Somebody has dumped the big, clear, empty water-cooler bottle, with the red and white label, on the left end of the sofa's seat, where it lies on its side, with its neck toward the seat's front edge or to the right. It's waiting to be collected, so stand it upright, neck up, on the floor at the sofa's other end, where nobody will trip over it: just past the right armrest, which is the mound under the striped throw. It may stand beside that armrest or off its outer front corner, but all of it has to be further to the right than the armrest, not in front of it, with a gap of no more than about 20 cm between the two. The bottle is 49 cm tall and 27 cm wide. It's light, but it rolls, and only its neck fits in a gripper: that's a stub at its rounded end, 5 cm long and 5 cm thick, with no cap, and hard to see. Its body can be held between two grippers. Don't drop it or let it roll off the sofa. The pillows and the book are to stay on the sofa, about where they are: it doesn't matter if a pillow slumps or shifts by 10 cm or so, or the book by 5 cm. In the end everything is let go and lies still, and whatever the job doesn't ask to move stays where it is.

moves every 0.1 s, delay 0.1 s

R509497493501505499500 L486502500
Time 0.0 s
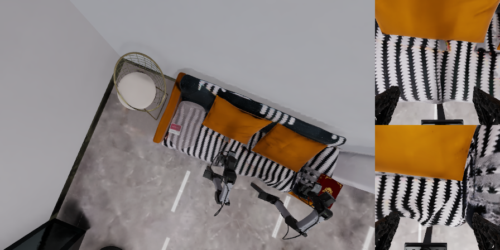C588 R750815136513593536594500465094 L582812199517588544594499465094

R517493487502509498500 L473504500
R525490480503513496500 L462507498501500500500
R526486477503514495500 L461507496502503500500
R523484479504513494500 L469504495503505500500
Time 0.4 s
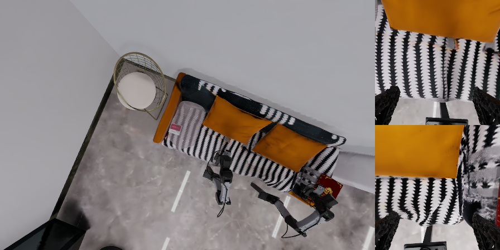C588 R756814131517592534589500455094 L569816199513589543596499472094

R523481478505513493500 L470500495505507500500
R524479477505514492500 L469500495506507500500
R527477476506515491500 L465502495506507499500
R520479483505511492500 L478500496505507499500
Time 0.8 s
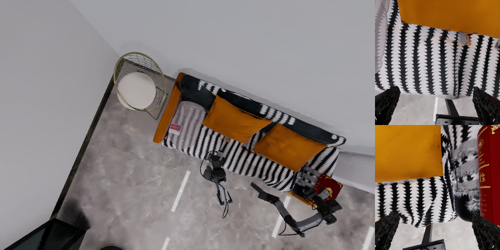C588 R763812125524591533583498444094 L557817198512589544596500473094

R521479483505512492500 L480501498505508499500
R522479481505513492500 L476504499505508499500
R527478476505516491500 L467508498505506498500
R521481482504512492500 L476508499504505498500
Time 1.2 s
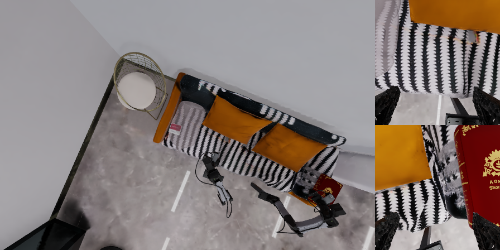C588 R771809118533589531574496432094 L544818196512587547596502473094

R521480483505512492500 L477507500505507498500
R523479481505514492500 L474506501506507499500
R528478476505517491500 L465508499506505499500
R523481483505513492500 L475506501506505499500
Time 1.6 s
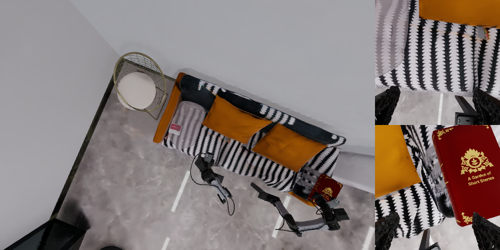C588 R777806112541587528564495423094 L533822194512586549596503472094

R524482483504513493500 L477505501507506499500
R527482481505514493500 L474505500508506499500
R532480476505516492500 L466508498507505498500
R525484482504513493500 L475506500506505498500
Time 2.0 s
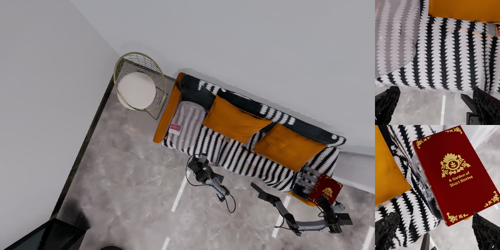C588 R783803107548584525555494416094 L524824193512585552596504472094

R525484483504513493500 L475503501508506499500
R527483480504514492500 L472499500510506500500
R533481474505517491500 L464500498511504501500
R527483480504513492500 L473499500509504501500
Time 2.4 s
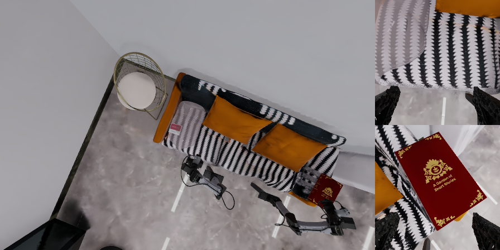C588 R791800099555581520541495409094 L512829190513583554596504472094

R527482481504513492500 L475500500510505501500
R528481478504514492500 L471499500511504501500
R532480472505516491500 L463502497511503501500
R526483478504513492500 L472501499510503500500
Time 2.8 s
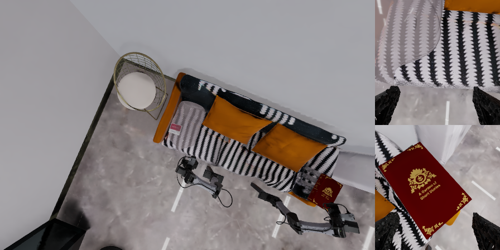C588 R797798094559579516531496405094 L503832188513580558596506471094

R525483480504512492500 L473501500510504501500
R525482481504512491500 L472500499511504501500
R528480476504514490500 L464502497512503501500
R523483481503512492500 L473502498510502500500
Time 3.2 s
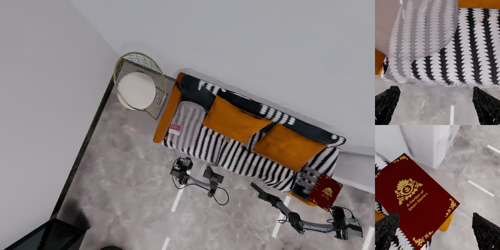C588 R804796086565576510518498402094 L490836186511577563595510471094

R521483483503511492500 L476502498510503500500
R519484484503510492500 L479500500511503501500
R518485483503510493500 L476499499511502501500
R517485485502509493500 L479501498510502499500
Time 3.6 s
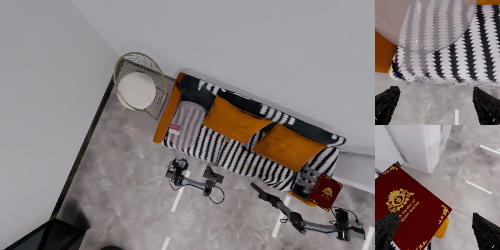C588 R809794082567574506510499400094 L481839184510573567595513471094

R514486490502507493500 L487498501508502499500
R510488493501505494500 L491496502508502499500
R508489494501504495500 L494496501507501499500
R507490495501503495500 L492496501507501499500
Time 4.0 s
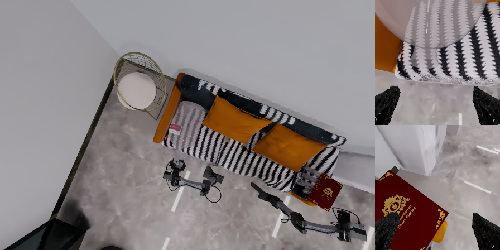C588 R811793081569572505507500400094 L477840183510572569594515471094

R506490495501503495500 L492498500507501498500
R506490496501503495500 L492498501507501498500
R505491496501503496500 L493497501507501498500
R503493498500502497500 L493497500507500498500
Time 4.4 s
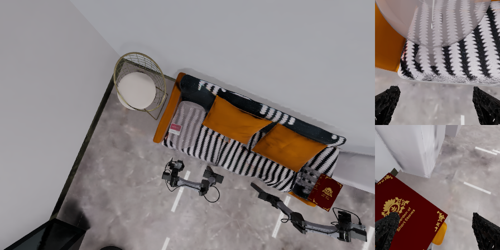C588 R812792080571570504505501400094 L474841182509570571594517471094

R502495498 L495496501506500498500
L497496501506500497500
L499495503505501498500
L500494503505501497500
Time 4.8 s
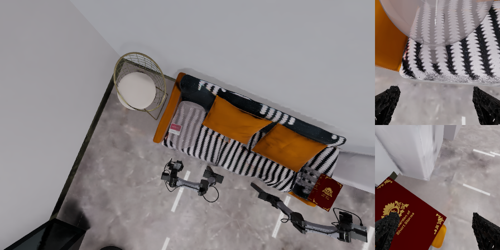C588 R812791079572569503504500400094 L472842181509569572594518472094

L501494503505501497500
L502495502505500497500
L504497501504500496500
L505498500502500496500
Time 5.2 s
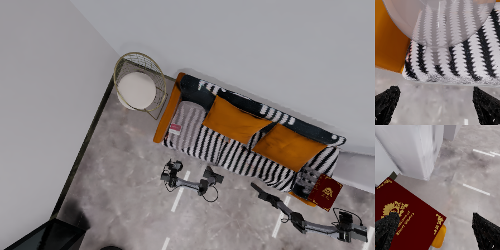C588 R813791079572569503504500400094 L471841182508567574594520472094

L505500500501500496500
L504500500
hold
hold
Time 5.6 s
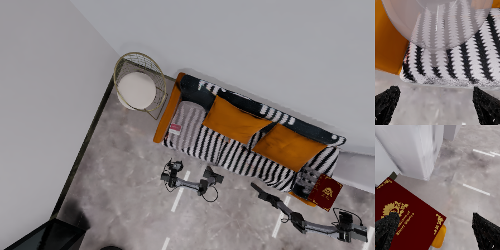C588 R813791079572569503504500400094 L472841182511566575595517472094

hold
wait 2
L499508509
L499517517501501501500
L500526527
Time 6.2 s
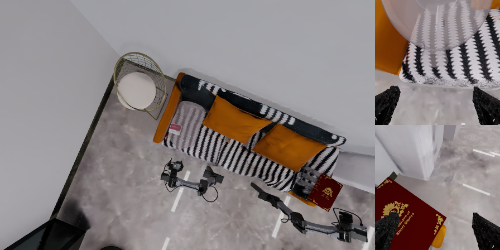C588 R813791079572569503504500400094 L472841182511566575595516472094

L501531532501502500500
L500525531
L497521527
L497521521
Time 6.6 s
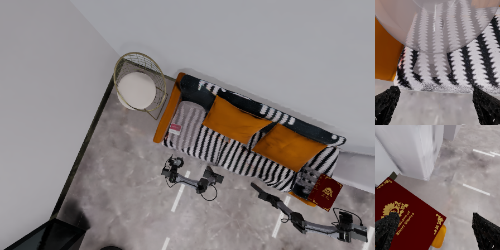C588 R813791079572569503504500400094 L474848190513565575594516470094

L498520519
L498518518
L498515515
L499514514
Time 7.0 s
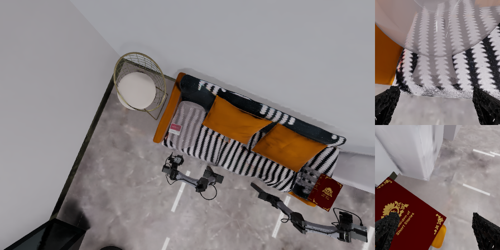C588 R813791079572569503504500400094 L473852195512565575594517470094

L500515512
L501515512
L501516512
L501516513
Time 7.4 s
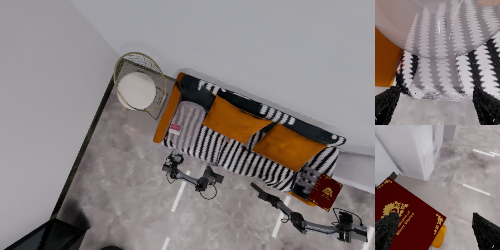C588 R813791079572569503504500400094 L473853196512564576594517471094

L501514510
L501512508
L500510506
L501510505
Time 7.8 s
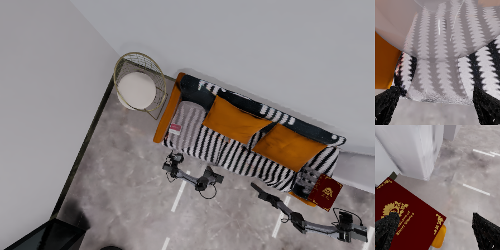C588 R813791079572569503504500400094 L473854198512564576594516471094

L501510505
L501510505
L501508504
L500505502
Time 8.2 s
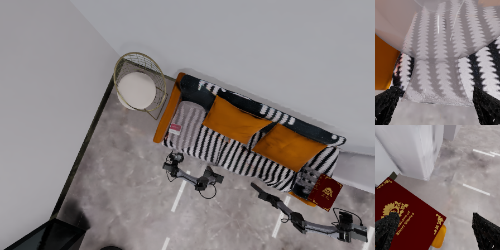C588 R813791079572569503504500400094 L474856199513564576594516471094

L499503500
L498502499
hold
hold
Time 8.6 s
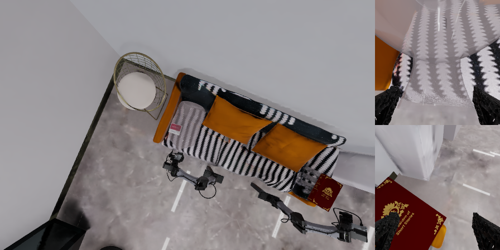C588 R813791079572569503504500400094 L474857199512565575594517471094

hold
hold
L501500500501500500460
L501500500501500500460
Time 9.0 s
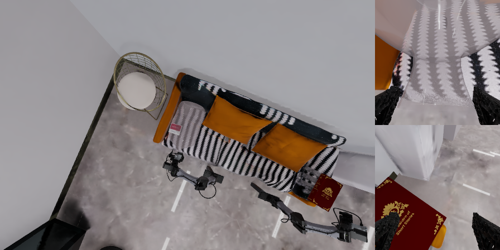C588 R813791079572569503504500400094 L474857199512565575594516471074

L500500500501500500460
L500497500501500500460
L499497500501500500460
L499497500501500500460
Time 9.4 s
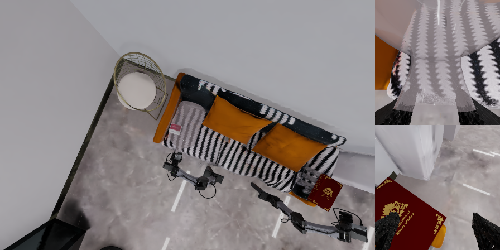C588 R813791079572569503504500400094 L474858199512565575594516471052

L499497500501500500460
L499497500
L499497500
L499497501
L499497501
L499497501
L499497501
L499497501
L499497502
L499497502
L499497502
L499497501
L499498501
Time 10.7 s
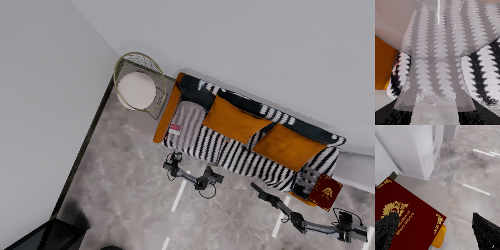C588 R812791079572569503504500400094 L474858199512565575594516471052

L500497501
R492498507501497500500 L507486497502499501490
R484496515502494500500 L514475493503498501490
R475494520502491499500 L523464489504496501490
R468491525503489498500 L530452487505495501490
R466490526503489497500 L531448486505495502490
R466491527503488497500 L530447486506494502490
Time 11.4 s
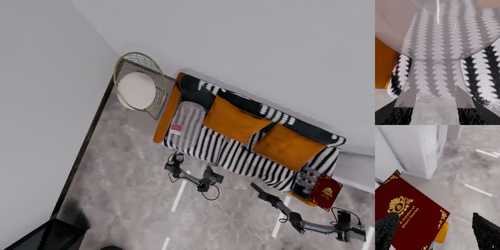C588 R806789084573568508509501400094 L479850197509564576595518474052

R467494528503487498500 L531448485506493500490
R466497529504486499500 L532447484506492500490
R473498523503488499500 L525455487506494500490
R471497523503488499500 L527455487507494500490
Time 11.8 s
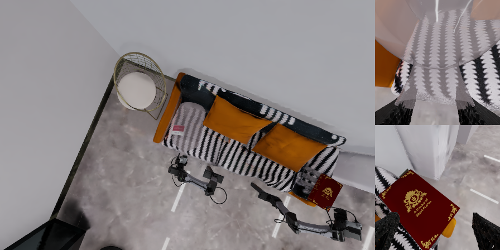C588 R799786089573566515518503402094 L486840194505563577596519478052

R469497525504487499500 L527455488507493500490
R465498529504486499500 L531451487508492501490
R470498523503488499500 L527454489508494502490
R470497522504488498500 L527453490509494502490
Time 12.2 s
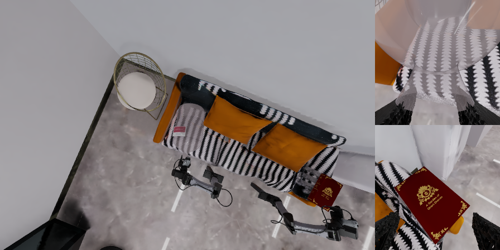C588 R790784097573564525529505404094 L494830191500561579597520484052

R469498522504487498500 L527453491509494502490
R465498526504485499500 L530450491510493502490
R470497522504488498500 L525456492510495503490
R470497521504488498500 L526454494510495504490
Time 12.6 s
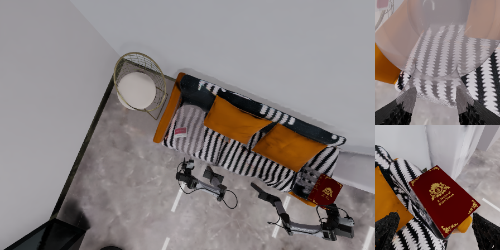C588 R783783101571562533538506408094 L499821189496559581597520490052

R468499521504487499500 L525452495511495504490
R465498524505485499500 L528447496511495504490
R471499519505488499500 L524452497511496505490
R471499518505488499500 L523447500512497505490
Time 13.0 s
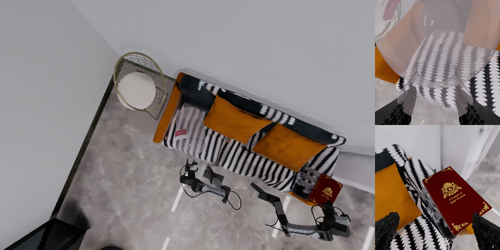C588 R774781108568558544550507414094 L506812187492555583598519497052

R470499519505488500500 L521441503513497506490
R467498522505486499500 L523432506514498507490
R473499517505489500500 L521438505513499508490
R473500514505489500500 L519436508514500508490
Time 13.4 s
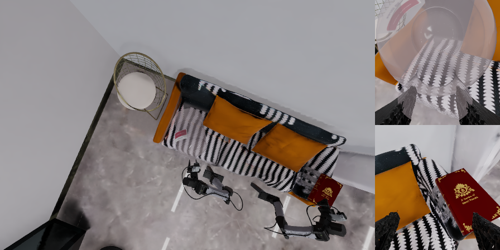C588 R766780113563556554560508421094 L510802188490551585599516502052

R473499514506489500500 L516435511514500507490
R468499518506486500500 L515431516515501507490
R474498515506489500500 L512441513514501507490
R475496514506489500500 L508447518513502505490
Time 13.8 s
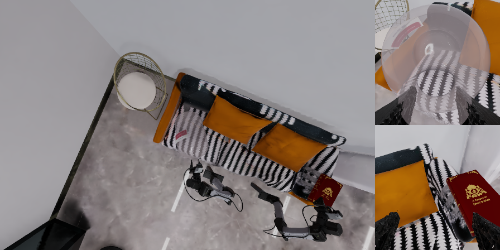C588 R758779117557554562569509428094 L513789191489545589599515504052

R475496514506489500500 L506449524513503503490
R472496516507487499500 L507444531515504502490
R478497512506490499500 L508451524513503503490
R479494510507490498500 L515451522514502502490
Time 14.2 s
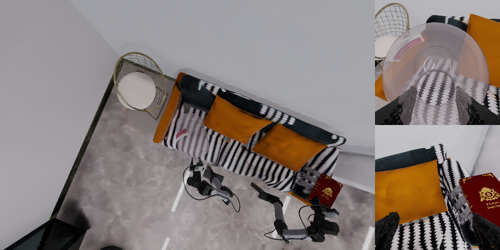C588 R751779121549552570577511437094 L513781199493540591599511502052

R479491512507490498500 L522450524514503501490
R475491515508487498500 L529443530517505501490
R481491511507490498500 L527445525518507502490
R483491509508492498500 L533440521520508503490
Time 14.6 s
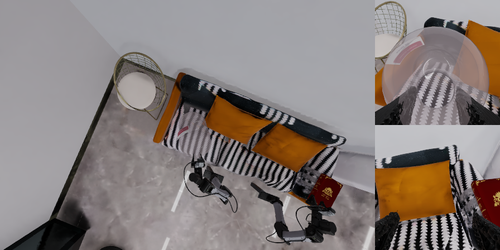C588 R745778123542550576584511446094 L516780205494542590600504504052

R480490511508490498500 L541434518522509504490
R483492510507492499500 L538434515522509507490
R492492505506496499500 L534436510523510508490
R491492506507496499500 L542430512525513506490
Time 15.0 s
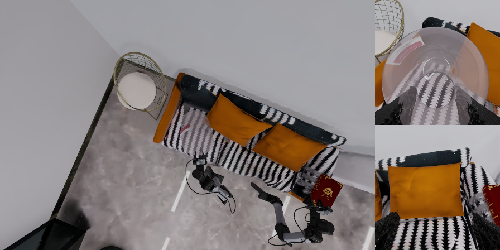C588 R739777126534547581589512456094 L519779210494544590600500507052

R492492505506496499500 L542430511526513507490
R493493504506497499500 L541431509526514507490
R498494502505500499500 L538432506526515507490
R498493501505500499500 L537432505526515507490
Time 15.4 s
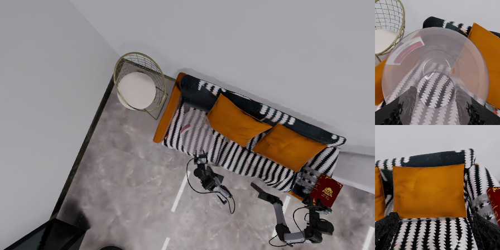C588 R737777127531547583590513459094 L520779211492545589600500509052

R500495501505500499500 L537432505526515507490
R501495500505501499500 L537432505526515507490
R500495500504500499500 L536433504526515507490
R500495501503500499500 L535434503526516507490
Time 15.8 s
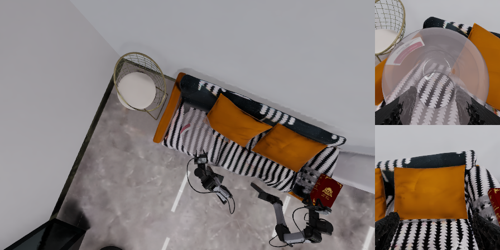C588 R736777127531545584590513459094 L521778212491544589600500510052

R498497502 L535435504525516507490
R490497504502495500500 L545435506525518506490
R484498508502491500500 L552440510523520504490
R479497509503489499500 L556446512521521501490
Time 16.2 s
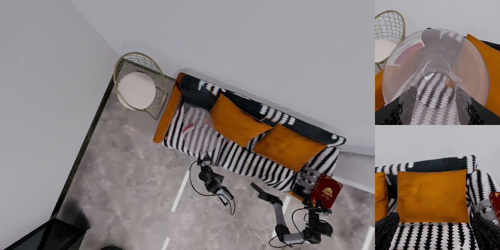C588 R735774127530541586591514462094 L527769211492535593600502508052

R482498507502491499500 L547457512518519499490
R482497507502491499500 L549462508516520496490
R483497507503491499500 L554465505514521495490
R479497509503489499500 L561465504513523494490
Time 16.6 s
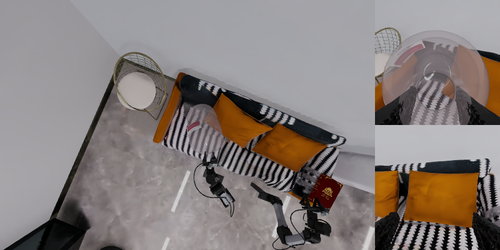C588 R728773130519538591596514474094 L536760211495527596600506504052

R484497506502492499500 L557468505513523493490
R483496506502492499500 L562470500512525491490
R482496507503492499500 L565474497510527490490
R479496508503490499500 L569476496508528490490
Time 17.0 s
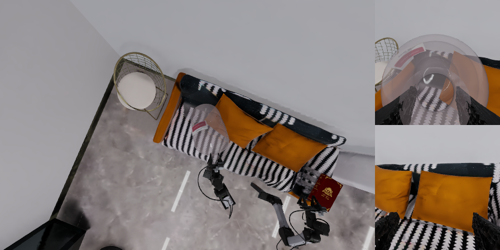C588 R720772132507534594598514488094 L547752208498519598599510500052

R485497506502493499500 L561481500507528489490
R485496506503493499500 L562487497504529488490
R482496507503492499500 L563495496501529488490
R477496509503490498500 L565499497499529488490
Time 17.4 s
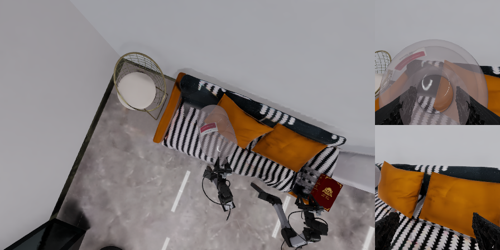C588 R714771134497531595599514499094 L559743203509508599599512491052

R484496507503493498500 L554506502496526488490
R484497507503493498500 L548513505493524489490
R482498509503492498500 L542515509493520492490
R475497509503489498500 L534514510495513498490
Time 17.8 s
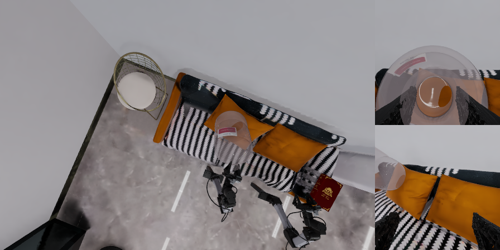C588 R707769135486528595599513510094 L582741195541505591591500459052

R482497508502492498500 L514513517497502502490
R480497509503492497500 L506516523498496505490
R477498511503492497500 L503517529499492506490
R471499512503489496500 L506515530503490508490
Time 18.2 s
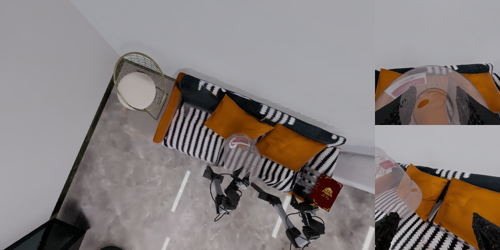C588 R700768136475524594597513522094 L599744186565508575576490436052

R480499511502493497500 L495507534507484509490
R479499511503493496500 L495501536511482508490
R474498510504491496500 L499500539512482508490
R467497510504489495500 L509505542511484508490
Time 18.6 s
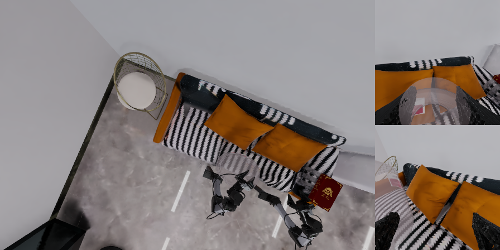C588 R692766138465521591594512533094 L607745178574509567567490427052

R462497512505488495500 L516511543508486508490
R459497512506487494500 L518513544508485507490
R465497511506489495500 L513510547508482507490
R470496509506491495500 L511506548510480506490
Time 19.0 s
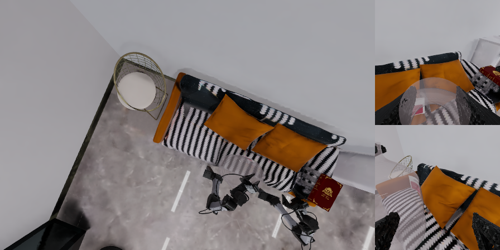C588 R679766140452518586588509547094 L618749172583512554555490417052

R473497507506492496500 L508502549511479505490
R474498506505493496500 L509502550511478504490
R479498504505494496500 L509503551511478504490
R486499505504496496500 L504502553511477504490
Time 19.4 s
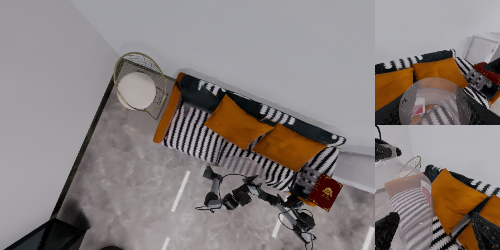C588 R672765142446516583584506554094 L622750169586512550551490415052

R489501505503497496500 L503501553511477504490
R488502504502497496500 L503499553511477503490
R486503504502496496500 L505500551512478503490
R485504504502496496500 L506501550511478504490
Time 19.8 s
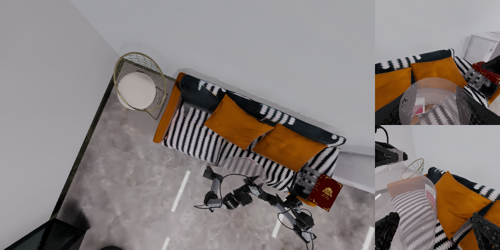C588 R669764143444513581582505556094 L625751168586512549550490414052

R486503504502496496500 L507501550511478504490
R486503503502496496500 L506500550511478503490
R488504503501497496500 L505500552511478503490
R491504502501498496500 L504500553511477503490
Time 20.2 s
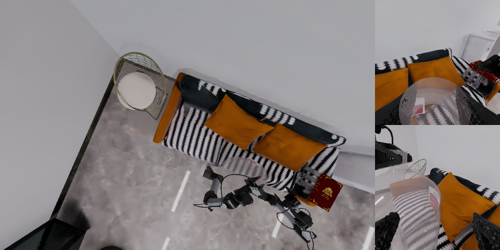C588 R666764143442512580581504558094 L626751167587512547548490413052

R493504502501498496500 L503500554511477503490
R495504503501499496500 L503500554511477504490
R495504503501499496500 L502501554511477504490
R495504503501499496500 L502501554511477504490
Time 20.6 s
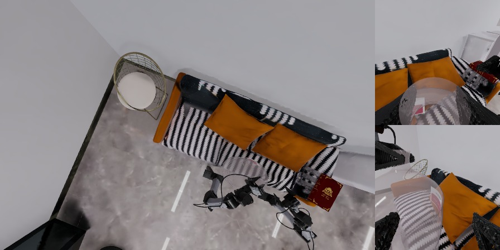C588 R665763143441512580581503559094 L627751167587512547548490413052

R496504502500499497500 L502499550511478503490
R498502501 L496494543511479502490
L489486532512482500490
L485481521511485498490
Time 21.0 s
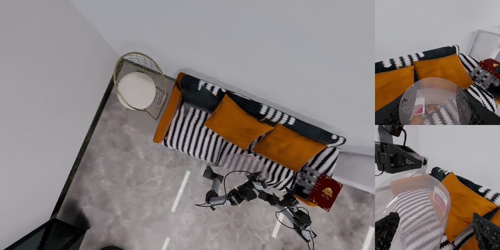C588 R664764144441513580580500560094 L631756176582516555556495417052

L485482514509488497490
L488487510505490497490
L490492506503493498490
L492496503501495499490
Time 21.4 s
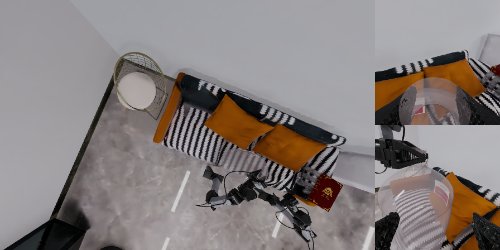C588 R664764144441514580580500560094 L629752180578511562562500422052

L494497500
L495497498
L497497497
L498497497
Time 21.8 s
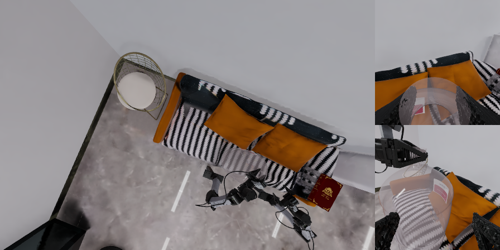C588 R664765144441514580580500560094 L627752181576510565565500424052

L499498497
L500499498
hold
hold
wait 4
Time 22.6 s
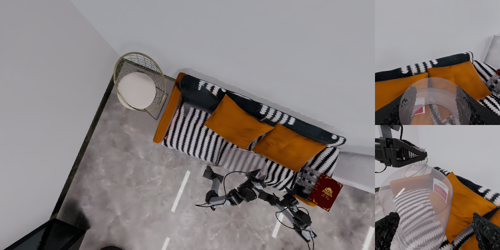C588 R664764144441514580580500560094 L627751180576510565565500424052

hold
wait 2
R510500492500502500500 L510502498499502500490
R521500484500504500500 L521502495499503499490
R532500476501506500500 L533502493499505499490
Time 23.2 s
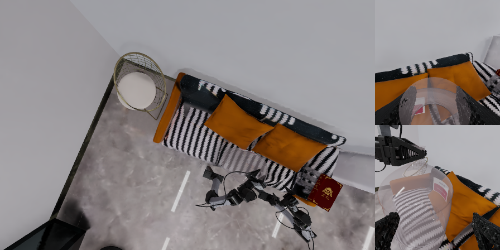C588 R665765143441514579580500560094 L627751179576509564564500423052

R540499470501507500500 L541502495498505499490
R532505479500507499500 L534501503499502498490
R529512484497507498500 L537499504499502497490
R527517487496507497500 L539496502500502496490
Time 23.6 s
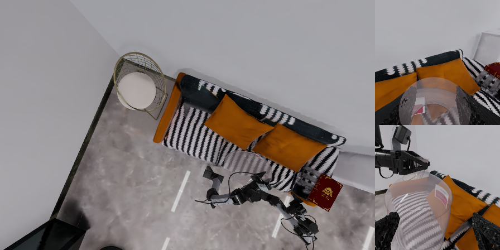C588 R676759132444508582582500557094 L639753175582512556557499418052

R524518491496507497500 L535495501501502496490
R521517491496506497500 L540496499500504495490
R520514489496505498500 L542496498500504494490
R517513491497504498500 L536495498500504494490
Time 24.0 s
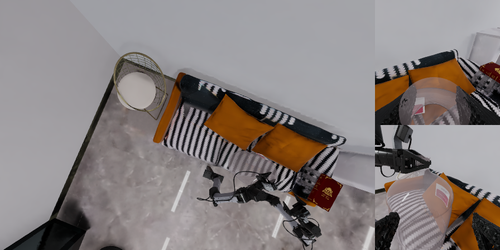C588 R683762129449511586586500551094 L650754174585512551552498415052

R510511495497502498500 L540498497499505494490
R503509497 L542500496499506494490
R498509499 L537499495499506494490
R498507500 L537507494499508494490
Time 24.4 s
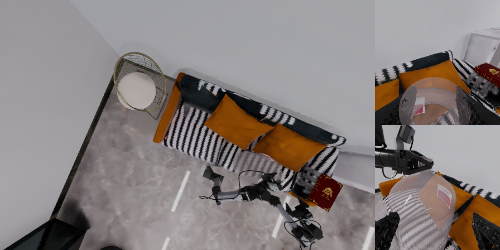C588 R686762127452511587588500548094 L659755173587511548548497412052

R498506500 L535514493498509494490
R498506500 L531516493498509494490
R498505500 L526522494498508496490
R499505500 L520522494498507496490
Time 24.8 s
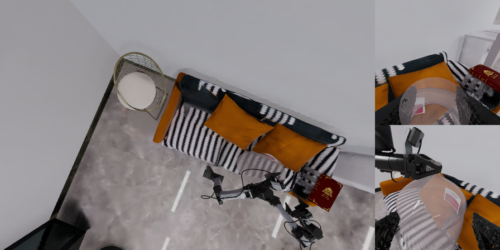C588 R686763127452512587587500549094 L666759172590509542543494410052

R499504500 L515519495499506496490
R500503500 L509514495499504495490
L503505495500503494490
L500504495500503495490
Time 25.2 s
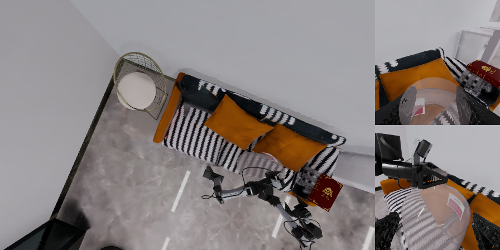C588 R686764127451513586587500549094 L671767172592510539540494408052

L500505495499503496490
L500507495499503497490
L501510495499503498490
L501512496498502498490
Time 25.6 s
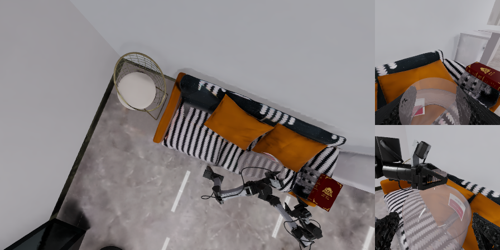C588 R686764127451513586587500549094 L671767172592507538539493408052

L502513496498502499490
L502513497498502500490
L503513498498502501490
L503513498497502501490
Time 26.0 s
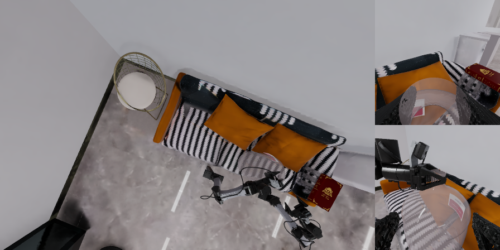C588 R686764127451513586587500549094 L671767171592505538538493408052

L503513497497502501490
L503513497497502501490
L503513497497502501490
L503513498497502502490
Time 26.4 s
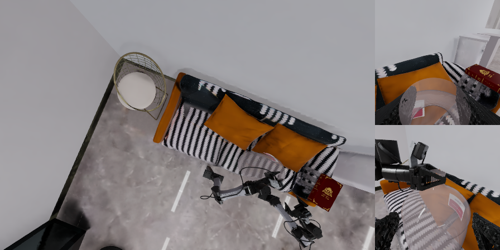C588 R686764127451513586587500549094 L670767171592503538538493408052

L504513498497502503490
L504513499497502504490
L504513499497501504490
L503513500497501504490
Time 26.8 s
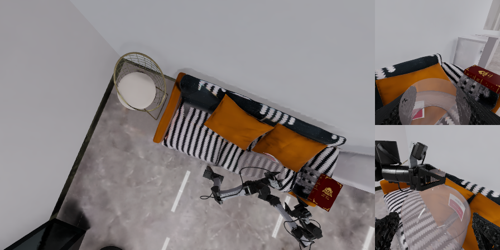C588 R686764127451513586587500549094 L670767171593502537537493407052

L503513501497500504490
L503513501497500504490
L503512501497500504490
L503512500497500504490
L503512501497500504490
L502512501497500504490
L503512501497500504490
L503511500497500503490
L503511500497500503490
L503511500497500503490
L502511500498500503490
L502511500498500503490
L502510500498500503490
L502510500498500503490
L502510500498500503490
L502510500498500503490
L502509500498500503490
L502509500498500503490
L502509500498500503490
L502509500498500503490
L502509500498500503490
L502508500
L502507500
L502507500
L502507500
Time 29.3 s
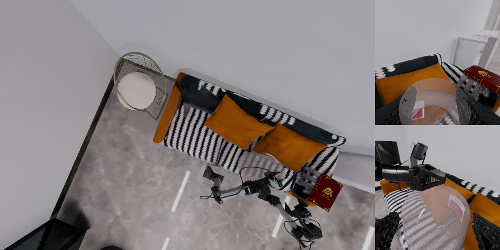C588 R686764127451513586587500549094 L670767171593502537537492408052

L502507500
L502506500
L502506500
L502506499
L501503500499500501540
L500500500500500500540
L500499501502500501535
L499500507507498503505
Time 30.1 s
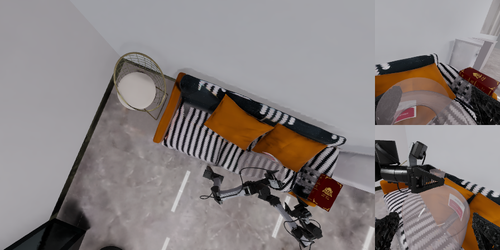C588 R686764127451513586587500549094 L671768169594502535535484408092

L491491504509498503500
L482483501510498503500
L469478497510498503500
L458471492512498502500
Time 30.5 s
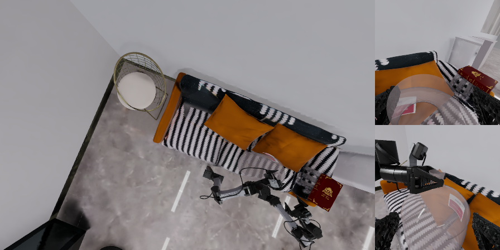C588 R686764127451513586587500549094 L670768169593506535535482408093

L459469493513498500500
L455466491514498498500
L453462490515498496500
L450459489515498495500
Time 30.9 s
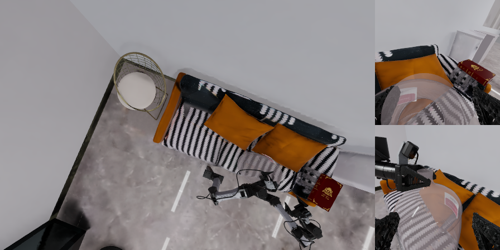C588 R686764127451513586587500549094 L661769165593513535537481409094

L446457487516498494500
L444454486517499492500
L446452486518499491500
L449451486518499490500
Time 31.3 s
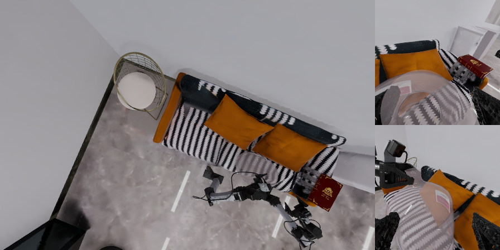C588 R686764127451513586587500549094 L649769161592517535538480410094

L454451488519499490500
L459450489519500489500
L463448490520500488500
L470447492521500487500
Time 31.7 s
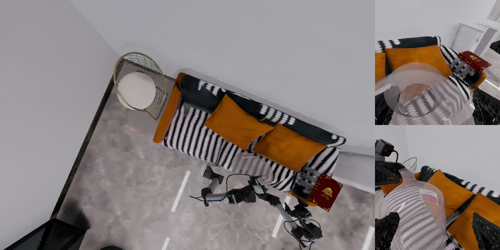C588 R686764127451513586587500549094 L638770158591521536540480410094

L473446493521500486500
L474444493521501485500
L475443494521500485500
L475441494521501484500
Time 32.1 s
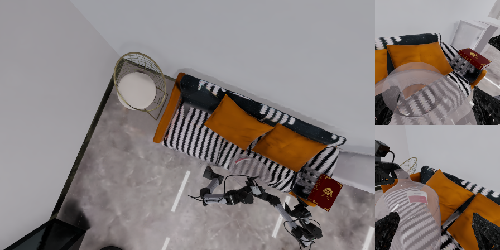C588 R686764127451513586587500549094 L635771156591523535540480411094

L474441494522500484500
L474440494522500483500
L474439495522500483500
L477439497522500483500
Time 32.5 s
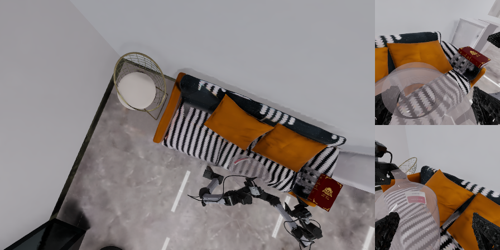C588 R686764127451513586587500549094 L633771155591524535540480410094

L480438498522500483500
L481438498522500482500
L482438499522500482500
L483438499522500481500
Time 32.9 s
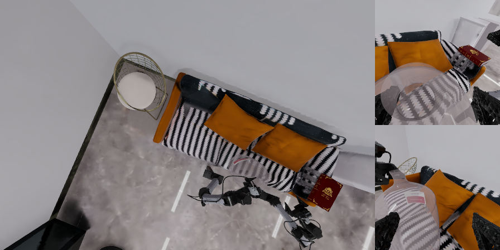C588 R686764127451513586587500549094 L631771155590525535540480411094

L483438499522500481500
L484439498522501482500
L488444499521500483500
L495458501519500488500
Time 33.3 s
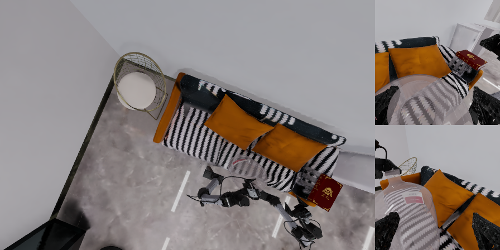C588 R686764127451513586587500549094 L627761153593513535537482409094

L502476504514499493500
L506486505511498497500
L506492505508498498500
L506497505505498500500
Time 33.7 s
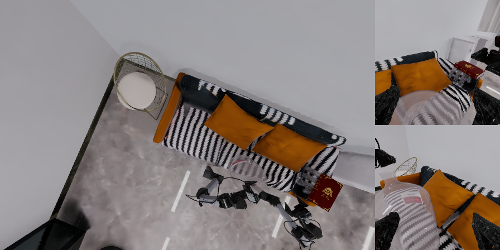C588 R686764127451513586587500549094 L625755152594503535535489407094

L505501505
L504504504
L502505503
L501504501
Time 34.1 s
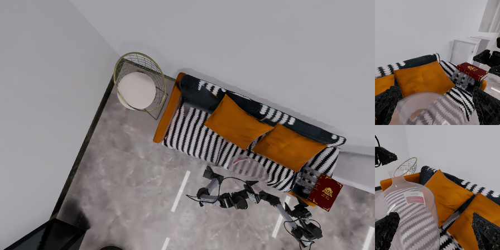C588 R686764127451513586587500549094 L626754154593501537537492407094

L500503500
L500502499
L500502499
L500502499
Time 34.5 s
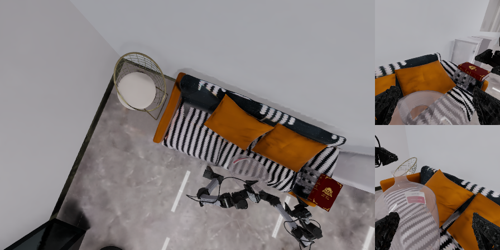C588 R686764127451513586587500549094 L626754154593502537538492408094

L500502499
hold
hold
hold
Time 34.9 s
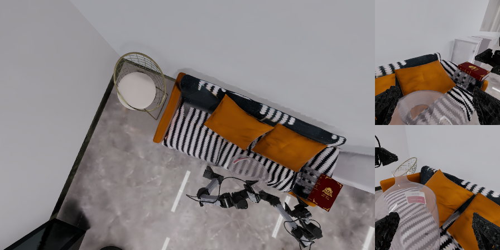C588 R686764127451513586587500549094 L626754154593502537537492408094

hold
hold
hold
R490501503500499499500 L494499511499495500500
R480501505499497499500 L489498522499489500500
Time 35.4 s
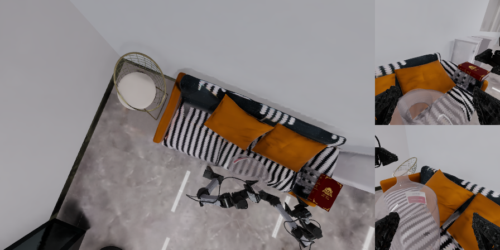C588 R686764127451513586587500550094 L626754154593502538538492408094

R469503511498496498500 L482496534500483500500
R466505519497498497500 L478494538500481500500
R476504519498501497500 L483494528500486500500
R476501518499501498500 L482492523500487500500
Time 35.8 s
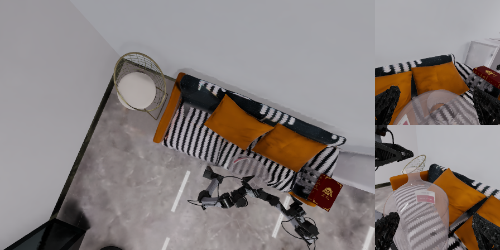C588 R675766128443517581582499558094 L621754165584503555555492417094

R474496516501500499500 L480492523500487499500
R472494514501498500500 L477492524501486499500
R471492515501497500500 L474492524501485499500
R468493518501497500500 L474492522501485499500
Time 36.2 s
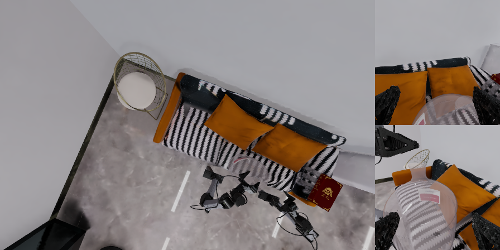C588 R665769134441521578580498560094 L614754173573503568568492427094

R469493516501496500500 L475492520501486499500
R466495517501495500500 L472492520501485500500
R466492517502495500500 L469493521501484500500
R467490515502494500500 L471493518501485500500
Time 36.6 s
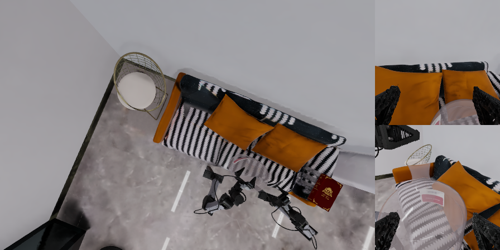C588 R655772141440526576578497562094 L605753180560503580580492441094

R464494516502493500500 L470494515501486500500
R463496518501493500500 L468493515501485500500
R465495516502493500500 L469493513501486500500
R464496519502493500500 L470493511501486500500
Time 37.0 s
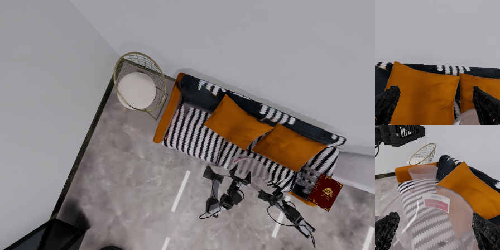C588 R644773149437528573575497566094 L592753187540503591591492460094

R466496519502493500500 L471494509501487500500
R469495519502494500500 L473494507501488500500
R473496517502495500500 L476494505501489500500
R477496514502496501500 L481494503501492500500
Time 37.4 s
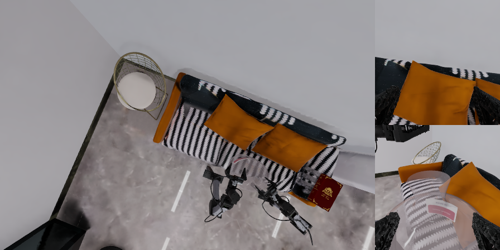C588 R634775155434529569571497570094 L584753190526503596596492474094

R481495512502497501500 L483494502501493500500
R484495511502498501500 L484494501501494500500
R487494508 L490494500501496500500
R489495507 L495494499
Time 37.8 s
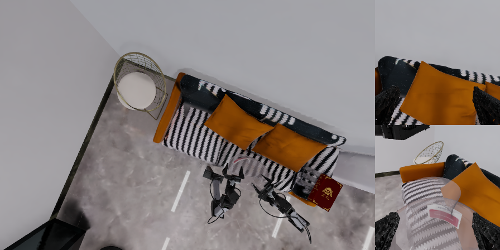C588 R630776159433529568570497571094 L578753191518503598598492482094

R489495507 L498494498
R489495508 L498494498
R488496508 L498494498
R488497508 L498494498
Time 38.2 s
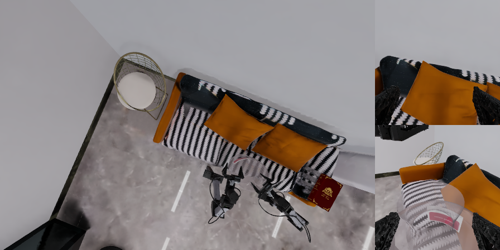C588 R628776161433528568570497571094 L578753191518503598598492482094

R491497506 L498494498
R493496504 L499495498
R494495502 L500497498
R495495502
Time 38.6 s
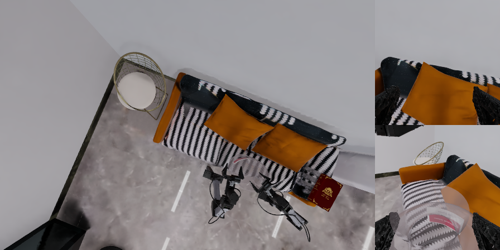C588 R627776161433529568570497571094 L578752191518502598598492483094

R495495502
R495495502
R495497501
R497499501
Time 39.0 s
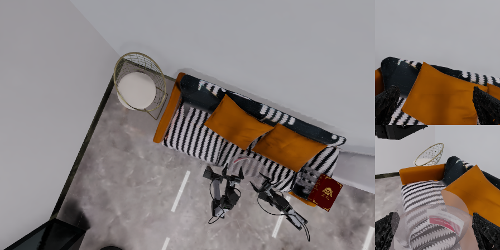C588 R626775162432527568570496571094 L578752191518502598598492483094

hold
hold
hold
hold
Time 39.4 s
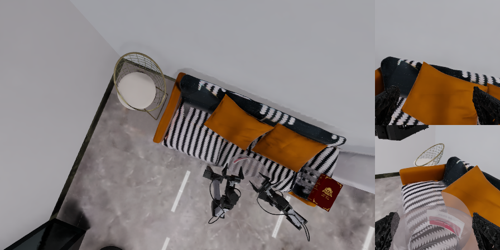C588 R626775162432527568570496572094 L578752190518502598598492483094

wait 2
R500500500500500500460
R500500500500500500460
R500500500500500500460
R500509500498500498460
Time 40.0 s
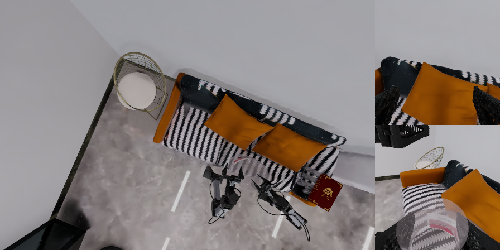C588 R626773162431525568570496572052 L578752190518502598598492483094

R500509500498500498460
R500509500498500498460
R500509500498500498460
R500508500498500498490
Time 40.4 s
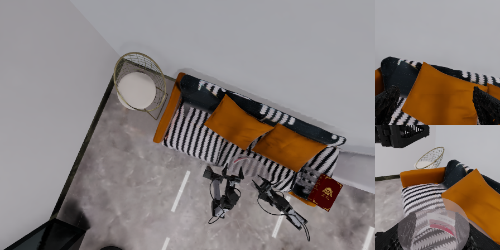C588 R626773162431525568570496572052 L578752190518502598598492483094

R500508500498500498490
R500508500498500498490
R500508500498500498490
R500508500498500498490
R500508500498500498490
R500508500
R500508500
R500508500
R500508500
R500508500
R500507500
R500507500
R502494500501501501490
R504480500504502505490
R514461498508504509490
R523443496512505514490
R539426491515507517490
R539427491515507517490
R536428490515507516490
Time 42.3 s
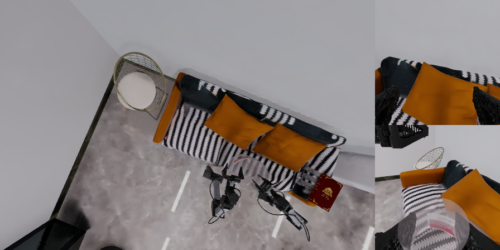C588 R628772163432524569571497570052 L578752190518502598598492483094

R529430489515505515490
R525431488516505515490
R525431489516505515490
R525431489516505515490
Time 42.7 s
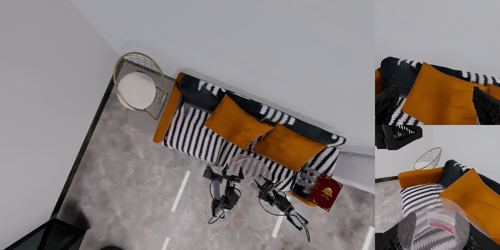C588 R630772163433524570571498570052 L578752190518502598598492483094

R523432489516504515490
R537416487520506518490
R530417488520505519490
R521420488520503519490
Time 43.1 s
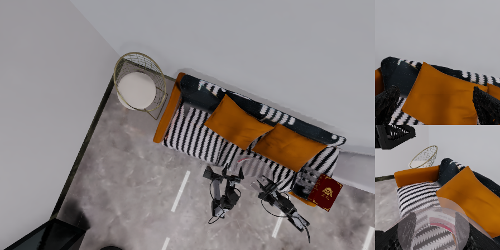C588 R636770162436525573575497566052 L578752190518502598598492483094

R508427489520500518490
R521422487521501518490
R518427489520501518490
R516428488520500517490
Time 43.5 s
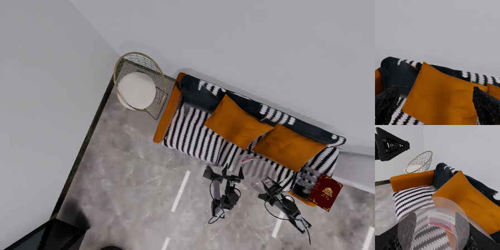C588 R642765161439521577578497563052 L578752190518502598598492483094

R529417483523502519490
R522422484522500518490
R517427486521500517490
R520425483522500517490
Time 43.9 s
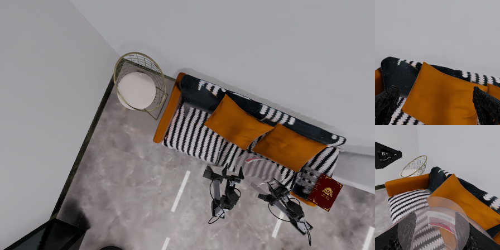C588 R650759161443516581582497558052 L578752190518502598598492483094

R525423482523501517490
R522426483522501516490
R516429484522499516490
R518426482523499516490
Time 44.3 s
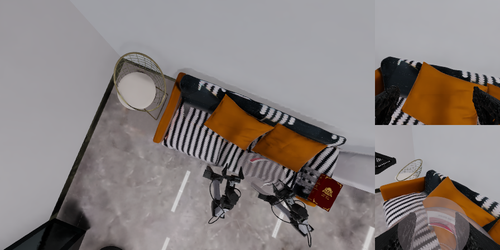C588 R656755160446513583584497554052 L578752190518502598598492483094

R513430484522498515490
R514430485522499515490
R521425480524500515490
R517426480524499515490
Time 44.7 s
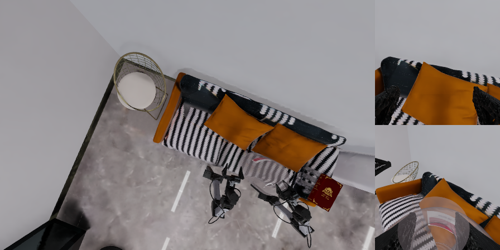C588 R660754160449512585586498551052 L578752190518502598598492483094

R513428480524499515490
R518424478525500515490
R514428481524499514490
R511431482524498514490
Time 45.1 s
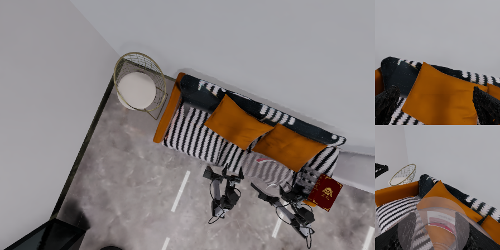C588 R666750158452509587588498548052 L578752190518502598598492483094

R519426480525500514490
R515429480525499513490
R511431481524499513490
R508431481524498513490
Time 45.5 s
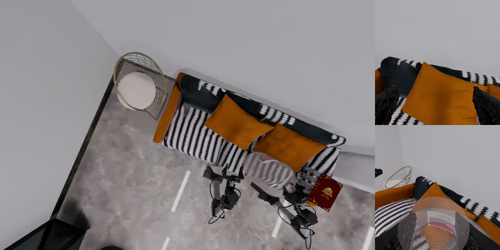C588 R670748158456507589589498545052 L578752190518502598598492483094

R518427479526500513490
R516429479526500513490
R513430479525499512490
R519426476527500512490
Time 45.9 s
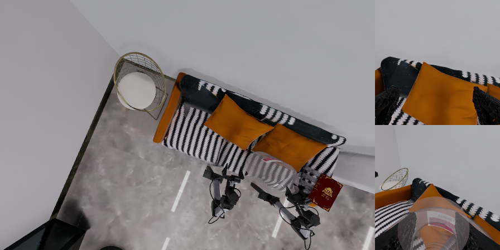C588 R675746157459504591591497541052 L578752190518502598598492483094

R515430479526500512490
R525426477527503512490
R517428477527500511490
R511431478526499511490
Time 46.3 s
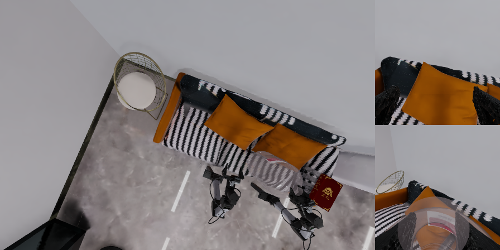C588 R680744156463502593593497537052 L578752190518502598598492483094

R508432478526498510490
R517428476528501510490
R516429476528501510490
R513429476528500509490
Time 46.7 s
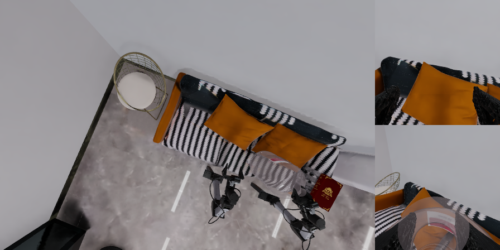C588 R685742156468500595595497532052 L578752190518502598598492483094

R504431476527497509490
R514428475528500509490
R513430477528500509490
R510432477527500508490
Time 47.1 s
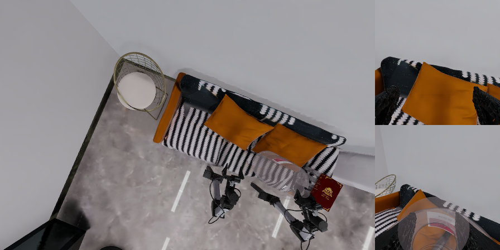C588 R689740155472498596596497528052 L578752190518502598598492483094

R516428473529501508490
R513429474528500508490
R510431475528499507490
R506431475528499507490
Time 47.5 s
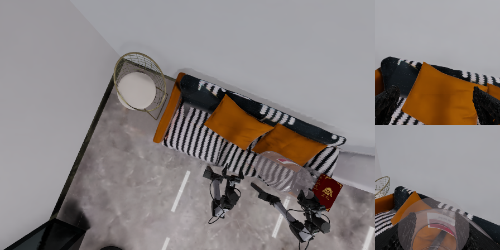C588 R693738154476496597597497524052 L578752190518502598598492483094

R517429472530502506490
R516430474529502506490
R511431474529501506490
R514428471530502504490
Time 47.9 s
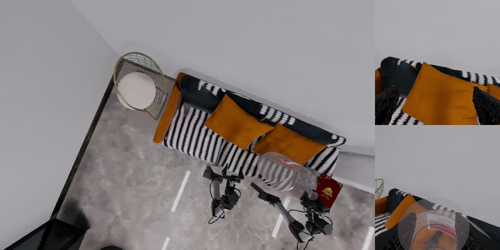C588 R698737153482494598598497518052 L578752190518502598598492483094

R510430473529501505490
R507432474529499505490
R514430471530502504490
R512432473529502503490
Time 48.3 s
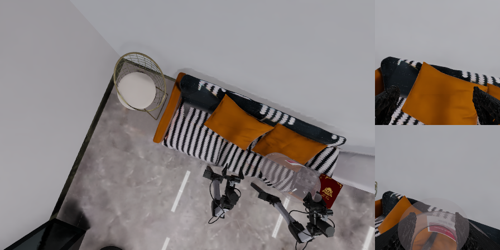C588 R703734151487491599599497513052 L578752190518502598598492483094

R509433474529501503490
R514430471530503502490
R510432472530502502490
R506433473529500502490
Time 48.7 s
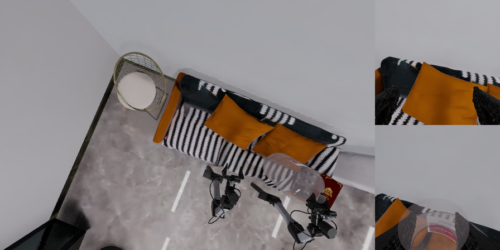C588 R708733150493489599600497506052 L578752190518502598598492483094

R511430469531503500490
R509431471530501501490
R505432472530500500490
R508429469531502499490
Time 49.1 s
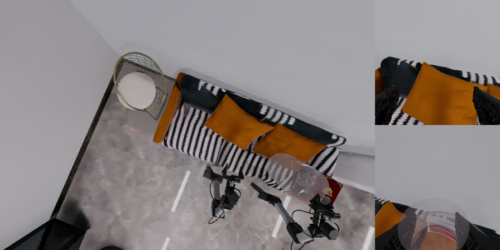C588 R714731149502488599600497498052 L578752190518502598598492483094

R503431471531500499490
R500432472530499499490
R508429468532503497490
R506430469531502497490
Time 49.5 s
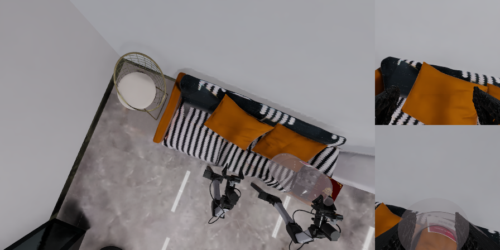C588 R717730148506487599600497494052 L578752190518502598598492483094

R503430470531501497490
R494431472531497496490
R491432473530496497490
R503429469532501496490
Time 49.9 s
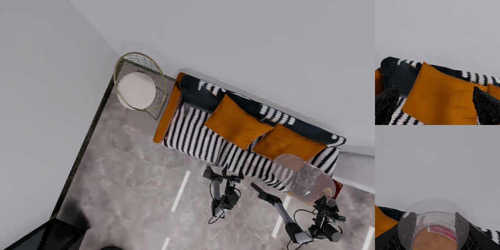C588 R721730147511486598599497489052 L578752190518502598598492483094

R503429469532501496490
R502432471531501496490
R502433471530502495490
R513431467531507494490
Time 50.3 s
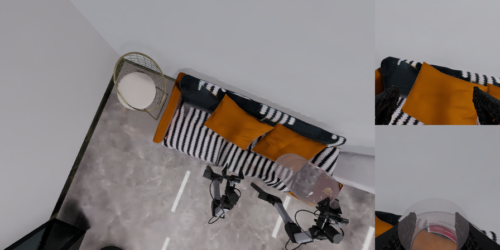C588 R724727145515483597599497484052 L578752190518502598598492483094

R512432468531506494490
R518431466531510492490
R506434470530505491490
R505433470530504491490
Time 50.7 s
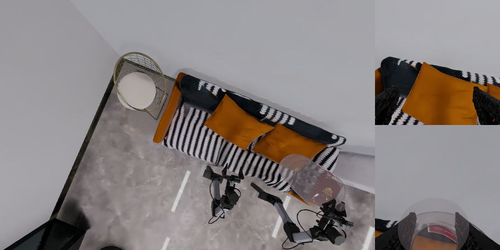C588 R733725142528480594596498471052 L578752190518502598598492483094

R511431467530508489490
R506432469530505489490
R511430468530509487490
R507432471529507486490
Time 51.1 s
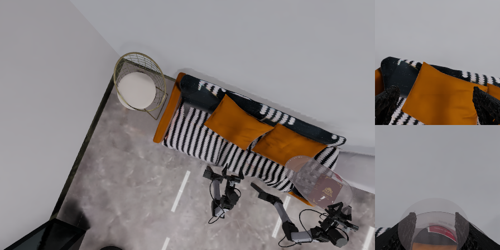C588 R740723138538477590592499461052 L578752190518502598598492483094

R515432469529510485490
R521432468528513484490
R517433472527511483490
R515434472526511481490
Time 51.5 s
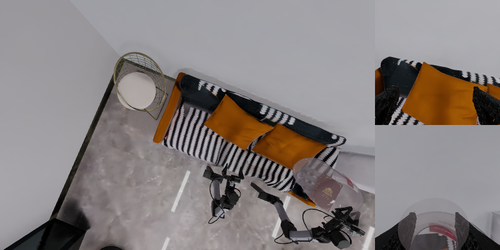C588 R753719132555472579582499443052 L578752190518502598598492483094

R515434470525511479490
R512434470524511478490
R513433468523512476490
R512433467522512475490
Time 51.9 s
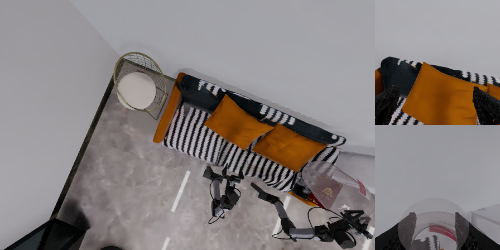C588 R764717127565469569573500431052 L578752190518502598598492483094

R510434467522512474490
R510435466520512473490
R509437466519512472490
R513439465517513472490
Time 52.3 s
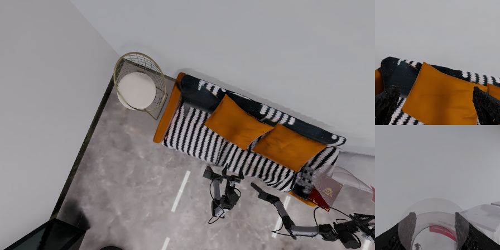C588 R778714120576465554558500418052 L578752190518502598598492483094

R500441473516508472490
R497442474514507471490
R497444472513507470490
R503445468512509470490
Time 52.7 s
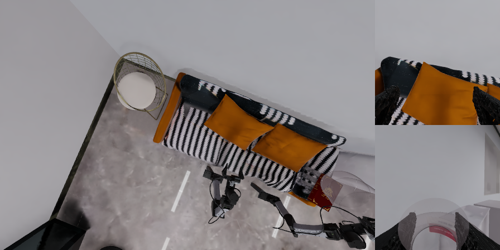C588 R788714113582463543547500412052 L578752190518502598598492483094

R499445472512508470490
R500450474510508470490
R500453474509507471490
R502454470509508470490
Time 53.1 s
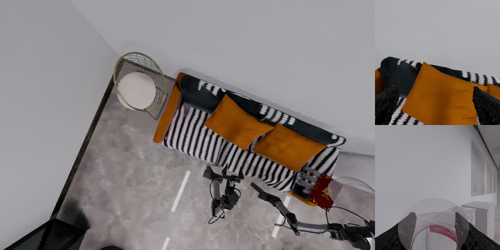C588 R799714105586460532535500406052 L578752190518502598598492483094

R498455475508507471490
R501461478506506471490
R503467479505506473490
R507471476505507473490
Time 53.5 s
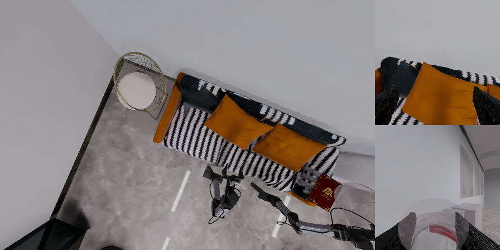C588 R807714098588458523526500403052 L578752190518502598598492483094

R503469480504505474490
R504474481503505475490
R506479482502505476490
R507482480502505476490
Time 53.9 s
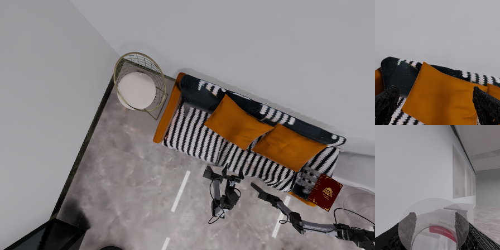C588 R817719090589458515517501401052 L578752190518502598598492483094

R501477484501504475490
R499476484501503475490
R496475485501503474490
R496475483500503473490
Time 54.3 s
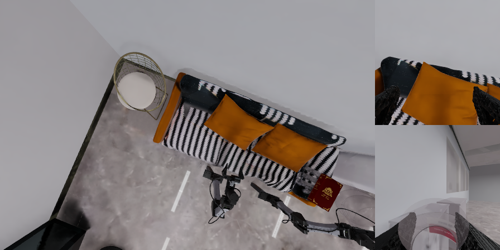C588 R827729084592463509510501400052 L578752190518502598598492483094

R491469487500502472490
R492472487500501473490
R493476488499501474490
R495480487499501474490
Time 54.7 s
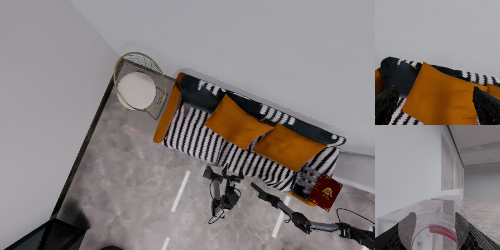C588 R833735078593464504505501400052 L578752190518502598598492483094

R493476490499500474490
R494478491498499475490
R494480492498498476490
R495481491498497476490
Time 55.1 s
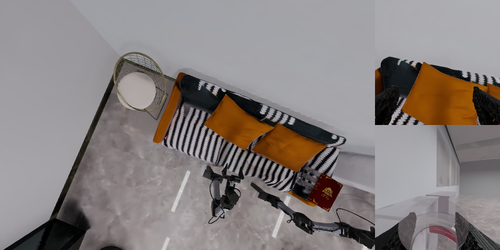C588 R840744072595468500500501400052 L578752190518502598598492483094

R492476494498497476490
R493478495498496476490
R493481496497496477490
R495484494497496478490
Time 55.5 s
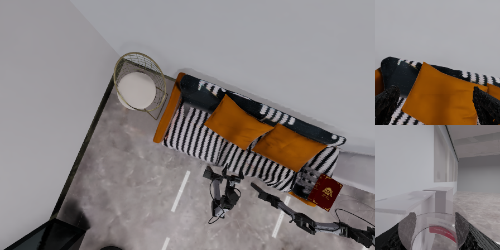C588 R846754066596472498498501400052 L578752190518502598598492483094

R493478497497496477490
R495481496497496478490
R496483496497495479490
R497486495497495479490
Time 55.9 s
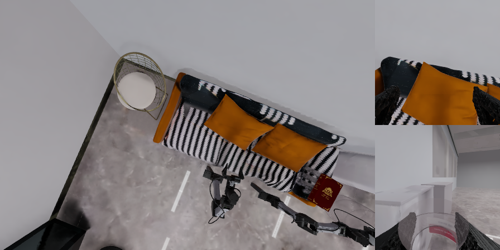C588 R850764062597477497497501400052 L578752190518502598598492483094

R495481497497495479490
R496484497496495480490
R497486497496494481490
R499489496496494481490
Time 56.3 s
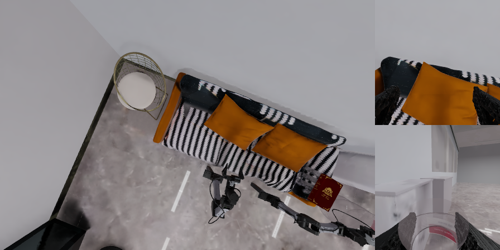C588 R855775056598483498498502400052 L578752190518502598598492483094

R498484499496494480490
R499487499496494481490
R499490499496494482490
R500493498496494483490
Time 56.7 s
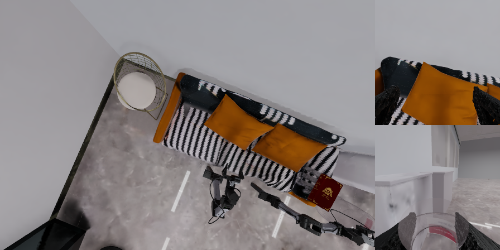C588 R858784053599487499499502400052 L578752190518502598598492483094

R499488499496494482490
R500490499496494483490
R500490500496494483490
R500488501496493483490
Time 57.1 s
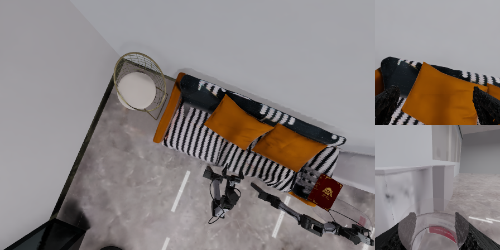C588 R861795049600493500501503400052 L578752190518502598598492483094

R500486502496494483490
R499483504495494482490
R497480505495494482490
R497477506495494482490
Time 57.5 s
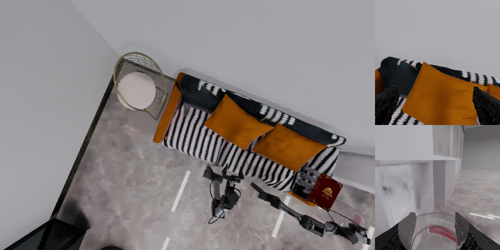C588 R862802047600496502502504400052 L578752190518502598598492483094

R497475506495495482490
R497474506495495481490
R497475506495496482490
R497476505495496482490
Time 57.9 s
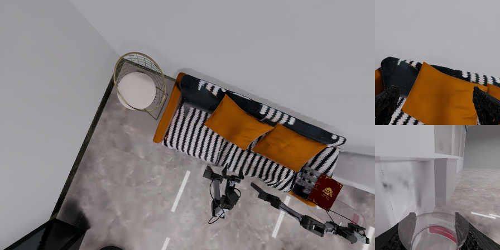C588 R863804047600497504504504400052 L578751190518502598598492483094

R497478504496496483490
R497476505495496482490
R496474505495496482490
R496471506495496482490
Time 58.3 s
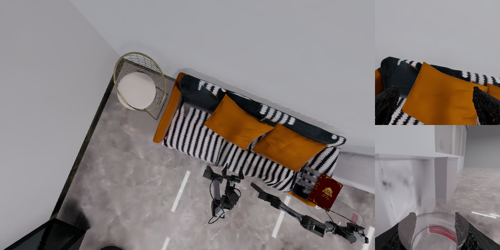C588 R863806046600498504505504400052 L578751190518502598598492483094

R495469507495496481490
R496468507495496481490
R496468507495497481490
R495468506496497482490
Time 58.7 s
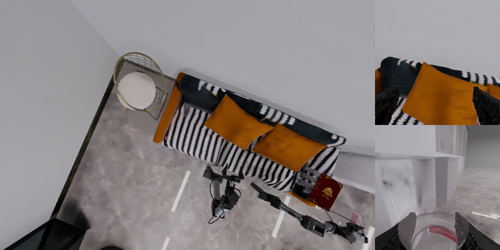C588 R864807047600497506506503400052 L578751190518502598598492483094

R494467505496498483490
R493465504496499483490
R493464503496499484490
R493466502496500485490
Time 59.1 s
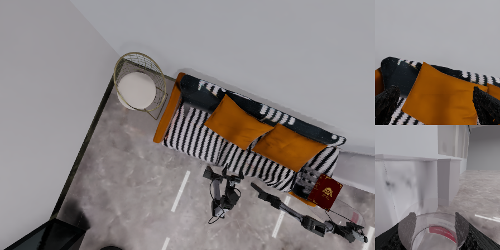C588 R864806047599494508508504400052 L578751190518502598598492483094

R494470502496500487490
R495475501496501489490
R496479501497501491490
R496484500497501493490
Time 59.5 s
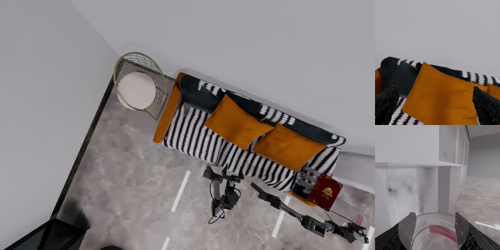C588 R863802048599488509509501400052 L578751190518502598598492483094

R497487501498501494490
R497489501498500495490
R498489500498500495490
R498490500498501496490
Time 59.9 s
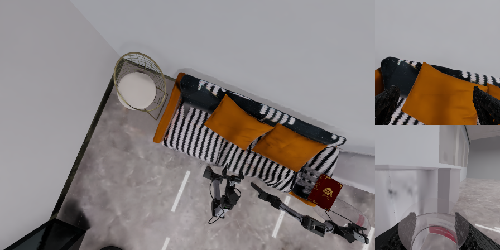C588 R863801048599486509509501400052 L578751190518502598598492483094

R498490500498501496490
R498490501498500496490
R498490501498500496490
R498490501498500496490
R498490500498500496490
R498490501498500496490
R498490501498500496490
R498490500498500496490
R500502498498500498490
R503514496498499500490
R506528493498497502490
R509540491498496504490
R507538492498497504490
R506539494498497505490
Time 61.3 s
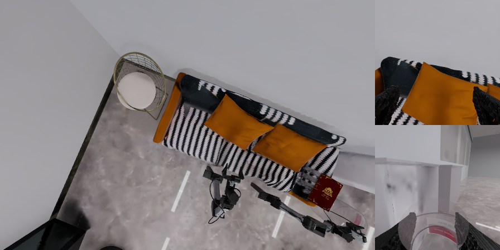C588 R865809046599489511511501401052 L578751190518502598598492483094

R504538497498496505490
R503537498498495504490
R503544498498494505490
R503550498499494506490
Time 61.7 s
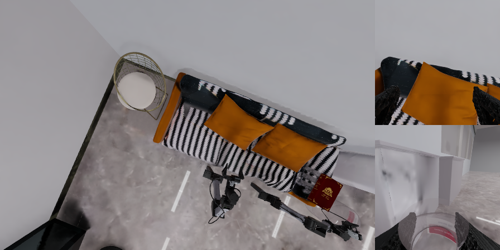C588 R868821043599496513513500401052 L578751190518502598598492483094

R503551499499495507490
R502552500499495508490
R501553502499494508490
R500551503499494507490
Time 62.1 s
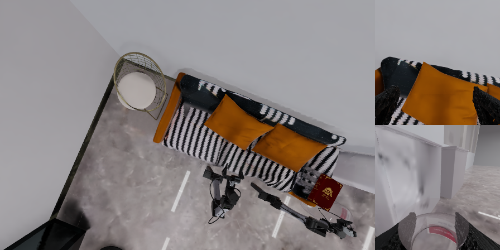C588 R869834042599502516516501401052 L578751190518502598598492483094

R498553503499494506490
R497555503499495506490
R496548503500496505490
R496546504500497504490
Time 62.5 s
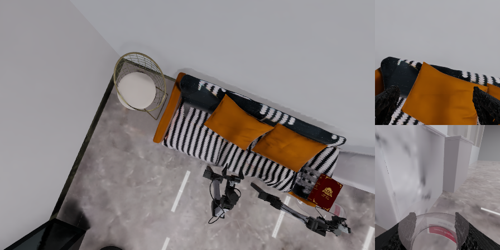C588 R870847042598507519519501402052 L578751190518502598598492483094

R495543504500497503490
R495535504500497502490
R494533504500497502490
R494530504501497502490
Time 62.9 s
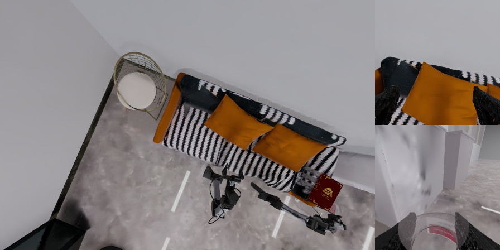C588 R870856041598508520520501402052 L578751190518502598598492483094

R494527504501497502490
R494527504501498502490
R494526503501498503490
R494526503502498503490
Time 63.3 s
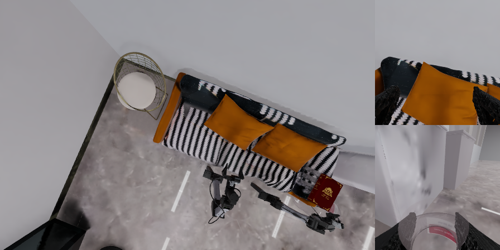C588 R870860042598506520520500402052 L578751190518502598598492483094

R494522503502498503490
R494523503502498503490
R494523503502498503490
R494524503502498503490
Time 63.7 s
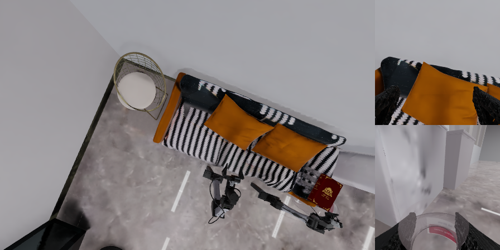C588 R870863042598506520520499402052 L578751190518502598598492483094

R494523503502498504490
R495521503502498504490
R495518503502498504490
R495516503502498504490
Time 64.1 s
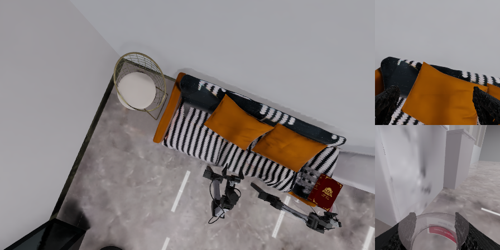C588 R870865042598506520520499402052 L578751190518502598598492483094

R495515503502498504490
R495515503502498504490
R495515503502498503490
R495514502502499503490
R497512502502499503490
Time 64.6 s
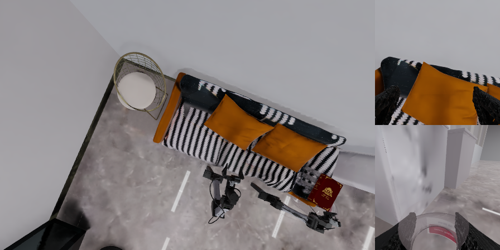C588 R869866042597506521521500402052 L578751190518502598598492483094

R498507501
R499507501
R499507501
R499507501
R499507501
R499507501
R500507501
R500507501
R500507501
R500507501
R500504501501500501540
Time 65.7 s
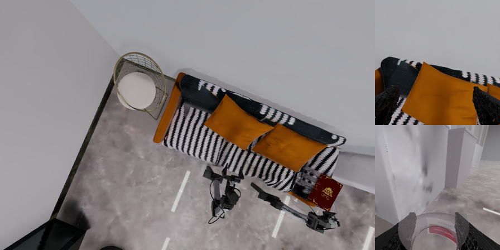C588 R869867042597506522522500402052 L578751190518502598598492483094

R500502501500500500540
R500502501500500501536
R500510501502500505505
R501514500503500507500
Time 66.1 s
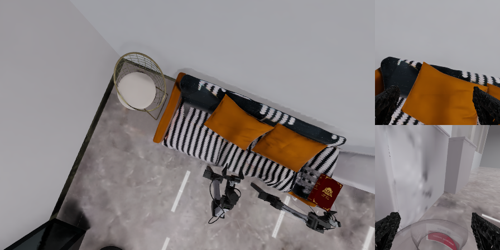C588 R869862043597500522522496403094 L578751190518502598598492482094

R501515500503501508500
R491511497503501508500
R481506495503501508500
R469500492503501508500
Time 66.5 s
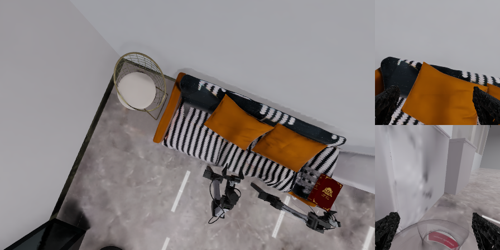C588 R866863043597501523523497403094 L578751190518502598598492482094

R464490489502501507500
R472490490502501506500
R475494493502500505500
R477502496503500507500
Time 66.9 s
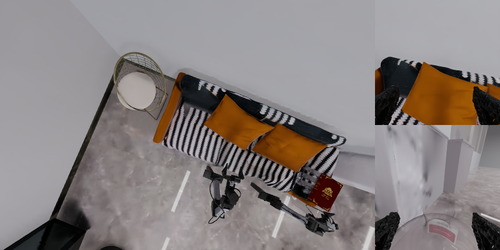C588 R857857040598500522522496402094 L578751190518502598598492482094

R477508497504500508500
R480507495504500508500
R488506496503500507500
R489508497503500507500
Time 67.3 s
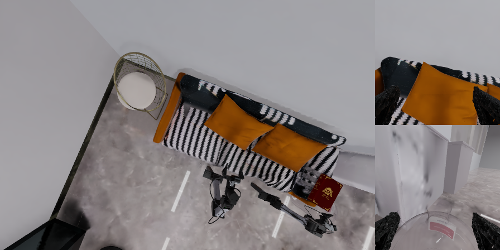C588 R850854038597500522522495403094 L578751190518502598598492482094

R490510498504500508500
R489512498504501508500
R489510496504501508500
R490510496504501508500
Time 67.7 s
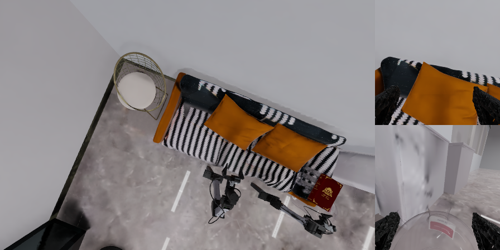C588 R848853038597500523523495403094 L578751190518502598598492482094

R490510496504501508500
R491510496504501508500
R494512497504501508500
R496513498504501508500
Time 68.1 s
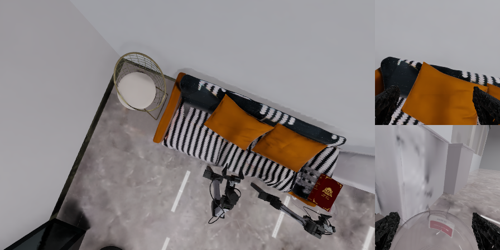C588 R845852037597499523523494403094 L578751190518502598598492482094

R497515499504501508500
R498515499505501509500
R498515498504501508500
R498514498505501508500
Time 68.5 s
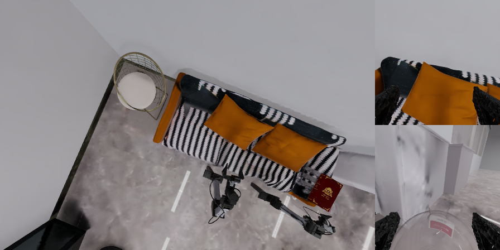C588 R845852038597499523523494403094 L578751190518502598598492482094

R499515498505501509500
R499516498505501508500
R500516498504501508500
R500515498503501507500
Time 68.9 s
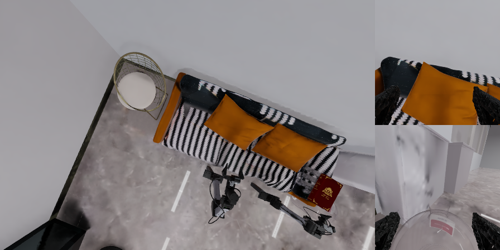C588 R844852038597502523523497403094 L578751190518502598598492482094

R501511498503501505500
R501506499501501503500
R501502499
hold
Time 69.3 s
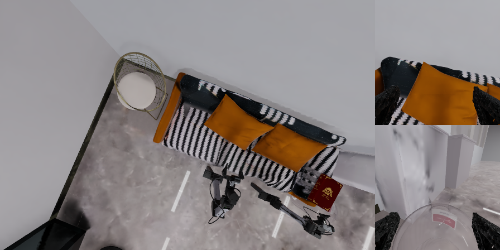C588 R844855037597506523523501403094 L578751190518502598598492482094

hold
R500497500
R500497500
R500497500
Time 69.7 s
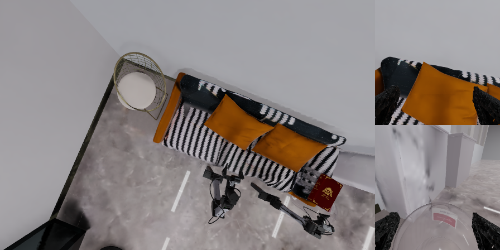C588 R844856037597507523523501403094 L578751190518502598598492482094

hold
hold
hold
hold
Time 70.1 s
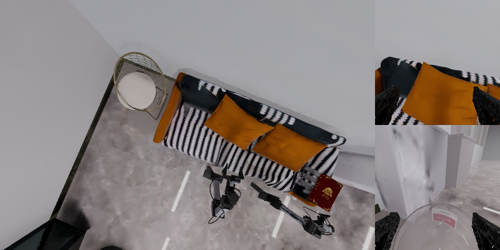C588 R844855037597506523523501403094 L578751190518502598598492482094

hold
hold
hold
hold
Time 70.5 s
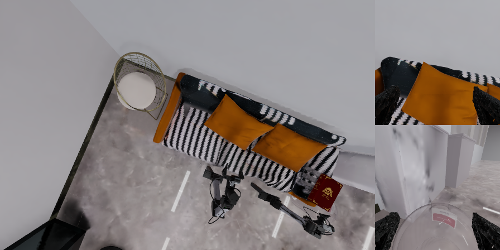C588 R844856037597506523523500403094 L578751190518502598598492482094

hold
hold
hold
hold
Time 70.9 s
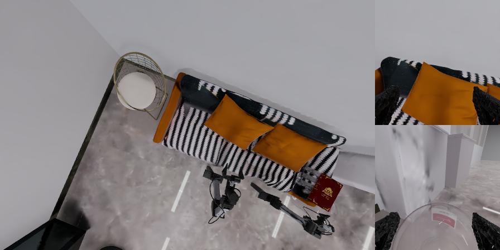C588 R844856037597506522522500403094 L578751190518502598598492482094

hold
hold
hold
hold
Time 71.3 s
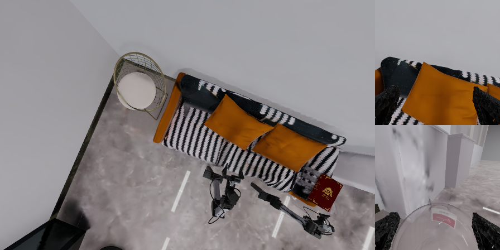C588 R844855037597506522522500403094 L578751190518502598598492482094

done
